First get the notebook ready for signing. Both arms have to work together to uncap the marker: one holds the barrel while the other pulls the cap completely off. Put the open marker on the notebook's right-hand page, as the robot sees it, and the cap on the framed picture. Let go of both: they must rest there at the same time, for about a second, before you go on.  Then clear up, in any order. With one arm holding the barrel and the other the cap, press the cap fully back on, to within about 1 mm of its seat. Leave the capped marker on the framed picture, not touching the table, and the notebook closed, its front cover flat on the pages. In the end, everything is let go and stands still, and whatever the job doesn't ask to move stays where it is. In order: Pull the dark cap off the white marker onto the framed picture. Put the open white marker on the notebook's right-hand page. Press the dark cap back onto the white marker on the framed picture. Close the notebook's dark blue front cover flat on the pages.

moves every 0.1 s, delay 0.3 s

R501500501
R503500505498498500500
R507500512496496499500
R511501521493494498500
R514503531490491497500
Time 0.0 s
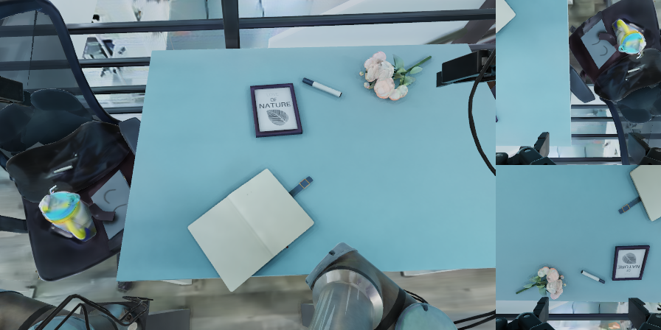C564 R582588331498587549400500495087 L399592324498589546400500496087

R518506542487489496500
R519512554485486495500
R519519566483483494500
R517529578481481493500
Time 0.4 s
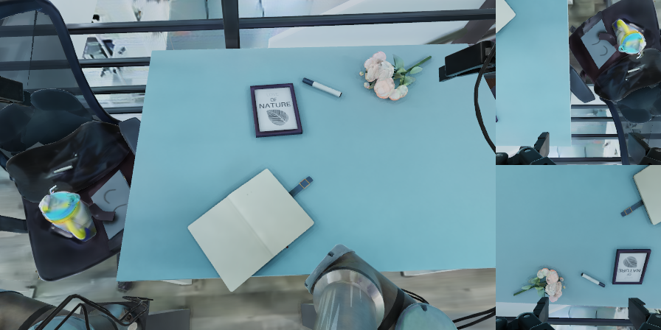C564 R585588337496590543401501490087 L399592324498589546400500496087

R513540590479479491500
R506552600478477490500
R497566608477475489500
R494555584482480491500
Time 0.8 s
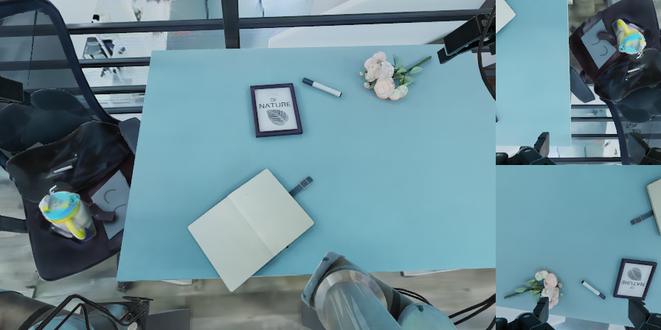C564 R590593353496596529403503475087 L399592324498589546400500496087

R485566587482479490500
R476577589482478489500
R465593595480475487500
R469578576484480490500
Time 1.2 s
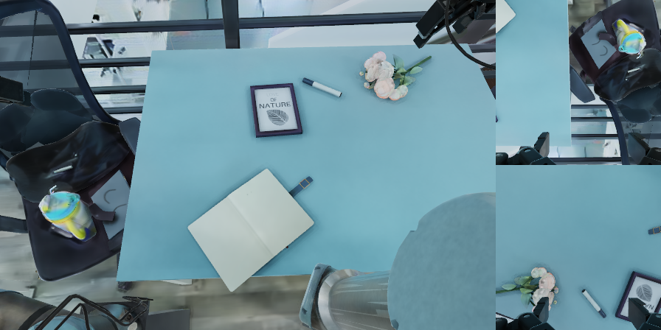C564 R590607376500599511410505457087 L399592324498589546400500496087

R460588575484478489500
R451598572484477488500
R459579555488482491500
R451590555487480489500
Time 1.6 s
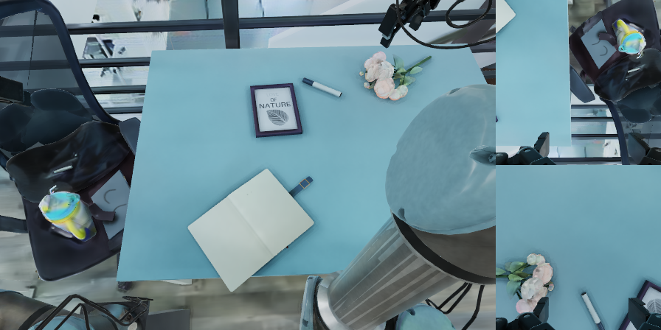C564 R584626396509600497420505441087 L399592324498589546400500496087

R446596551487480489500
R439605549487478488500
R451584537489483490500
R450585531490483491500
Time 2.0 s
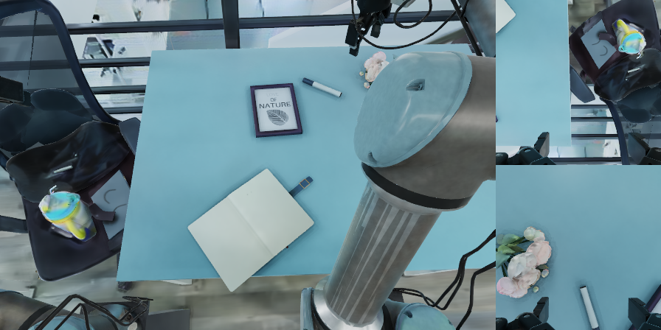C564 R573647411518598488431504428087 L399592324498589546400500496087

R452580525491484491500
R453577521491485492500
R458569516493487492500
R467553511494490494500
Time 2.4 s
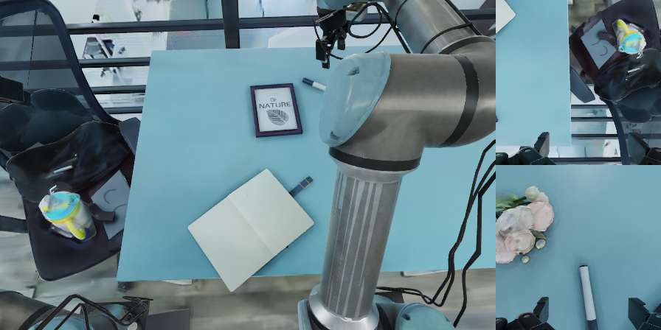C564 R561669420529594482443502418087 L399592324498589546400500496087

R478535507496493496500
R487520504498496498500
R493511502
R496505501
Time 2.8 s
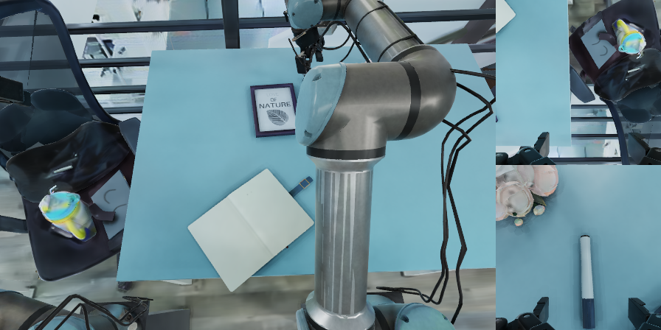C564 R551685424537591480452500412087 L399592324498589546400500496087

R498502501
R498501501
hold
hold
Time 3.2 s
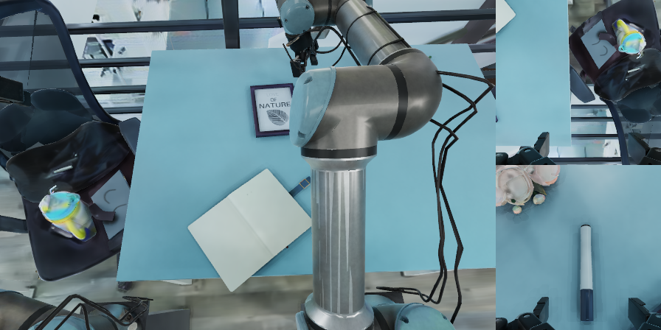C564 R550687424537591480453500412087 L399592324498589546400500496087

hold
R499505500500500500460 L502502501499497499460
R498511500500501500460 L505504501498495497460
R499516500500501500460 L507506501497492496460
R499520500 L509507502497491495490
R499519499500501500460 L510507502496490495470
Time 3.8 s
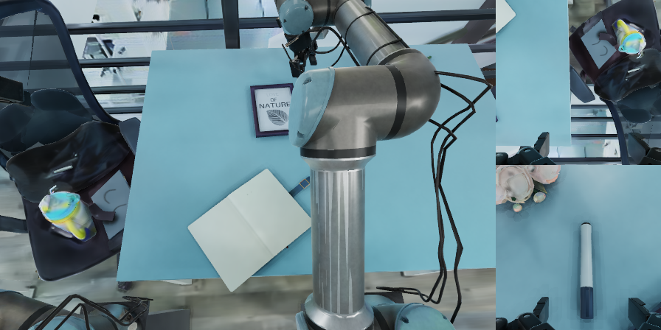C564 R549688425537591480454500411084 L400593324498589545400501494081

R500517499500500500472 L510507502496489495485
R500512499500500500486 L511508502496489494500
R500508499499500500489 L511508503496489494500
R500505498499500500492 L511508503496489494500
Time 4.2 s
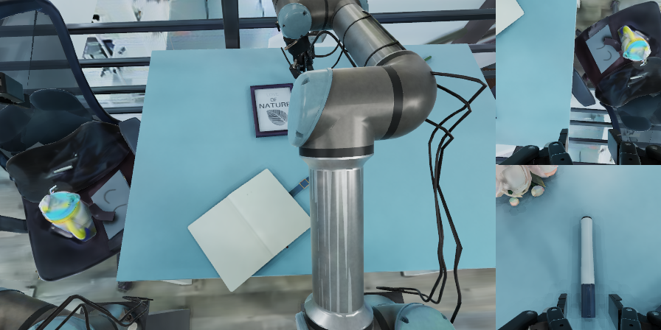C564 R549692425537591480453500412047 L401594324498590543401504487047

R500503498 L511508503496489494500
R500502499500500500464 L511508502496489494500
R501501499500500500464 L510507502496489495500
R501501499500500500464 L510507502496489495500
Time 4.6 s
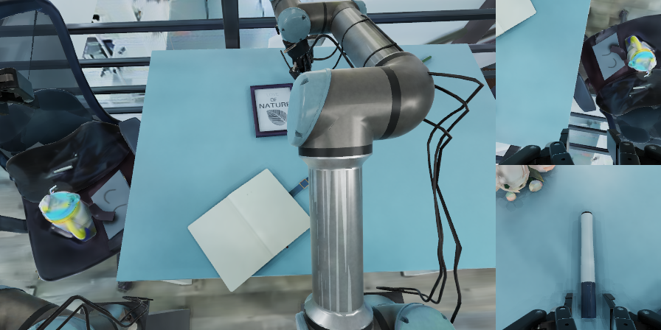C564 R549694425537591480453500412036 L404596325499592540403508478046

L511507502496489495500
R501500499500500500471 L511508502496489494500
R500499500500500500482 L511508503496489494500
R500497500500500500483 L511508503496489494500
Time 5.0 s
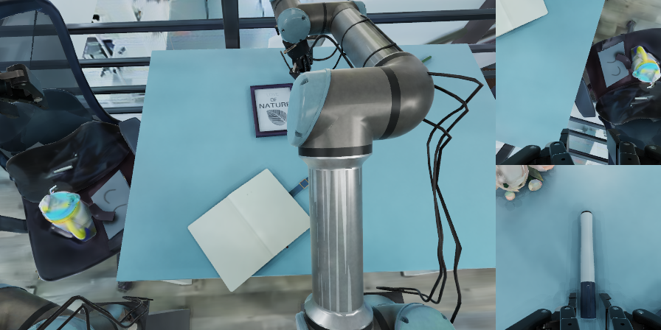C564 R549694424537591480453500412018 L407598325499593536406512467046

R500494500500500500483 L511508503496489494500
R500488500 L511508502496489494500
R500483500 L511508502496489494500
R499479497500506500490 L511508502496488494500
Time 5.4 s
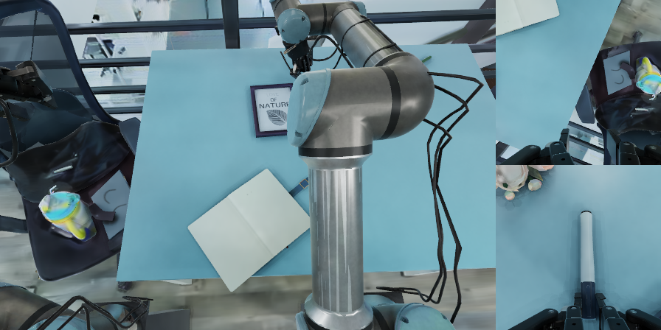C564 R549694424537591480453500412018 L409600326501594533410515459046

R498478493500511500490 L511507502496488494500
R496481488500516500490 L511507502496488495500
R495483484500519500490 L511507503496489495500
R494486482501520500490 L511508503496489495500
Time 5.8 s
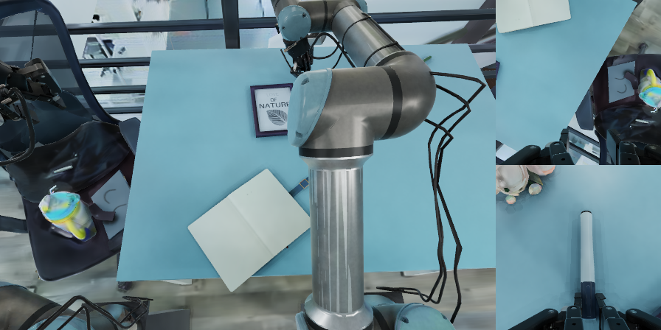C564 R549691424537590479452499412018 L411602326502595530415518450046

R494488480501521500490 L511508503496489494500
R494490479501522500490 L511508502496489494500
R494492477500522500490 L511508502496489494500
R493493477500522500490 L511507502496489494500
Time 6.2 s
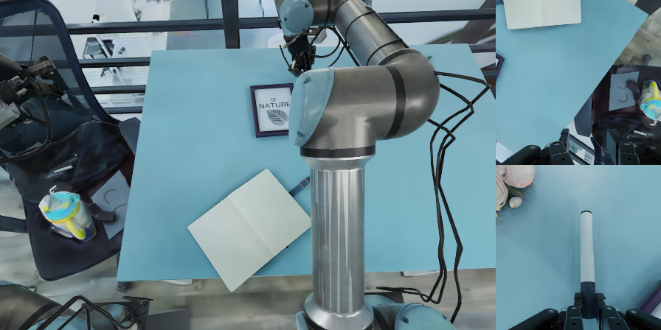C564 R547688420533591474439500421018 L414604327504596528421520442046

R493493476500522500490 L511507503496489494500
R493494476500522500490 L511507503496489494500
R493494476500522500490 L511507503496489494500
R493495477500522500490 L510507503496489494500
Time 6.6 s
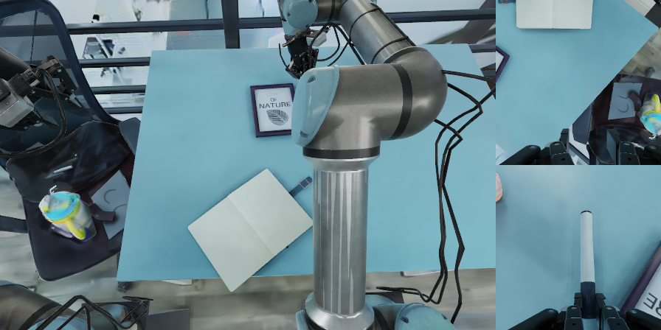C564 R545686414527591468424500435018 L417606327506597524429521433046

R493495477500522500490 L510507503496489494500
R493495477500522500490 L510507503496489494500
R493495476500522500490 L510508503496488495500
R493495476500522500490 L511508503496488495500
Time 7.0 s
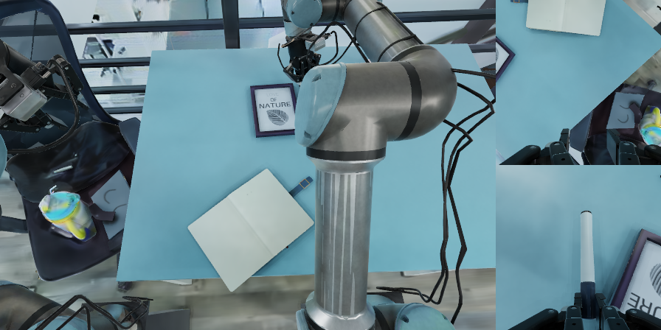C564 R544685409522591464415500448018 L419608328509597522435522427046

R493495476500522500490 L511508503496488495500
R493496477500522500490 L511508502496489494500
R493496477500522500490 L511509502496489494500
R493496477500522500490 L511509502496489494500
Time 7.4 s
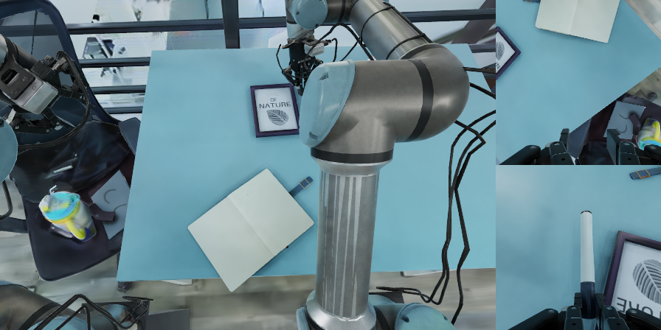C564 R541684402514590460406500466018 L422610329511597520445522420046

R493496477500522500490 L510509502496489494500
R493496478500522500490 L510509502496489494500
R493496478500522500490 L510508502496489494500
R492497478501522500490 L510508503496489494500
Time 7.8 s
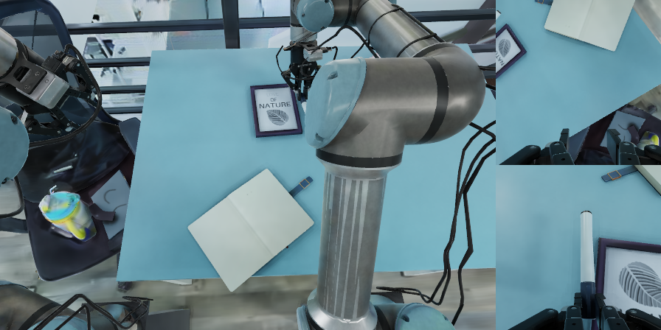C564 R540684397508590458402500482018 L424611329514597518452522415046

R492497478501522500490 L510508503496489495500
R492497477501522500490 L510509503496488495500
R493497477500522500490 L510509503496488495500
R493497477500522500490 L510509502496488494500
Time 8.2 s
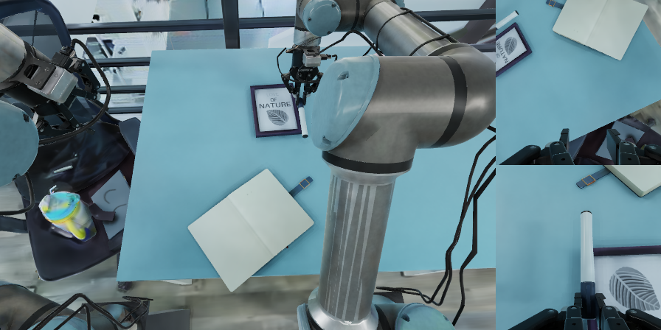C564 R538684391500590457400500500018 L426613329517597516461522410046

R493497478500522500490 L511509502496489494500
R493497478500521500490 L511509502496489494500
R493497478500521500490 L510508502496489494500
R493497478500522500490 L510508503496489494500
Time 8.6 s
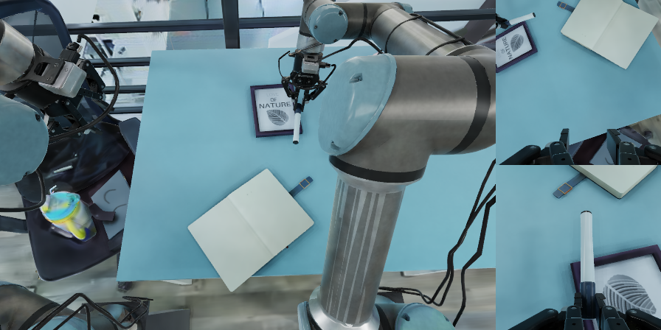C564 R536683386492590458402500518018 L429615330520597515471520406046

R493497478500522500490 L510508503496489494500
R493497478500522500490 L510509503496489494500
R492497478500522500490 L510509502496489495500
R492497478500522500490 L510509502496488495500
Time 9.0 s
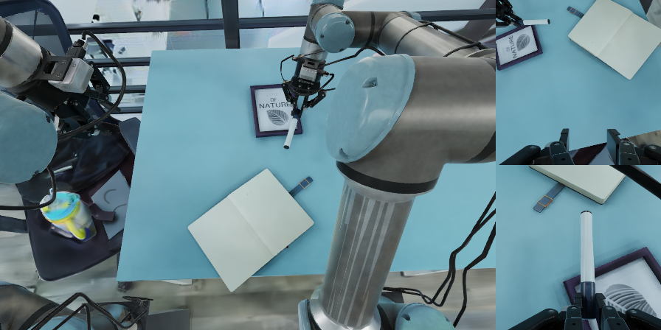C564 R534683380485590460406500535018 L431617331524596514481518404046

R492498478500522500490 L510509502496488495500
R493498478500522500490 L511509502496488494500
R493498478500522500490 L511509502496489494500
R493498478500522500490 L511508503496489494500
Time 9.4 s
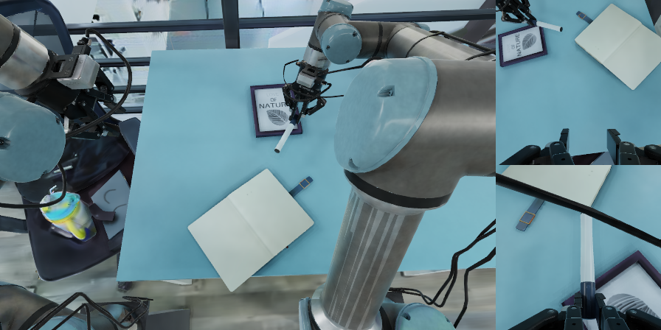C564 R532683375478590463414500551018 L434619331527595513491516402046

R493498478501522500490 L511508503495489494500
R493498478501522500490 L511508503495489494500
R493498478501521500490 L510508503496489494500
R495498483500516500490 L508507502497491496500
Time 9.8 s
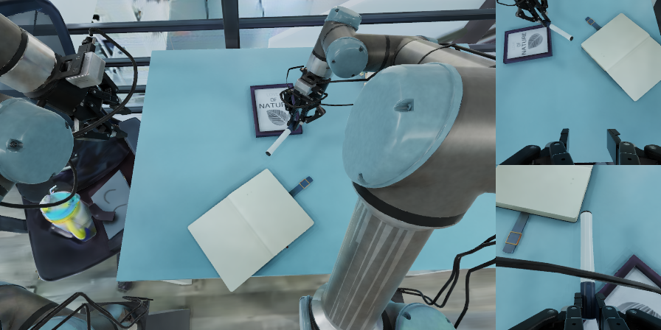C564 R530682369471590468426500568018 L437621332531594512502512401046

R495498485500515500490 L507507502497492496500
R495498486500515500490 L507506501497492496500
R496498487500514500490 L507506501497493497500
R496498487500514500490 L506506501497493497500
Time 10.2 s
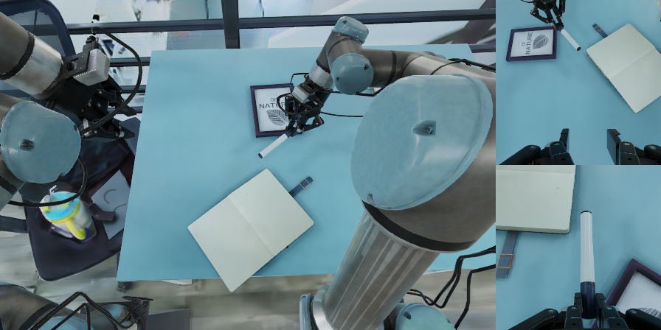C564 R529682364467591473436500577018 L439622332533594512510509401046

R496498488500513500490 L506505501498494497500
R496498488500512500490 L506505501498494497500
R497498490500511500490 L506505501498495497500
R497499491500510500490 L505504501498495497500
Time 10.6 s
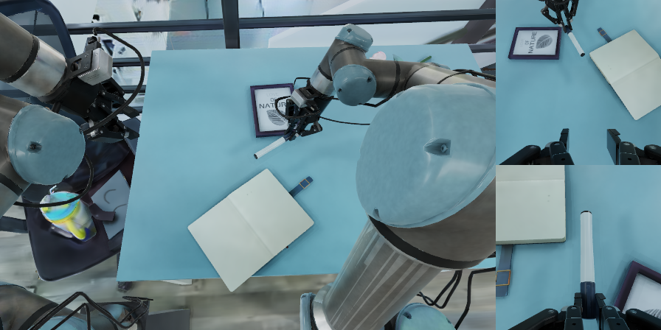C564 R527682361464590477445500584018 L440623332535593512516507401046

R497499492500509500490 L505504501498495497500
R498499492500509500490 L505504501498496498500
R498499493500508500490 L504504501498496498500
R498498494501508500490 L503503501499496498500
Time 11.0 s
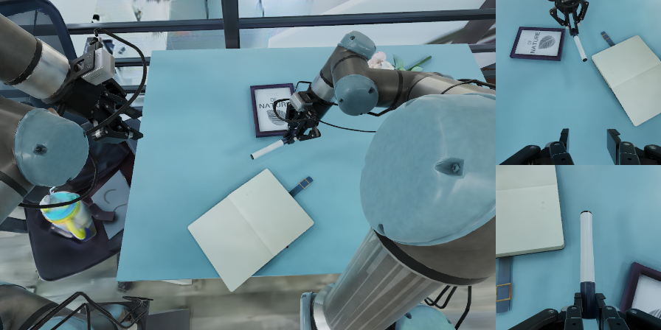C564 R526682358463590480453500588018 L441624333537592512520505402046

R498498495501507500490 L503503501499497498500
R499498496501506500490 L503503501499497499500
R499499496500505500490 L503503501
R499499496500504500490 L502502501499498499500
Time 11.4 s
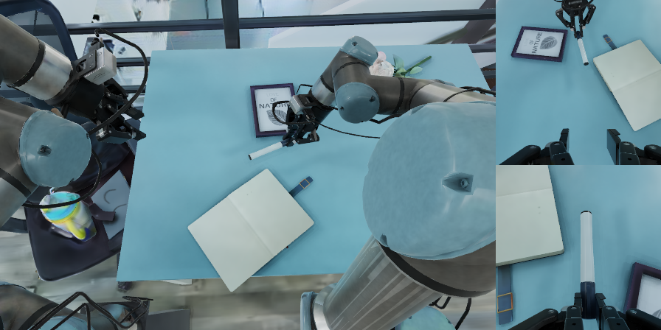C564 R526682356461591483459500591018 L442625333538592512524503403046

R499499497500504500490 L502502500
R499499497500504500490 L502502500499498499500
R499499497500504500490 L502502500
R499499497500504500490 L502502500499498499500
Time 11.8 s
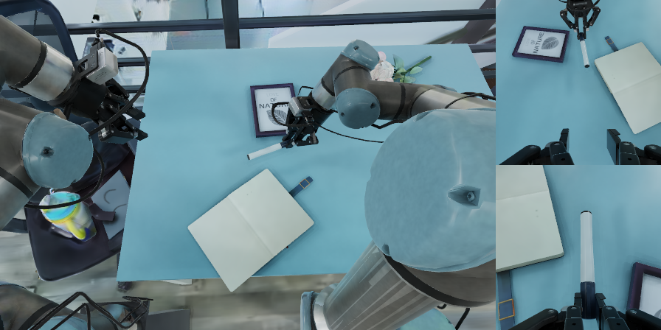C564 R525682355461591484463500593018 L443625333539591512525502403046

R499498497500504500490 L502502501
R499498497500504500490 L502502501499498499500
R500498497500504500490 L502502501
R500499497500504500490 L502502500499498499500
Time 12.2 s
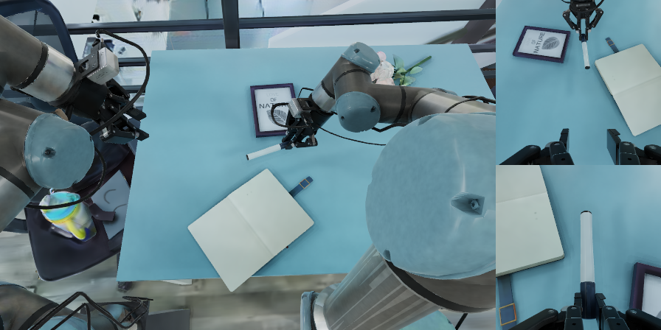C564 R525682354460591485465500594018 L443626333539591512527502404046

R500499498501504500490 L502501500
R499499498501504500490 L502501500
hold
hold
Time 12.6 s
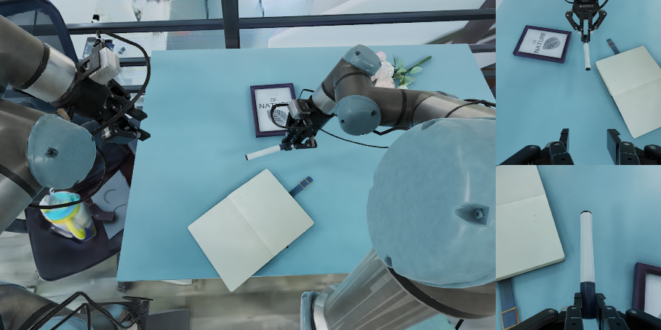C564 R525682353460591486468501595018 L444626333540591512529501404046

hold
hold
hold
hold
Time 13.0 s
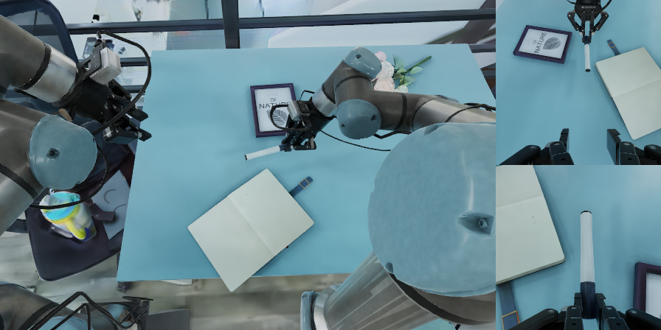C564 R525682353460591487470500595018 L444626333540591512529500404046

hold
L504503504
L517512513
L536525526
L560542538
L583559545
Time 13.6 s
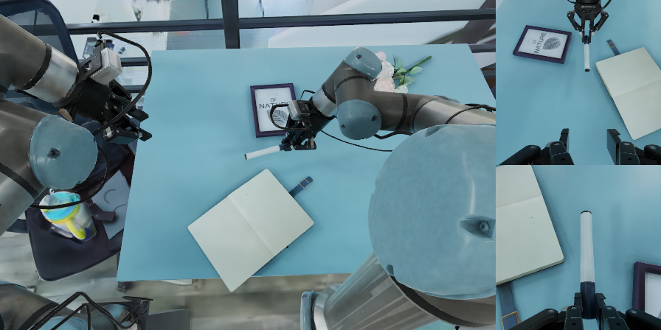C564 R525682353460591488471500596018 L446627334540591512529500404046

L604575546
L586562534
L596571527
L601577518
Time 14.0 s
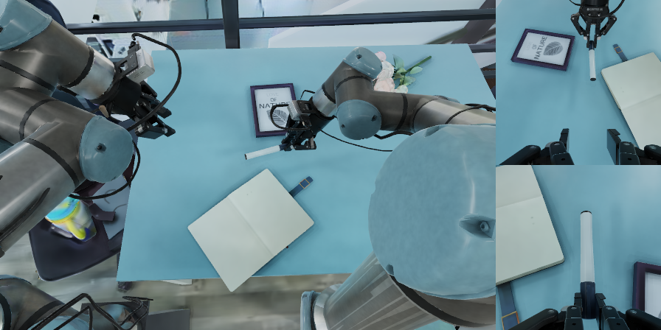C564 R525682353460591488471500596018 L463640345540591512529500404046

L581563512
L586568505
L583568498500499499500
L578565493
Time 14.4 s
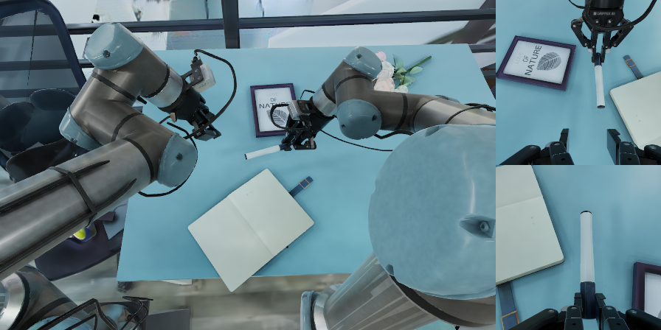C564 R525682353460591488471500596018 L483654350540591512529500404046

L563554491
L543538492
L525523495
L513512497
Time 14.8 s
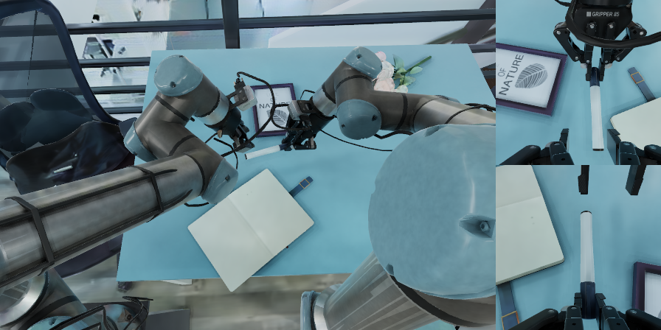C564 R525682353460591488471500596018 L504671349540591512529500404046

L506506499
L502503500
hold
hold
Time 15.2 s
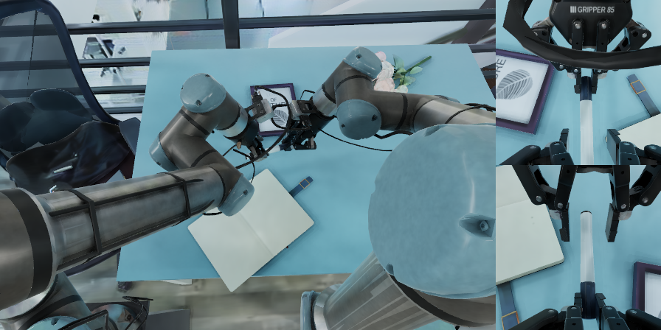C564 R525682353460591488471500596018 L508675348541591512529500404046

hold
hold
L502504501500501500489
L504509502500501500490
L504513502500501500490
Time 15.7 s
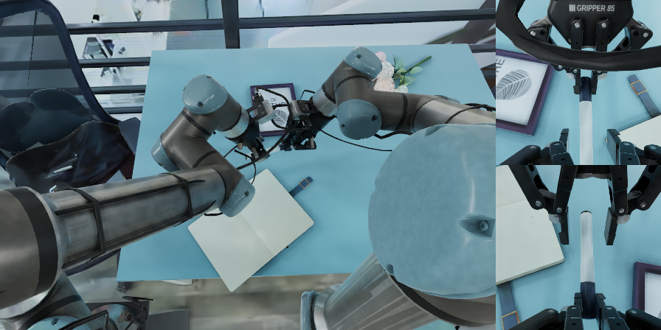C564 R525682353460591488471500596018 L509676348540591512530500404046

L504515502
L503513501
L502511501
L501508500
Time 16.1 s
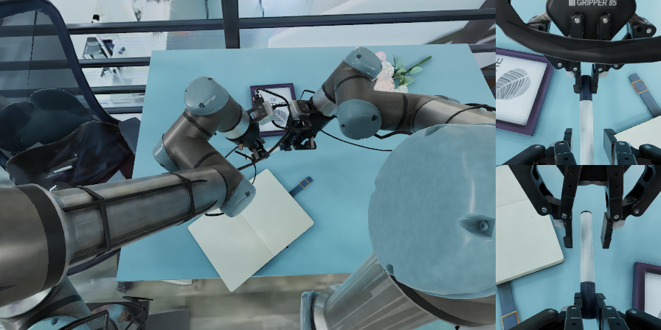C564 R525682353460591488471500596018 L509679348540591512529500404036

L500506500
L500504500500500500464
L500502500500500500464
L500501500500500500464
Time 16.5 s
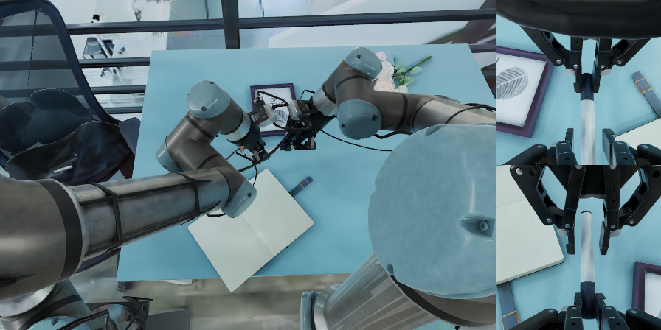C564 R525682353460591488471500596018 L510681349540591512529500404036

hold
L500500500500500500475
L500500500500500500483
R502500500 L499500499500500500483
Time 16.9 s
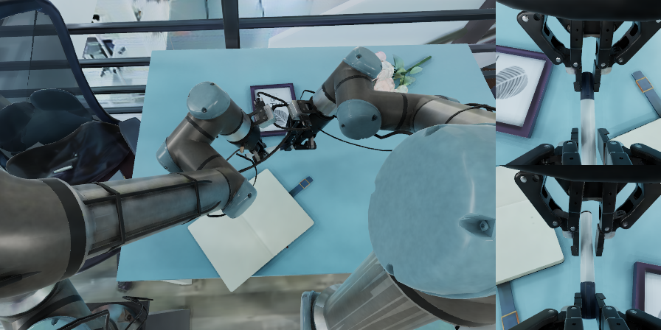C564 R525682353460591488471500596017 L510681349540591512529500404017

R503500501 L497500499500500500483
R507500502 L494500498
R510500503 L491500497
R514500505 L486500496
R516499506 L483499495
R515499510 L484499492
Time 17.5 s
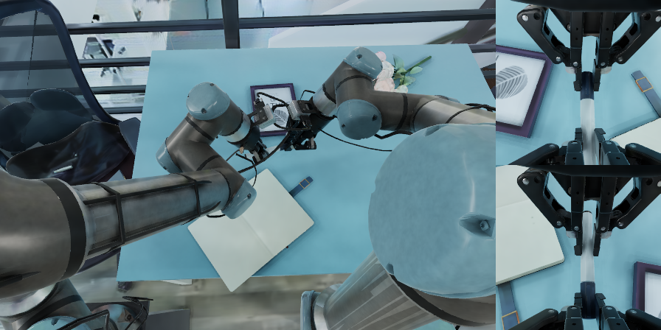C564 R525682353460591488471500596017 L509682348541591512529500404017

R513500514 L485499488
R508500518 L489499484
R504501520 L492498482
R499501522 L496498480
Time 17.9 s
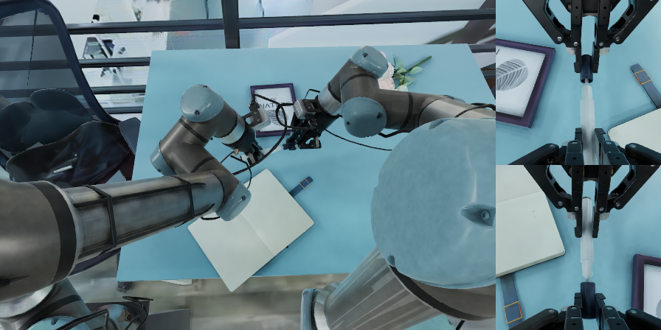C564 R529682354460591488471500596017 L505682347540591512529500404017

R497501522 L498499479
R494501522 L500499478
R492501522 L501499478
R491502522 L502499478
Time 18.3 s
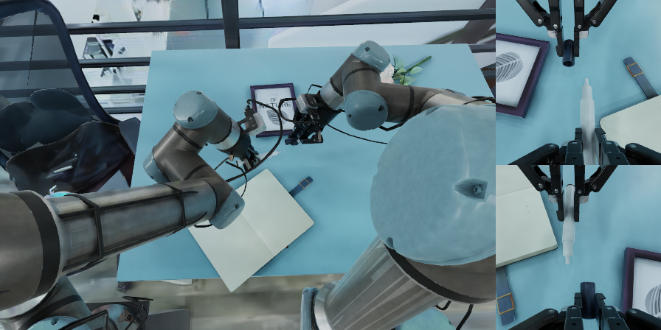C564 R530682359460591488471500596017 L503682342540591512529500404017

R491502522 L503499478
R491502522 L503499478
R490502522 L504499478
R490502522 L504499478
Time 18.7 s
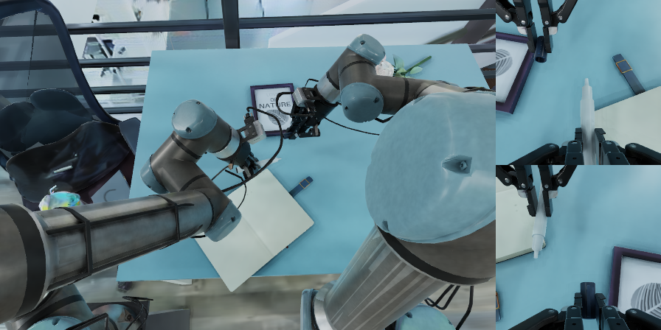C564 R528682364460591488471500596017 L504682337540591512529500404017

R490502522 L504500477
R489502521 L504500477
R489502521 L504500478
R489503521 L505500478
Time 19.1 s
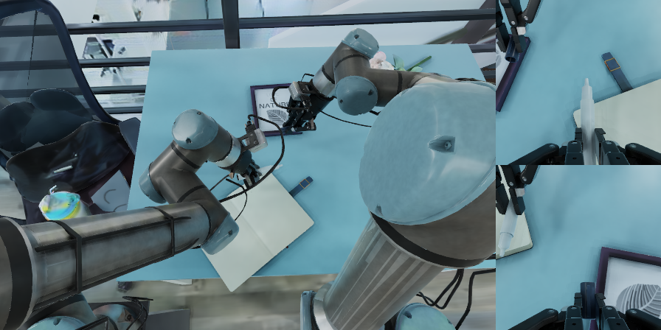C564 R526683369460591488471500596017 L504682331540591512529500404017

R489503521 L505500478
R489503521 L505501478
R489503521 L505501478
R489504521 L505502478
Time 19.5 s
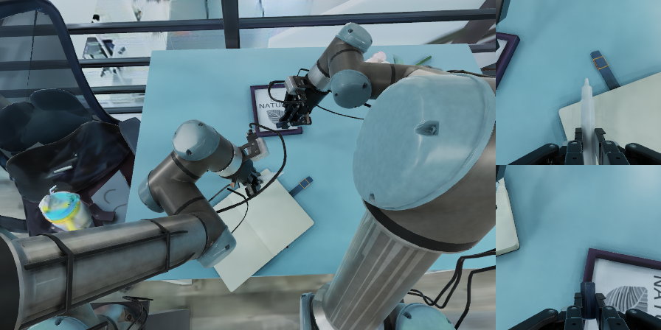C564 R523684374460591488471500596017 L505683326540591512529500404017

R489504521 L505502478
R489505520 L505503478
R489506520 L505503479
R491505515 L504502484
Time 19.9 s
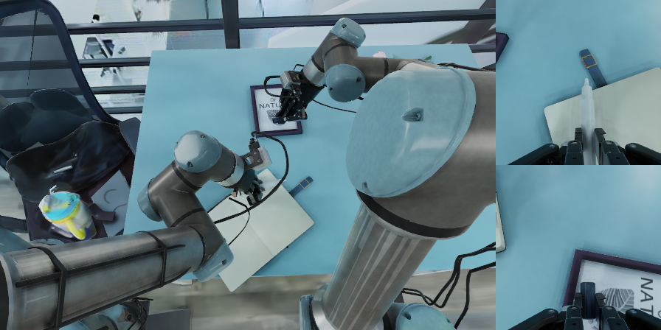C564 R521685379460591488471500596017 L506683321540591512529500404017

R492507514 L504504486
R493508512 L504506487
R494508510 L503506490
R496510508 L502509493
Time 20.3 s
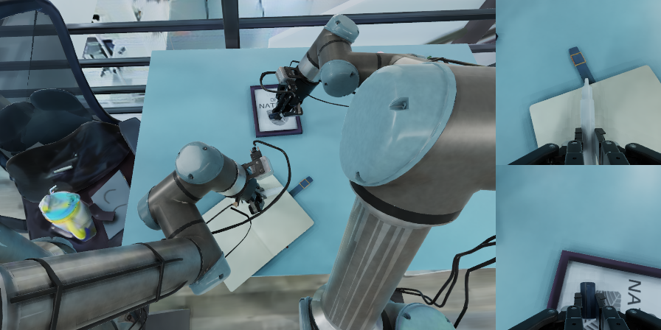C564 R518686384460591488471500596017 L507684315540591512529500404017

R497511506 L501511496
R498509504 L501510498
R499509502 L501509499
R499508502 L501508499
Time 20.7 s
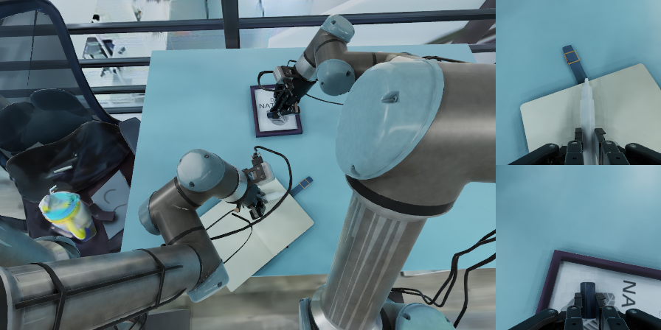C564 R517688385460591488471500596017 L508686314540591512529500404017

R499506501 L501506500
R499505501 L500505500
R499504500500500500519 L500503500500499500519
R500503500500500500519 L500502500500499500519
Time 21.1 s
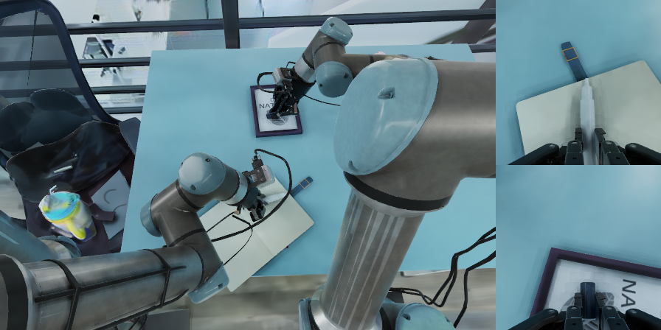C564 R517690386460591488471500596017 L508688313540591512529500404017

R500502500500500500519 L500501500500499500519
R500501500500500500519 L500500500500500500519
R500499500500500500518 L500498500500500500515
R500497500 L500496500
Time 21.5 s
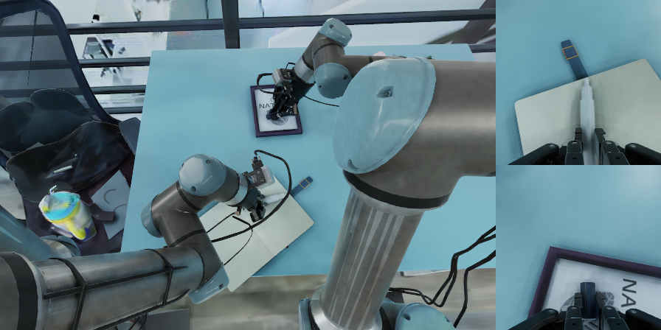C564 R517691386460591488471500596018 L508689313540591512530500404020

R500491500 L500490500
R500485500 L501484500
R500479500 L501480500
R500476501 L501478500
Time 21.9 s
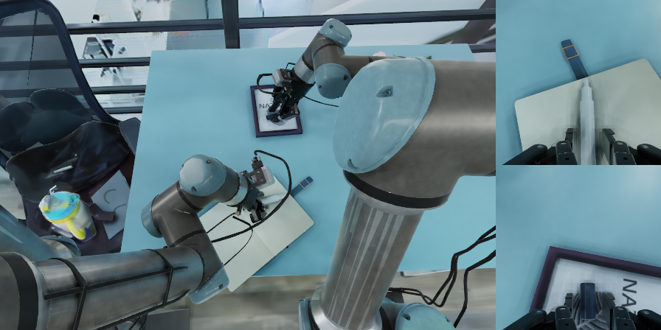C564 R517691386460591488471500596036 L508689313540591512530500404036

R500481501 L501482500
R500486501 L501487501
R500491501 L501492501
R500494501 L501495501
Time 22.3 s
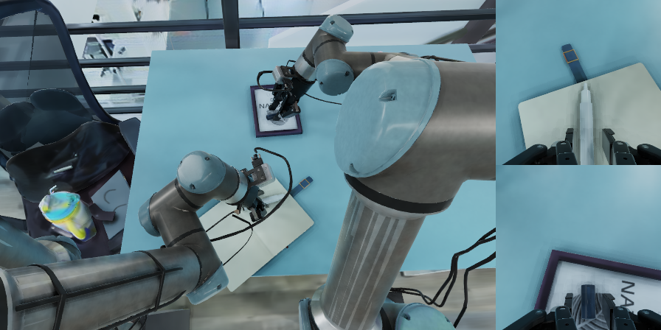C564 R517687386460591488471500596036 L508685313540591512530500404036

R500495501 L501497501
R500496501 L501498501
R500498501
hold
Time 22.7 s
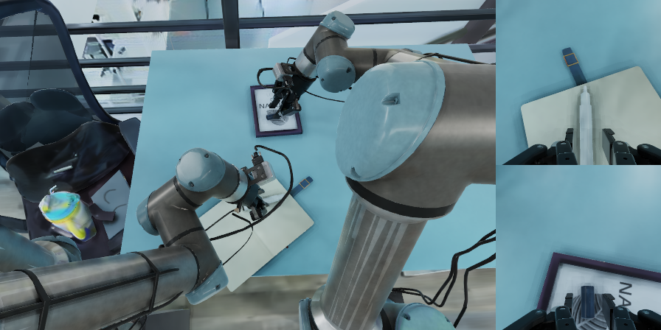C564 R517685386460591488471500596036 L508683313540591512530500404036

hold
hold
hold
R500505500 L499505500
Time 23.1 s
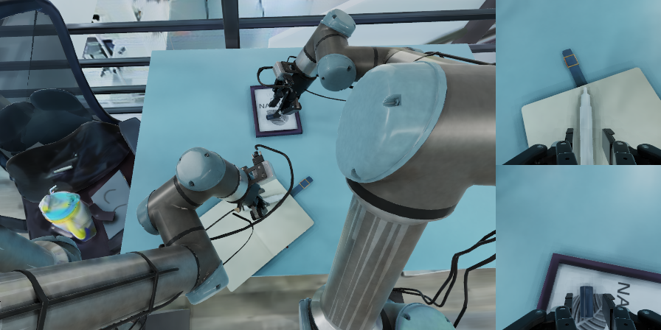C564 R517684386460591488471500596036 L508683313540591513529500404036

R500510500 L499510500
R500515500 L499516500
R500520499 L499521499
R500520499 L499519499
R500518499 L499517499
R500513499 L499512499
R500509499 L499509499
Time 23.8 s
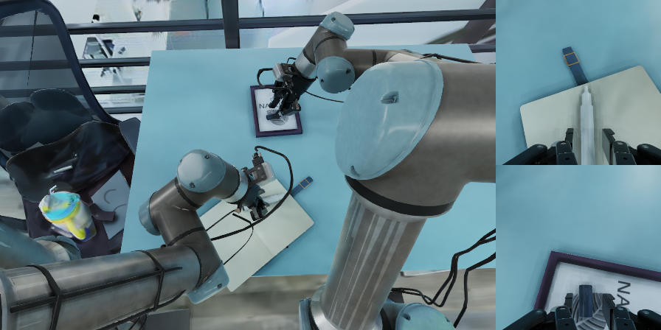C564 R517687386460591488471499596036 L508686314541591513530500404036

R500506499499500500464 L499506499500500500464
R500505498499500500464 L499504499500500500464
R500504498500500500464 L499503499500500500464
R500502499 L499502499
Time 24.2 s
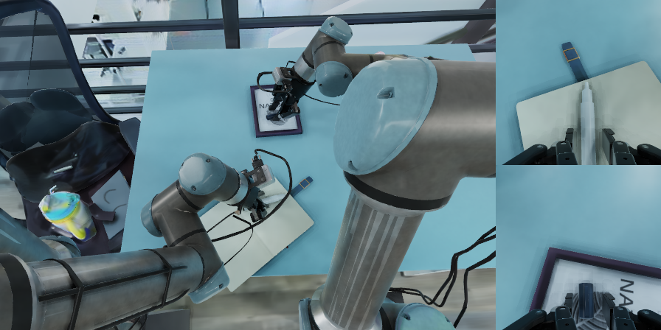C564 R517690386460591488471499596036 L508688314541591513530500404036

R500501499500500500471 L499502499500500500475
R500500500500500500483 L499501499500500500483
R500497500500500500483 L500498500500500500483
R500495500500500500483 L500496500500500500483
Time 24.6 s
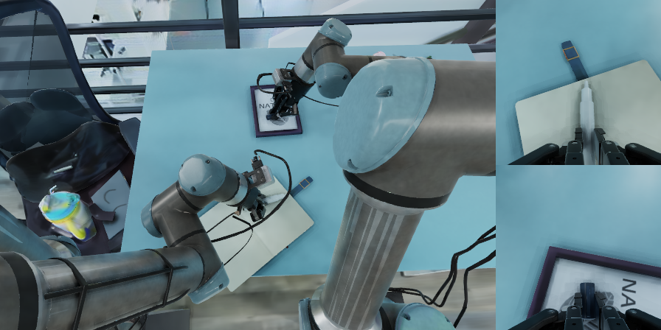C564 R517691386460591488471499596017 L508689313541590513530500404017

R501490497 L499491503
R503486494 L499487506
R505484490 L498485511
R507484487 L498485516
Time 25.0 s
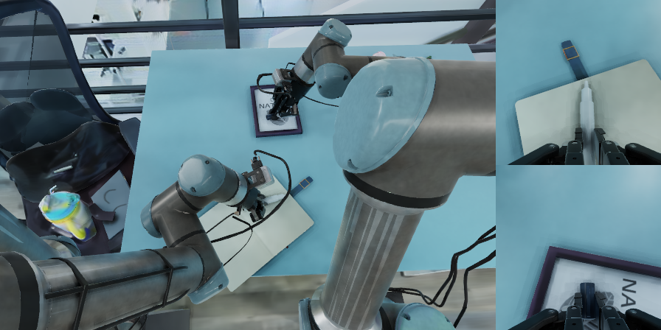C564 R517691386459591488471500596017 L508689313541591513530500404017

R509486484 L497487519
R510487483 L497489521
R511489482 L497490522
R511490481 L497491523
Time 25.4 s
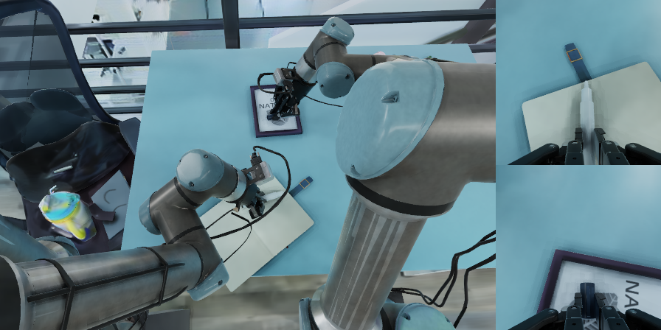C564 R518687383459591488471500596017 L507686316541591513529500404017

R511491481 L497492523
R511492480 L497493523
R511492480 L497494523
R511493480 L497495523
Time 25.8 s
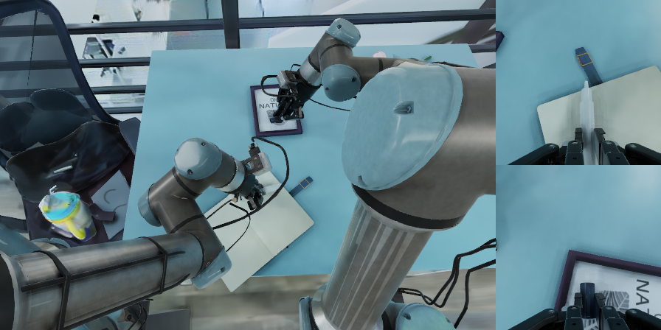C564 R520686378459591488471500596017 L506684322541590513529500404017

R511493481 L497495523
R511493481 L496496524
R511493481 L496496524
R511494480 L496496524
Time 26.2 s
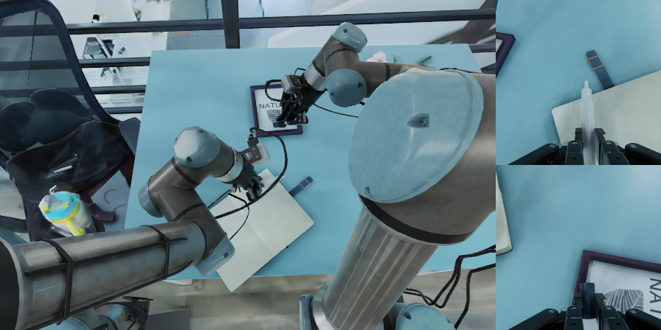C564 R523684373459591488471500596017 L505683327541590513529500404017

R510494480 L497496524
R510494480 L497496523
R508495485 L498497518
R508495486 L498497517
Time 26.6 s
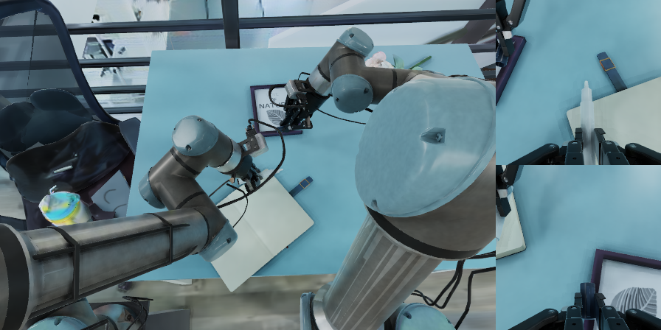C564 R525684369459591488471500596017 L504682332541590513529500404017

R507496487 L499497516
R507496488 L499498516
R507496488 L499498516
R506496489 L499498515
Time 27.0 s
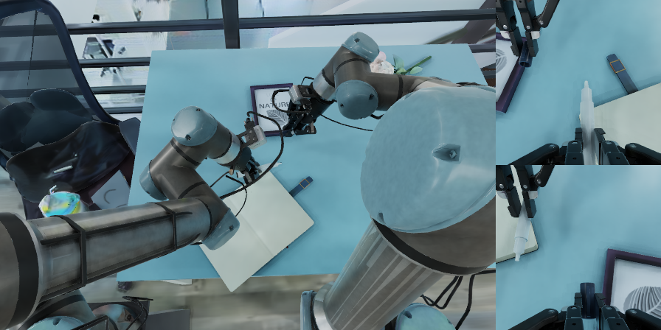C564 R526683365459591488471500596017 L504682336541590513529500404017

R506496489 L499498514
R505497490 L499498513
R505497491 L499498512
R504497492 L500498511
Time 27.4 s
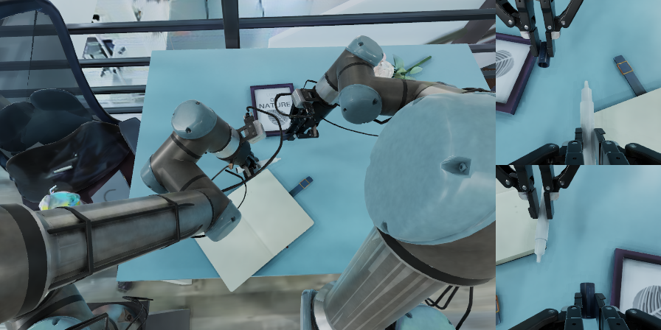C564 R528683361459591488471500596017 L503682340541590513530500404017

R504497493 L500498510
R504497494 L500498509
R504497494 L500498508
R503497495 L500498508
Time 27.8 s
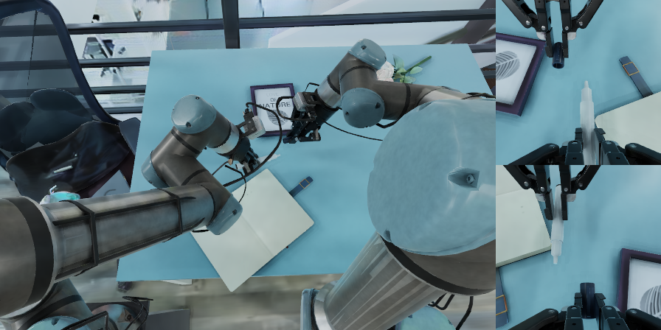C564 R529682359459591488471500596017 L503682342541590513529500404017

R503497496 L500498507
R502497496 L501498506
R502497496 L501498506
R502497497 L501498505
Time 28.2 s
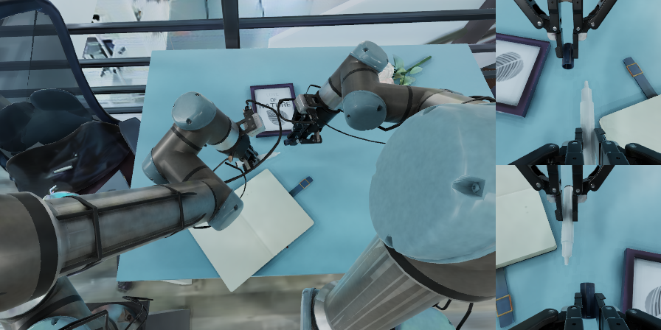C564 R529682357459591488471500596017 L503682344541590513529500404017

R501497497 L501498505
R501498497 L501498505
R501498497 L502498505
R501498497 L502498506
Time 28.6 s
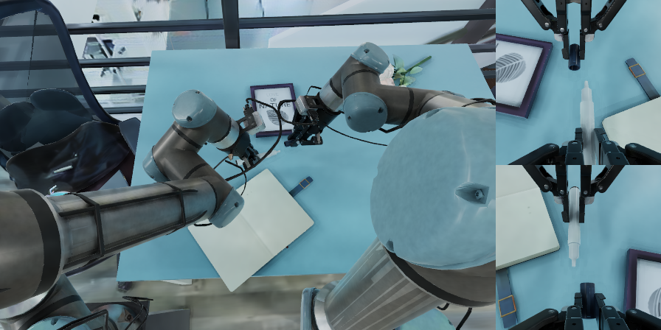C564 R529682356459591488471500596017 L503682345541590513529500404017

R501497497 L502498506
R501497497 L502498506
R501497497 L501498505
R501497497 L501499505
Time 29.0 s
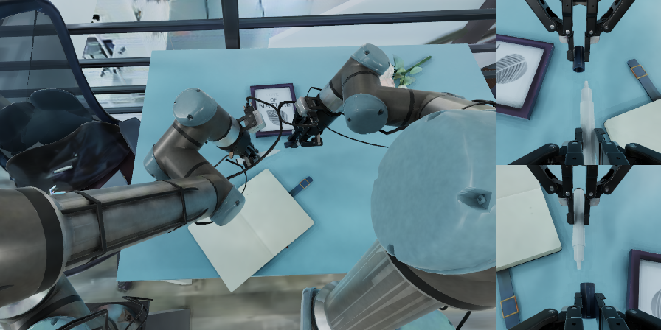C564 R529682355459591488471500596017 L504681346541590513529500404017

R501498498 L501499504
R501498499 L501499503
R501498500 L501498502
R501498501 L500498502
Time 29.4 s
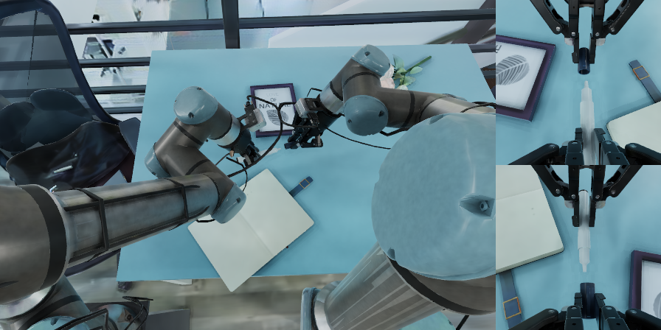C564 R529682354459591488471500596017 L504681346541590513529500404017

R501498501 L500498501
R501498501
R501498501
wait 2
R498500499 L502499501
R496501499 L504500501
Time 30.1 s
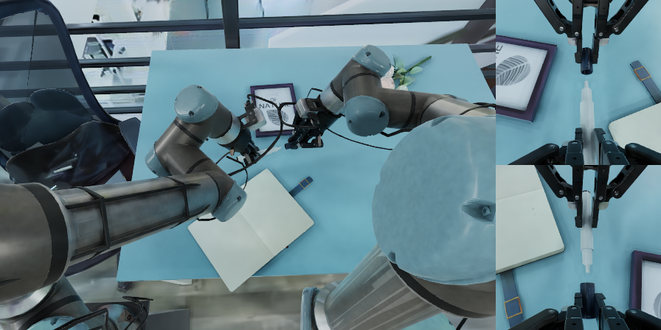C564 R529681354460591488471499596017 L504681347541590513529500404017

R495502498 L504500501
R493502498 L505501501
R492502497 L506502501
R492502497 L507502501
R492501497 L507502501
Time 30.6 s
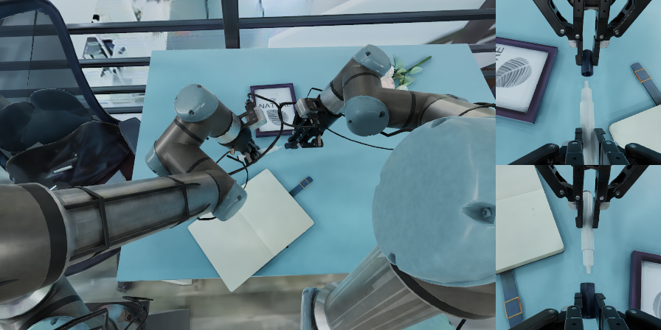C564 R529681354460591488471499596017 L505681347541590513530500404017

R493501497 L507502501
R493501497 L507502501
R494501497 L506502501
R494501497 L505502501
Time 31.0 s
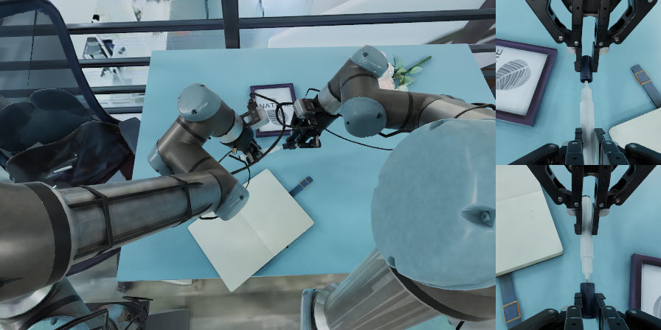C564 R527681354460591488471499596017 L506681348541590513529500404016

R494501497 L505502501
R494501497 L504502501
R494501497 L504502501
R494501498 L504502501
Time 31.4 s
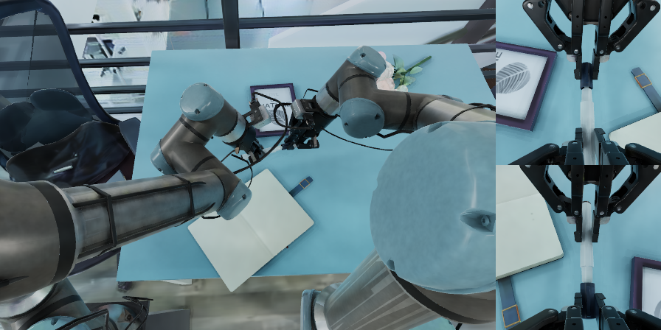C564 R526681354460591488471499596017 L507681348541590513529500404016

R495501498 L503502501
R495501498 L504502501
R496502498 L504502501
R495502498 L504502501
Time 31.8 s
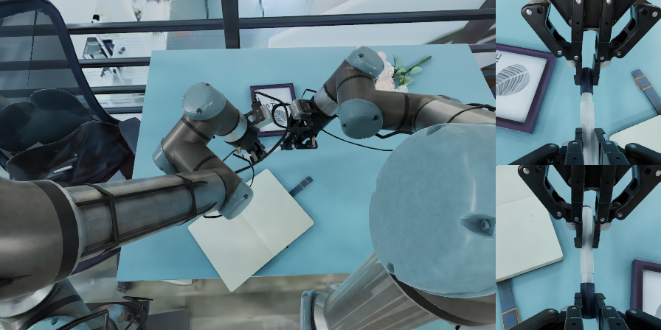C564 R525681353460591488471499596017 L508681348541590513529500404016

R495502497 L504502501
R496501497 L504502500
R496501497 L503502500
R496501497 L503502500
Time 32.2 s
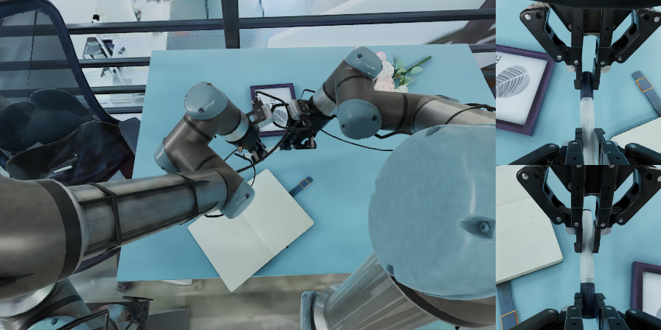C564 R525681353460591489471499596017 L509681349541590513530500404016

R497501498 L502501500
R498501498 L501502500
R498501498
R498501498
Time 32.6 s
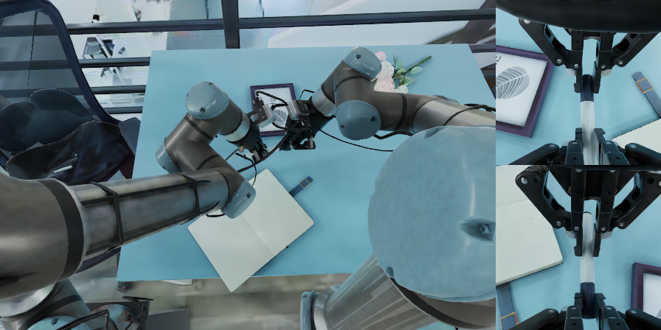C564 R524681353460591489471499596017 L509681349541590513530500404016

R498501498
R498501498
R498501498
R498501498
R497501498
R498501498
R498501498
R498501499 L501501499500500500530
R498501499 L500501499500500500530
R498501499 L500501499500500500530
R498501499 L500500499500500500530
R499501499 L498496499500500501524
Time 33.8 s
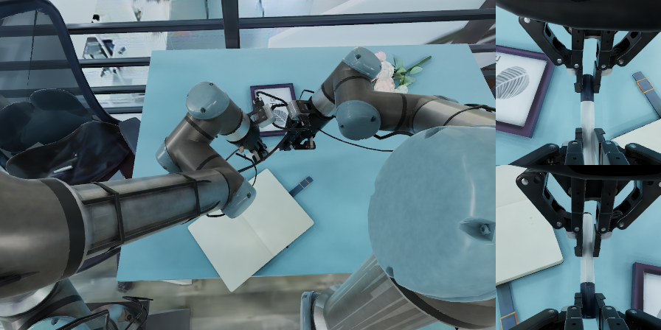C564 R524681353460591489471499596017 L509681349541590513530500404016

R499501499 L496492499500500501509
R502501503 L493488500
R506501506 L491486501
R507501512 L489485502500501500500
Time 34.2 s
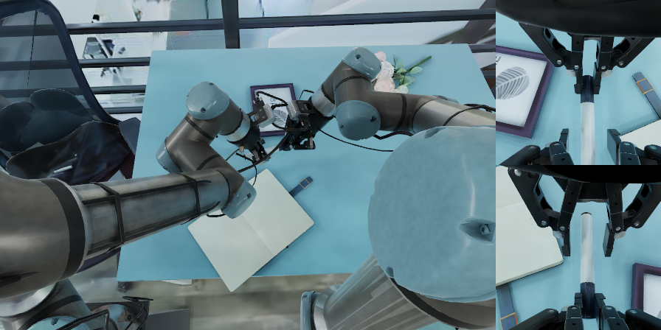C564 R524681353460591488471499596017 L509681349541590513530500404046

R508500517 L487485503500503500500
R508500520500508500490 L486485504500504500500
R506500522500516500490 L485486505500505500500
R505500523500524500490 L485487506500506500500
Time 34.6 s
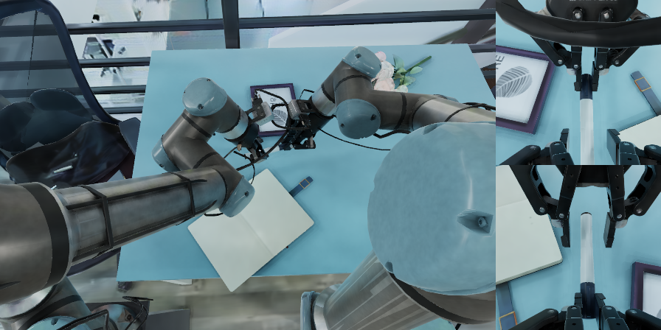C564 R525682354459591488471500596017 L507678349540591513529500404046

R504500524500529500490 L484488507500506500500
R503501523500532500490 L484489507500506499500
R502501523500533500490 L483489507500506499500
R501501524500534500490 L483490508500506499500
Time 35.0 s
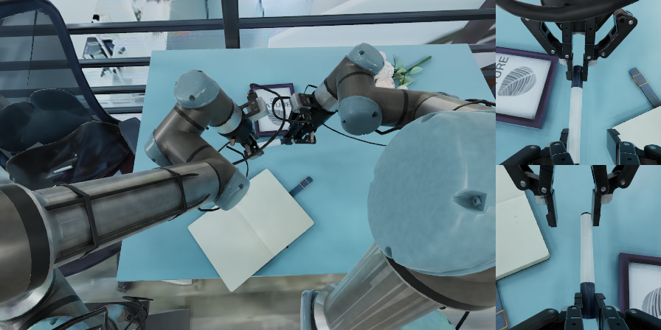C564 R526682360458591493484500599017 L504675350541591511525500403046

R501501524500534500490 L482491508500506500500
R500501524500534501490 L482491509500506500500
R499501523500534501490 L482492509500506500500
R499502523500534501490 L482492509500506500540
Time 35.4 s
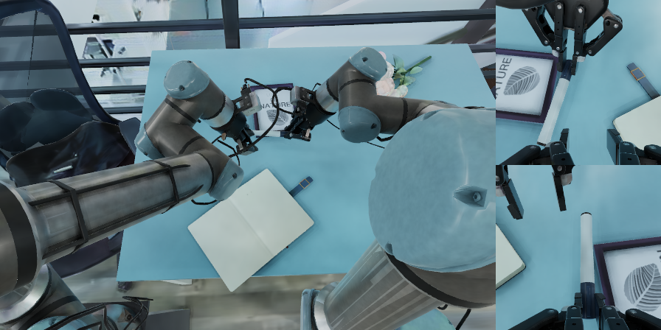C564 R526682365458591505511500599017 L500672352542591508520500402046

R499502523500534500490 L482493509500506500540
R499503523500534500490 L482493509500506500540
R499503523500534500490 L482493509500505500540
R498504522500534500490 L482494509500505500530
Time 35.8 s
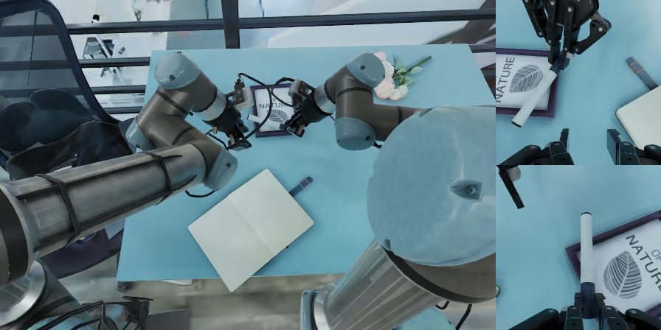C564 R526683371461591518542500591017 L495670354542591506514500401051

R498505522501534500490 L482494509500505500516
R498506521501534500490 L482494509500506500500
R498507521501534500490 L482494510500506500500
R499510519500535500490 L482494510500506500500
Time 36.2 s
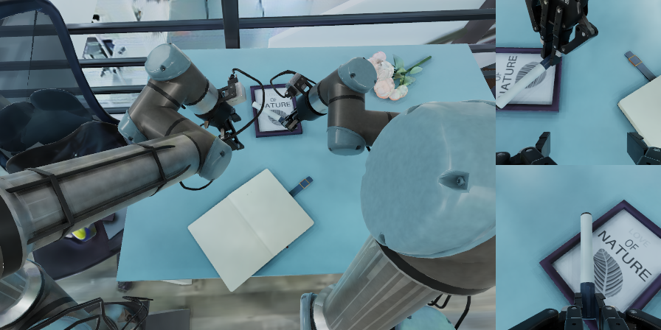C564 R526683376467591526563500578017 L492669356542591504510500401086

R499513517500535500490 L482495510500506500500
R500514513500526500490 L482496510500506500500
R500516509501518500490 L482497509500506500500
R500514505501510500490 L482497509500506500500
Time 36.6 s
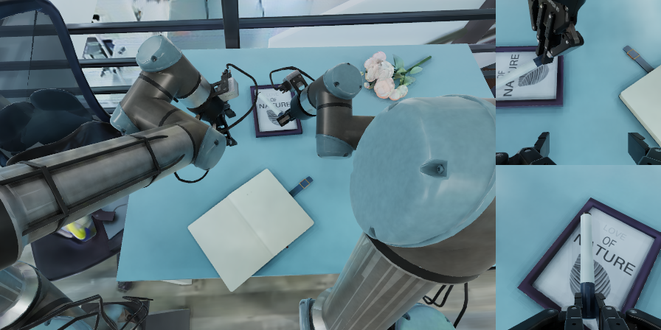C564 R525686381476591535582500557017 L488668358542591502505500400087

R500512503501505500490 L482497509500506500500
R501509501 L482497510500506500500
R501506500 L482497510500506500500
R501504500500501500519 L482497510500506500500
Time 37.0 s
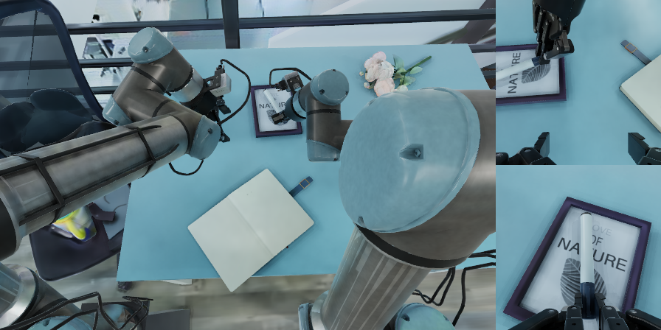C564 R525689383482591538590500544017 L483667360542591500500500400087

R501502500500500500519 L482497510500506500500
R501501500500500500519 L482497510500506500500
R501501500500500500519 L482497509500506500500
R501499501500500500518 L482497509500506500500
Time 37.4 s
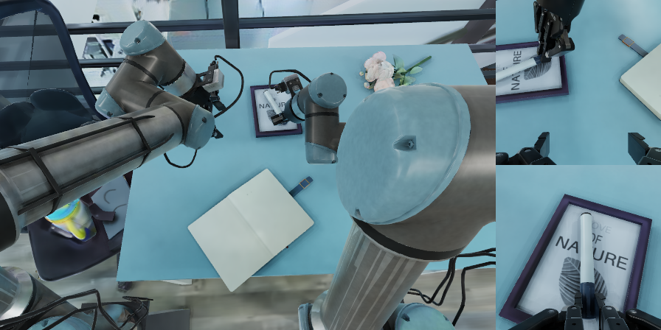C564 R525691383482591538590500543017 L479666362542591498495500400087

R500497501 L482497509500506500500
R500492501 L482497509500505500500
R500488501 L483497509500505500500
R500485501 L486497508499504500500
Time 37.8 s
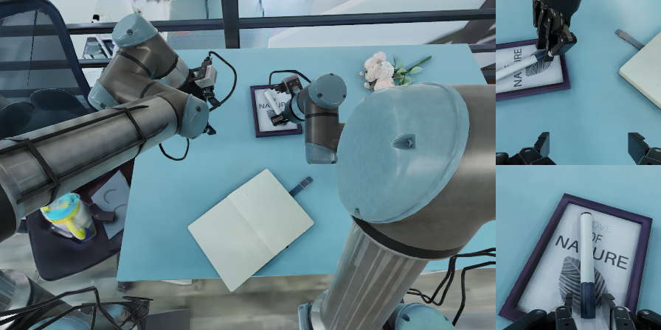C564 R525691383482591538590500543036 L475665365542591496489501401087

R500483501501500500510 L487497507499504500500
R500484501500500500510 L488498506499503500500
R500484501500500500510 L489498505500503500500
R500485501500500500510 L490498505
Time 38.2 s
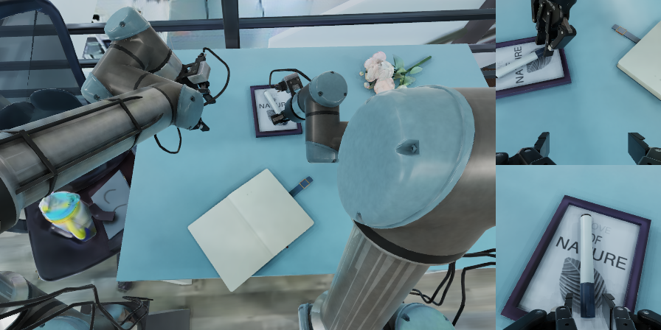C564 R525689383482591538590500543036 L471665366542591494486500401087

R500486501500500500506 L491498504500503500500
R500487501 L492499504
R500488501 L493499504
R500489501 L493499504500502500500
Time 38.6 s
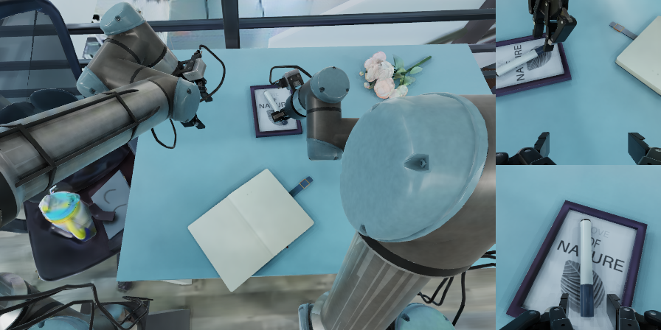C564 R525686383482591538590500543046 L469664368542591493484500401087

R500490501 L494499503
R500491501 L494499503500502500500
R500492501 L495499502
R500492502 L495499502
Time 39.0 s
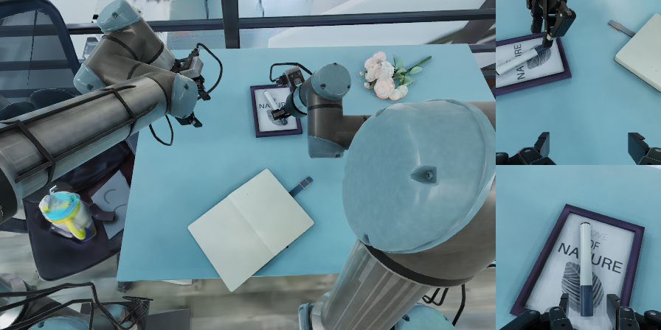C564 R525683383482591538590500543046 L468664369541591493482500402087

R500493502 L496499502
R500493502 L496499502500501500500
R500493501 L496499502
R500493501 L496499502
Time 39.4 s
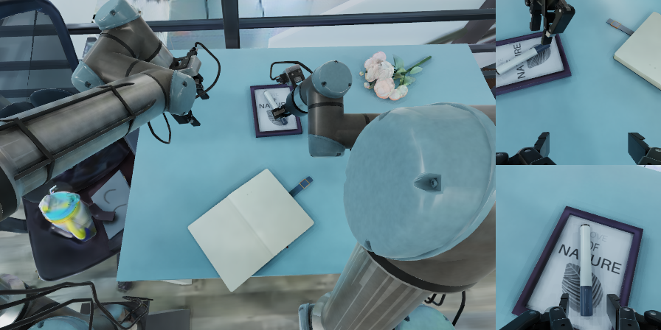C564 R525682383482591538590500543046 L466663369541591492480500402087

R500493501 L496500502499501500500
R500493501 L496500502
R500493501 L496500502499501500500
R500493501 L496499502
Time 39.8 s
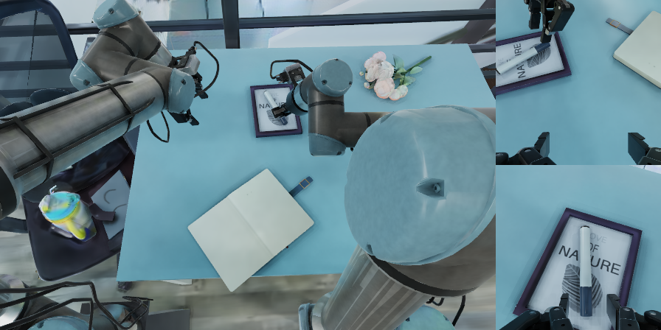C564 R525681383482591538590500543046 L466663369541591492480501402087

R500493501 L496499502500501499500
R500493501 L496499502
R500494501 L497499501
R500495501 L498500501
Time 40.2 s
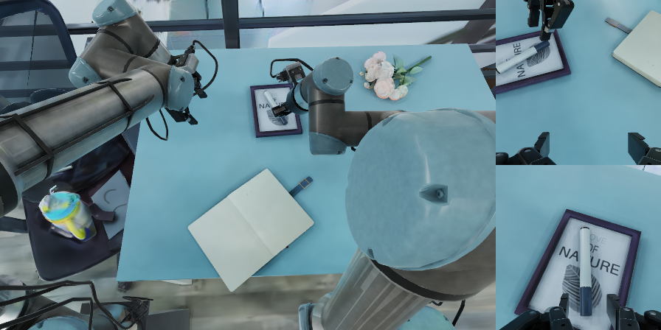C564 R525680383482591538590500543046 L465663370541591491479500402087

R500496501
R500496501
R500497501
R500498501
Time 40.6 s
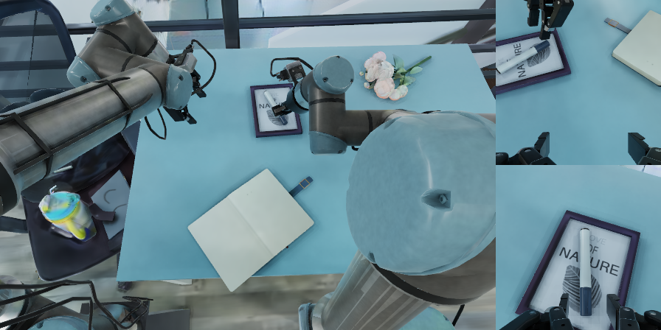C564 R525679383482591538590500543046 L465663370542590491479500402087

hold
hold
hold
hold
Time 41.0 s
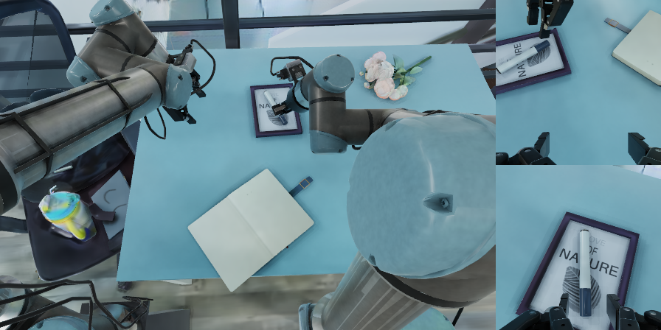C564 R525678383482591538590500543046 L464663370542590491479500402087

R497501497
R486504488498500499500
R470507474495500498500
R451512455492500496500
R434515434488500494500
R422518412486499491500
R416519392485499488500
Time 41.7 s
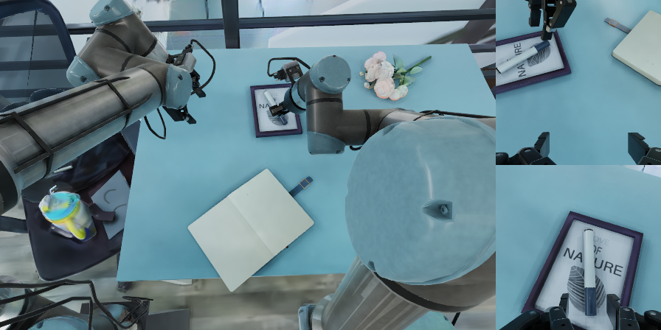C564 R521679380483592536590500543046 L464663370542590491479500402087

R435515411489499489500
R437514397490499486500
R442513385491498483500
R456510405494498486500
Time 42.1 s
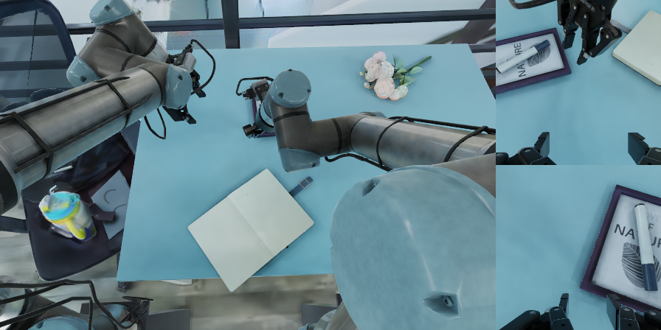C564 R502683359489596525590498544046 L464663370542590491479500402087

R458508390495497483500
R465506379498496481500
R475504402499497484500
R481501391502496482500
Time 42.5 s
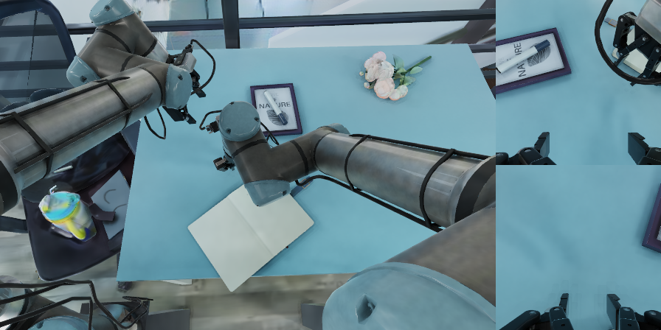C564 R489686335501598519589491545046 L464663370542590491479500402087

R489498386505494480500
R497494379509493479500
R504491377513491479500
R512487384516490480500
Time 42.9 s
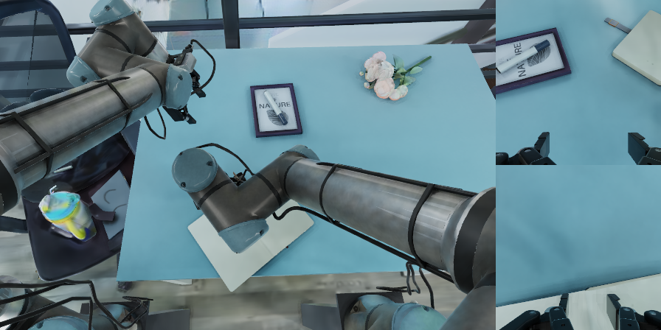C564 R482687309515597518585478548046 L464663370542590491479500402087

R517485396518489483500
R520484411518489486500
R520484428517489490500
R518486444515490493500
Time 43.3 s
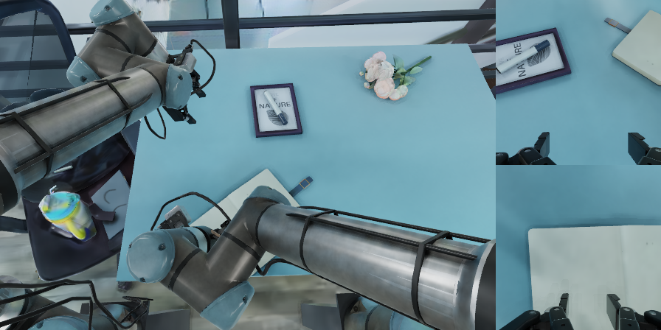C564 R482684280530591530576459551046 L464663370542590491479500402087

R514489461511492495500
R509493475507495497500
R506497486504497498500
R503499492
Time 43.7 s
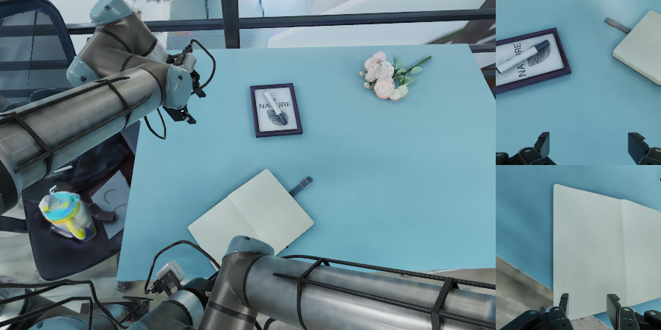C564 R486680264534583544567446550046 L464663370542590491479500402087

R502500496
R502500498
R502500499
hold
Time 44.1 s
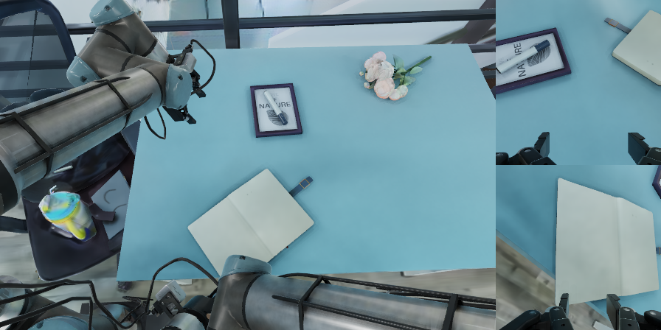C564 R487679260534581548565443550046 L464663370542590491479500402087

hold
hold
hold
hold
hold
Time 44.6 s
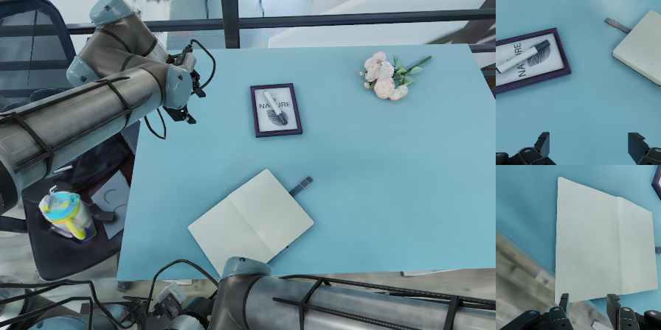C564 R488679260534581548565443550046 L464663370542590491479500402087

R499506500501500499500
R498511499
R497517499502500498500
R496520499502500497500
R496522499503500497500
R496522499503500497500
R496522499503500497500
R496522498503500497500
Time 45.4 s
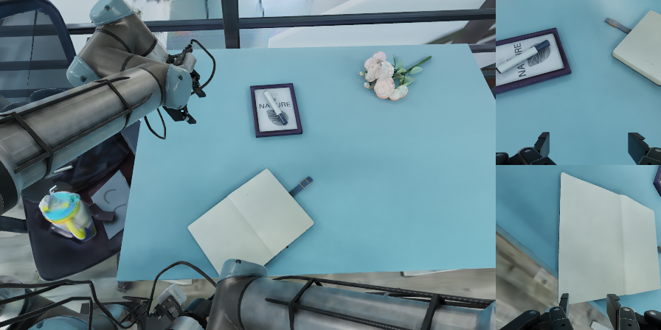C564 R488683260536579549564441549046 L464663370542590491479500402087

R497523499503500497500
R498523500503500497500
R502521503502500497500
R506518506502500497500
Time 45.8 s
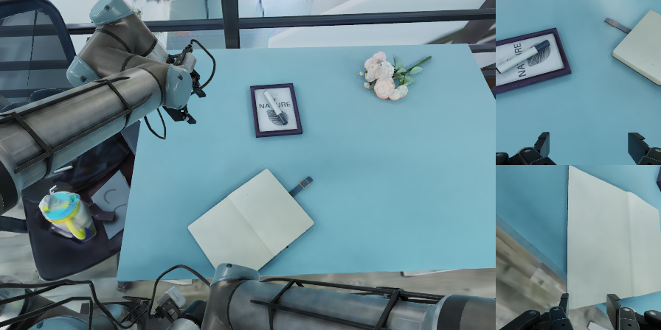C564 R487689259538577551562438548046 L464663370542590491479500402087

R508514508502500497500
R511511509502500497500
R510508509
R509506507
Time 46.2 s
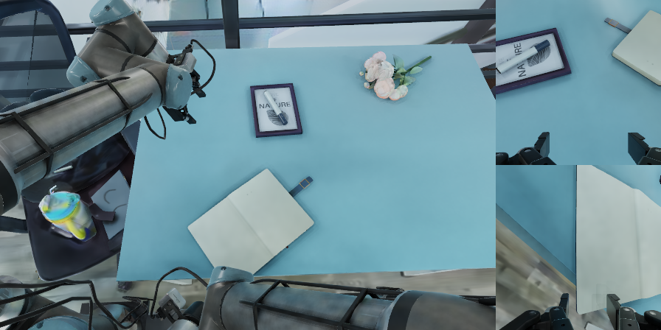C564 R488693260540575553561435547046 L464663370542590491479500402087

R506501505
R504498504
R502493502
R501489502499500501500
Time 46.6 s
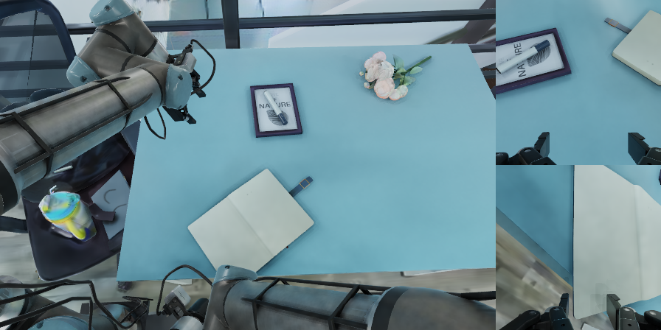C564 R490695262541574554559434546046 L464663370542590491479500402087

R501485501499500502500
R501482501498500503500
R501480501497500504500
R501478501497500504500
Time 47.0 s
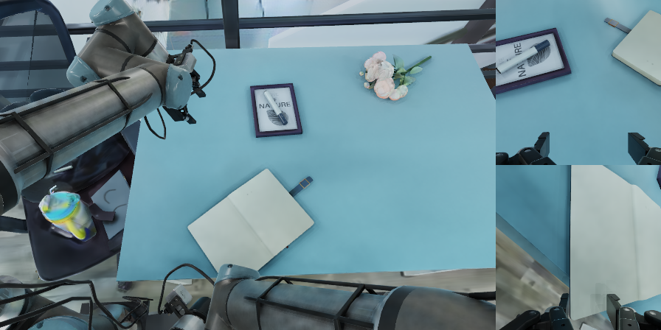C564 R490693262541574553560434546046 L464663370542590491479500402087

R502477502496500504500
R502479502497500504500
R503479502497500504500
R504479503497500504500
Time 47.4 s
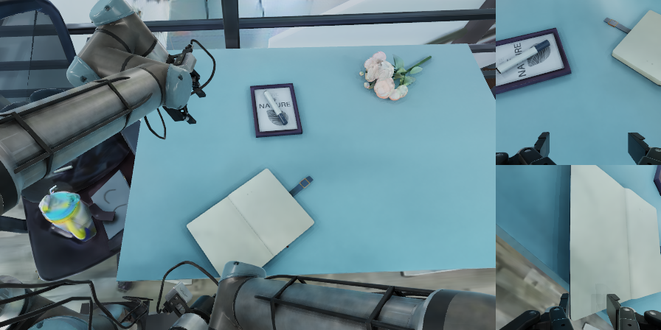C564 R491688263538576552561437547046 L464663370542590491479500402087

R505478504497500504500
R505479504497500504500
R504484503498500503500
R503490502
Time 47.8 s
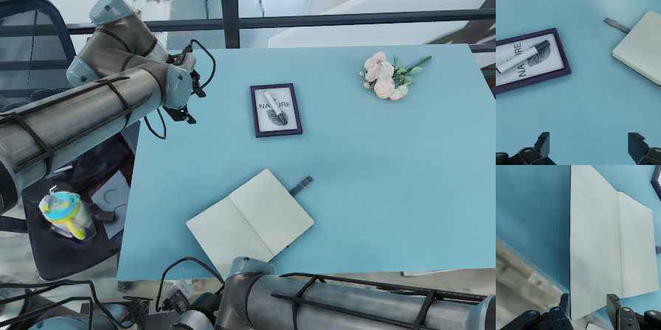C564 R492682263535579550564441549046 L464663370542590491479500402087

R501494501
R501497501
hold
hold
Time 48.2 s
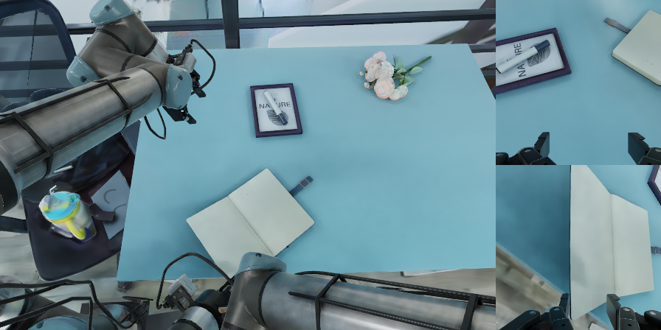C564 R492680264534581549565443550046 L464663370542590491479500402087

hold
hold
hold
R502495501
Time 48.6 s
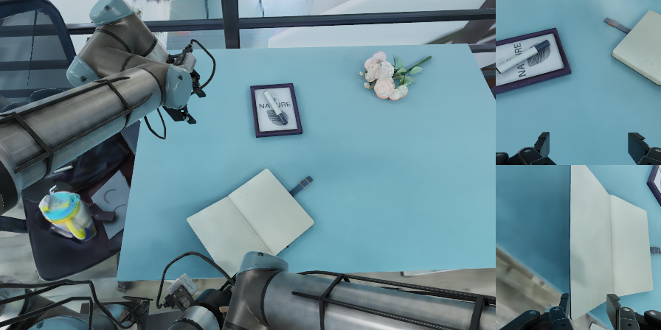C564 R492679264534581549565443550046 L464663370542590491479500402087

R504490503
R506485504
R507483505
R509481507
R510480507
R510480508
R510481508
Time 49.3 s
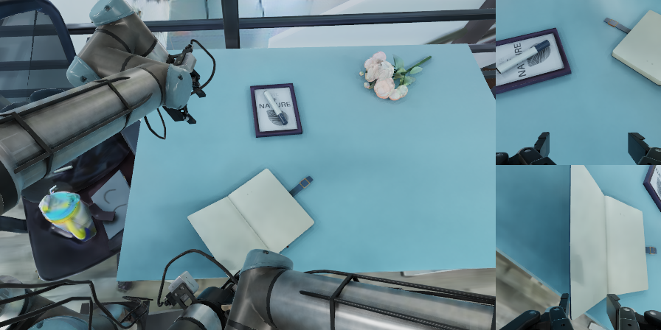C564 R494675265534581548565443550046 L464663370542590491479500402087

R510482508
R511482509
R512482510
R512484510
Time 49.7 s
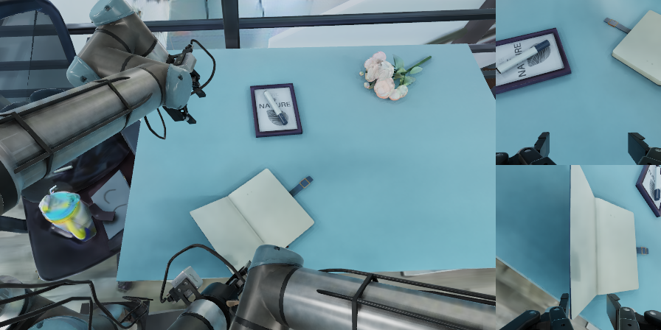C564 R497670267534581548565443550046 L464663370542590491479500402087

R513485511497500502500
R514487511495500505500
R515488512492501507500
R514490511492501508500
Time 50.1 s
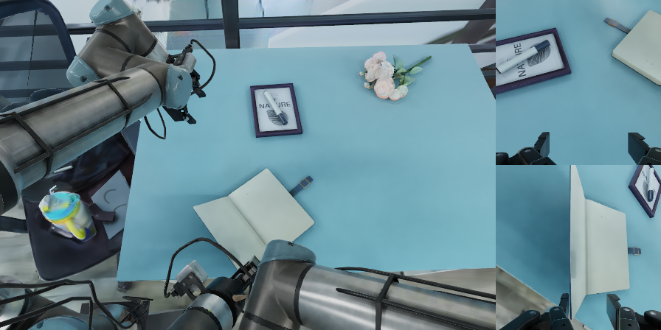C564 R500666269533581548565444550046 L464663370542590491479500402087

R514491512491501509500
R514492513491501509500
R515492513490501510500
R514493513491501509500
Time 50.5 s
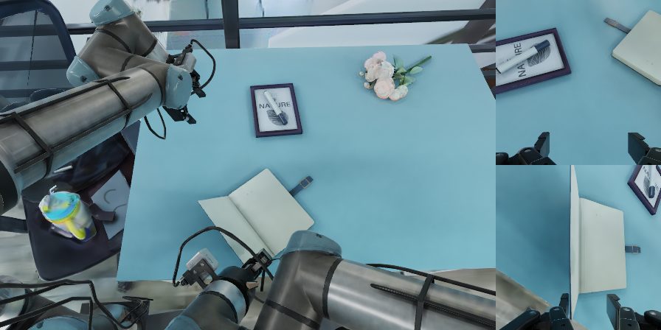C564 R503664272529586543568450553046 L464663370542590491479500402087

R515494513491501509500
R516495514491500509500
R516496514490500510500
R515497514491500509500
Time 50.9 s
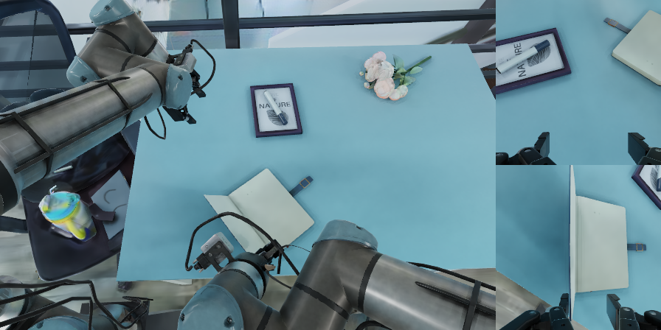C564 R507662275523591535572460556046 L464663370542590491479500402087

R515498514490500510500
R516499514489501510500
R517500514488501511500
R516501513489501510500
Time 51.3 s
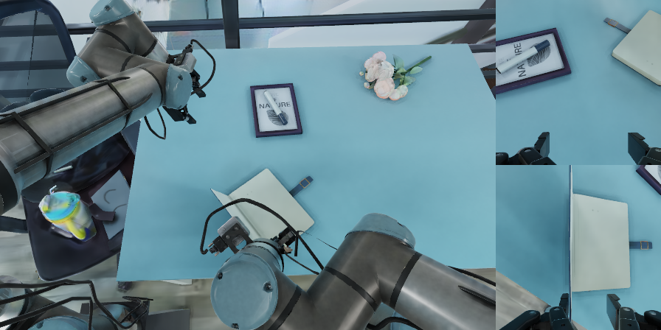C564 R510661278516595528575470559046 L464663370542590491479500402087

R515503513488500511500
R515504513488500512500
R515505513487500512500
R515505513486500513500
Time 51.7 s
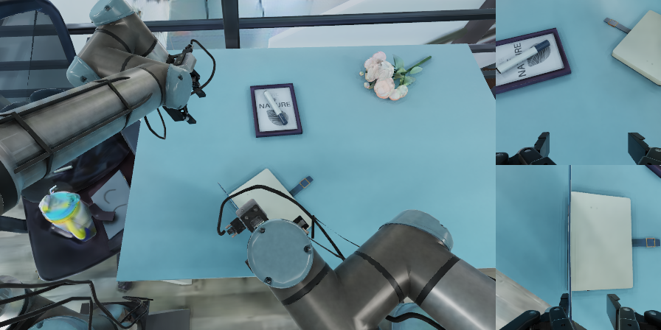C564 R515662282507598517578484561046 L464663370542590491479500402087

R515506513486500513500
R514507513486500513500
R514508513485500514500
R514508513485500514500
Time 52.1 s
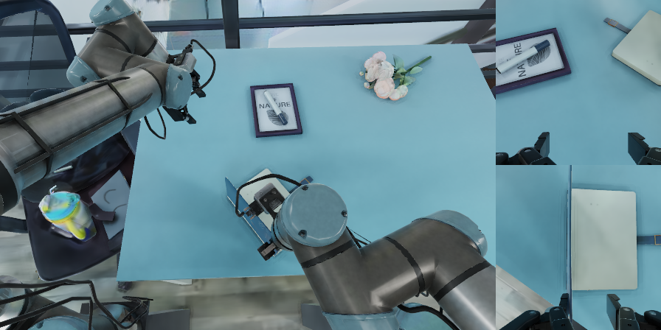C564 R518663285498600507579497562046 L464663370542590491479500402087

R514509513485500514500
R514508513485499514500
R514509513485499514500
R514509513485499515500
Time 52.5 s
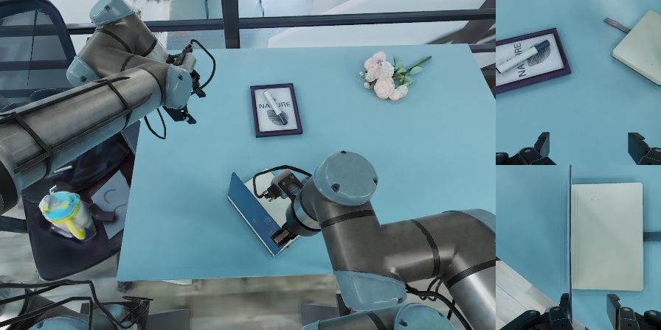C564 R522665287486599495578514561046 L464663370542590491479500402087

R513511513487499513500
R513512512489500512500
R513514512490500511500
R512513511492500509500
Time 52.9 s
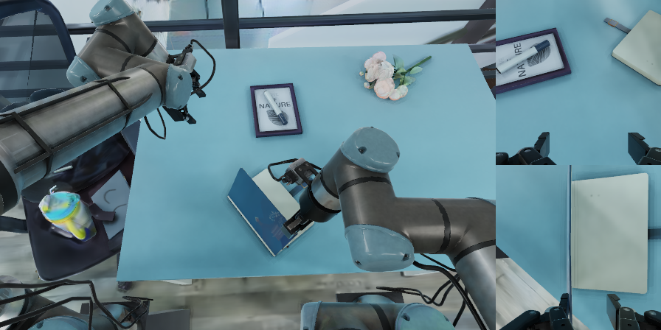C564 R525668290474595481574532558046 L464663370542590491479500402087

R512515511494500506500
R512516511497500504500
R512517511
R511516510
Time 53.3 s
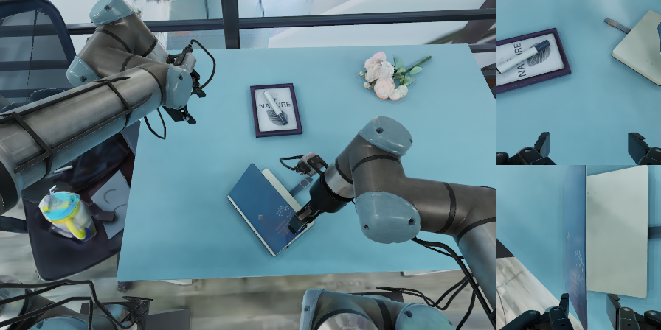C564 R528671293467591475572542556046 L464663370542590491479500402087

R511518508
R510519508
R510520508
R509520507
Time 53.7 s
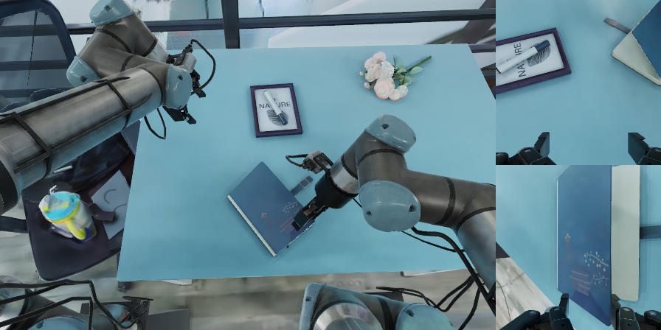C564 R531674295465590474571544555046 L464663370542590491479500402087

R508521507
R508521506
R507522506
R507521505
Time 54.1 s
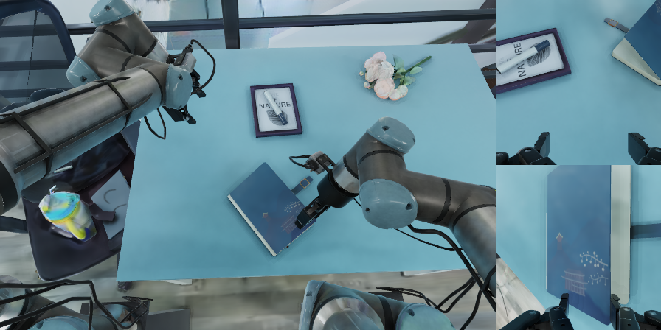C564 R533679297465590474571544555046 L464663370542590491479500402087

R505519504
R504517503
R504513503
R504510503
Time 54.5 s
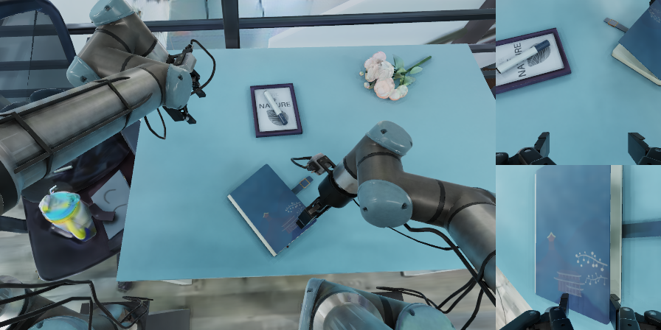C564 R535684298465590474571544555046 L464663370542590491479500402087

R505508504
R505506504
R507504506
R509502507
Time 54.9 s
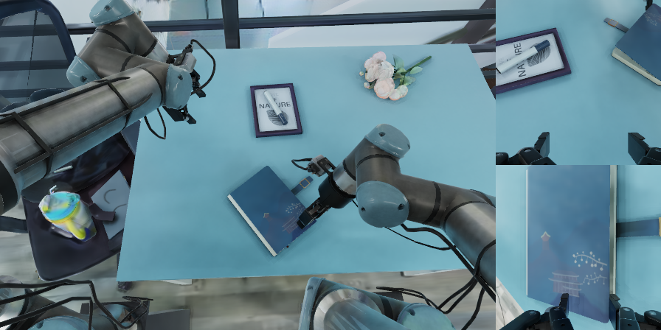C564 R536687299465590474571544555046 L464663370542590491479500402087

R509496508
R510490509
R507484506
R505479504
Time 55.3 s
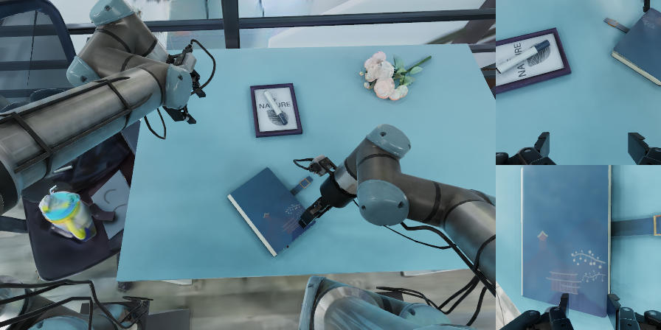C564 R537688300465590474571544555046 L464663370542590491479500402087

R502477502
R499476500500500500540
R497476498500500500540
R495476497500500500540
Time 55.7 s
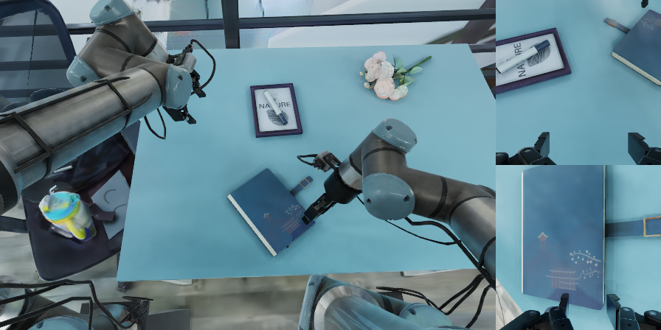C564 R539684301465590473571544555046 L464663370542590491479500402087

R494476496500500500540
R493476496500500500534
R493477496500500500519
R495483497
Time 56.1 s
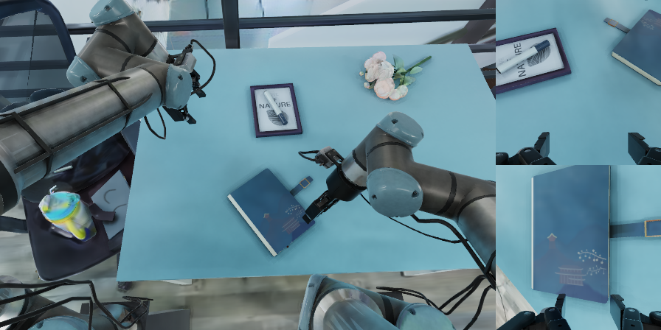C564 R538678300465590473571544555076 L464663370542590491479500402087

R496488498
R498493499
R499496500
R499498501
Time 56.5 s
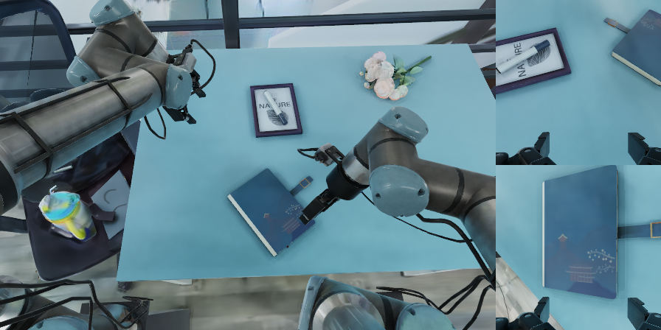C564 R537674299465590473571544555087 L464663370542590491479500402087

hold
hold
hold
hold
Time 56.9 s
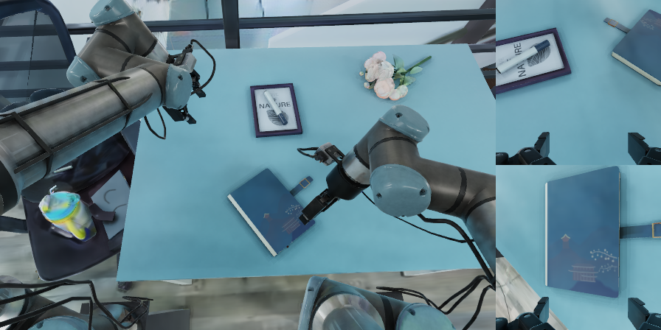C564 R536673299465590473571544555087 L464663370542590491479500402087

hold
hold
hold
hold
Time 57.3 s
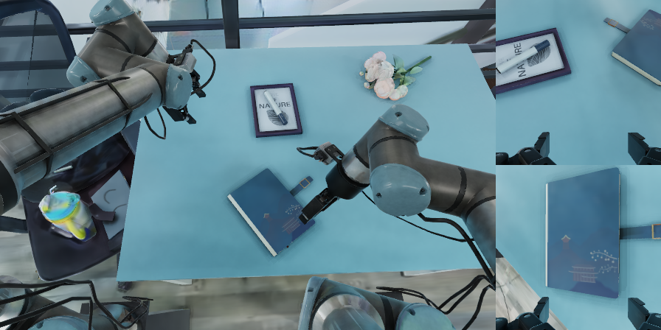C564 R536673299465590473571544555087 L464663370542590491479500402087

hold
hold
hold
hold
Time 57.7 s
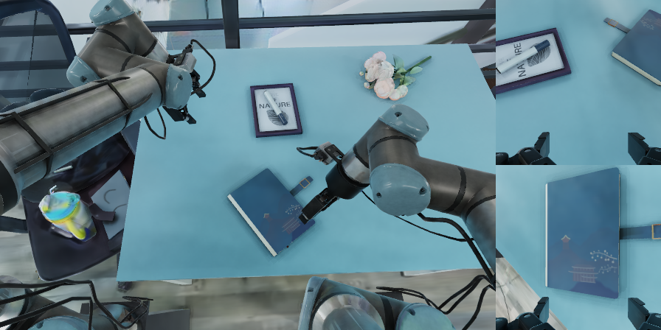C564 R536673300465590473571544555087 L464663370542590491479500402087

hold
hold
hold
hold
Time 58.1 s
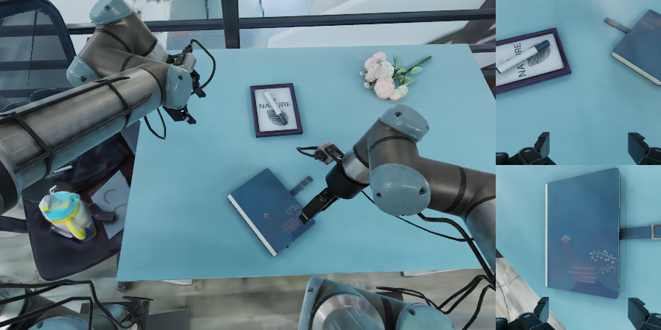C564 R536673300465590473571544555087 L464663370542590491479500402087

done
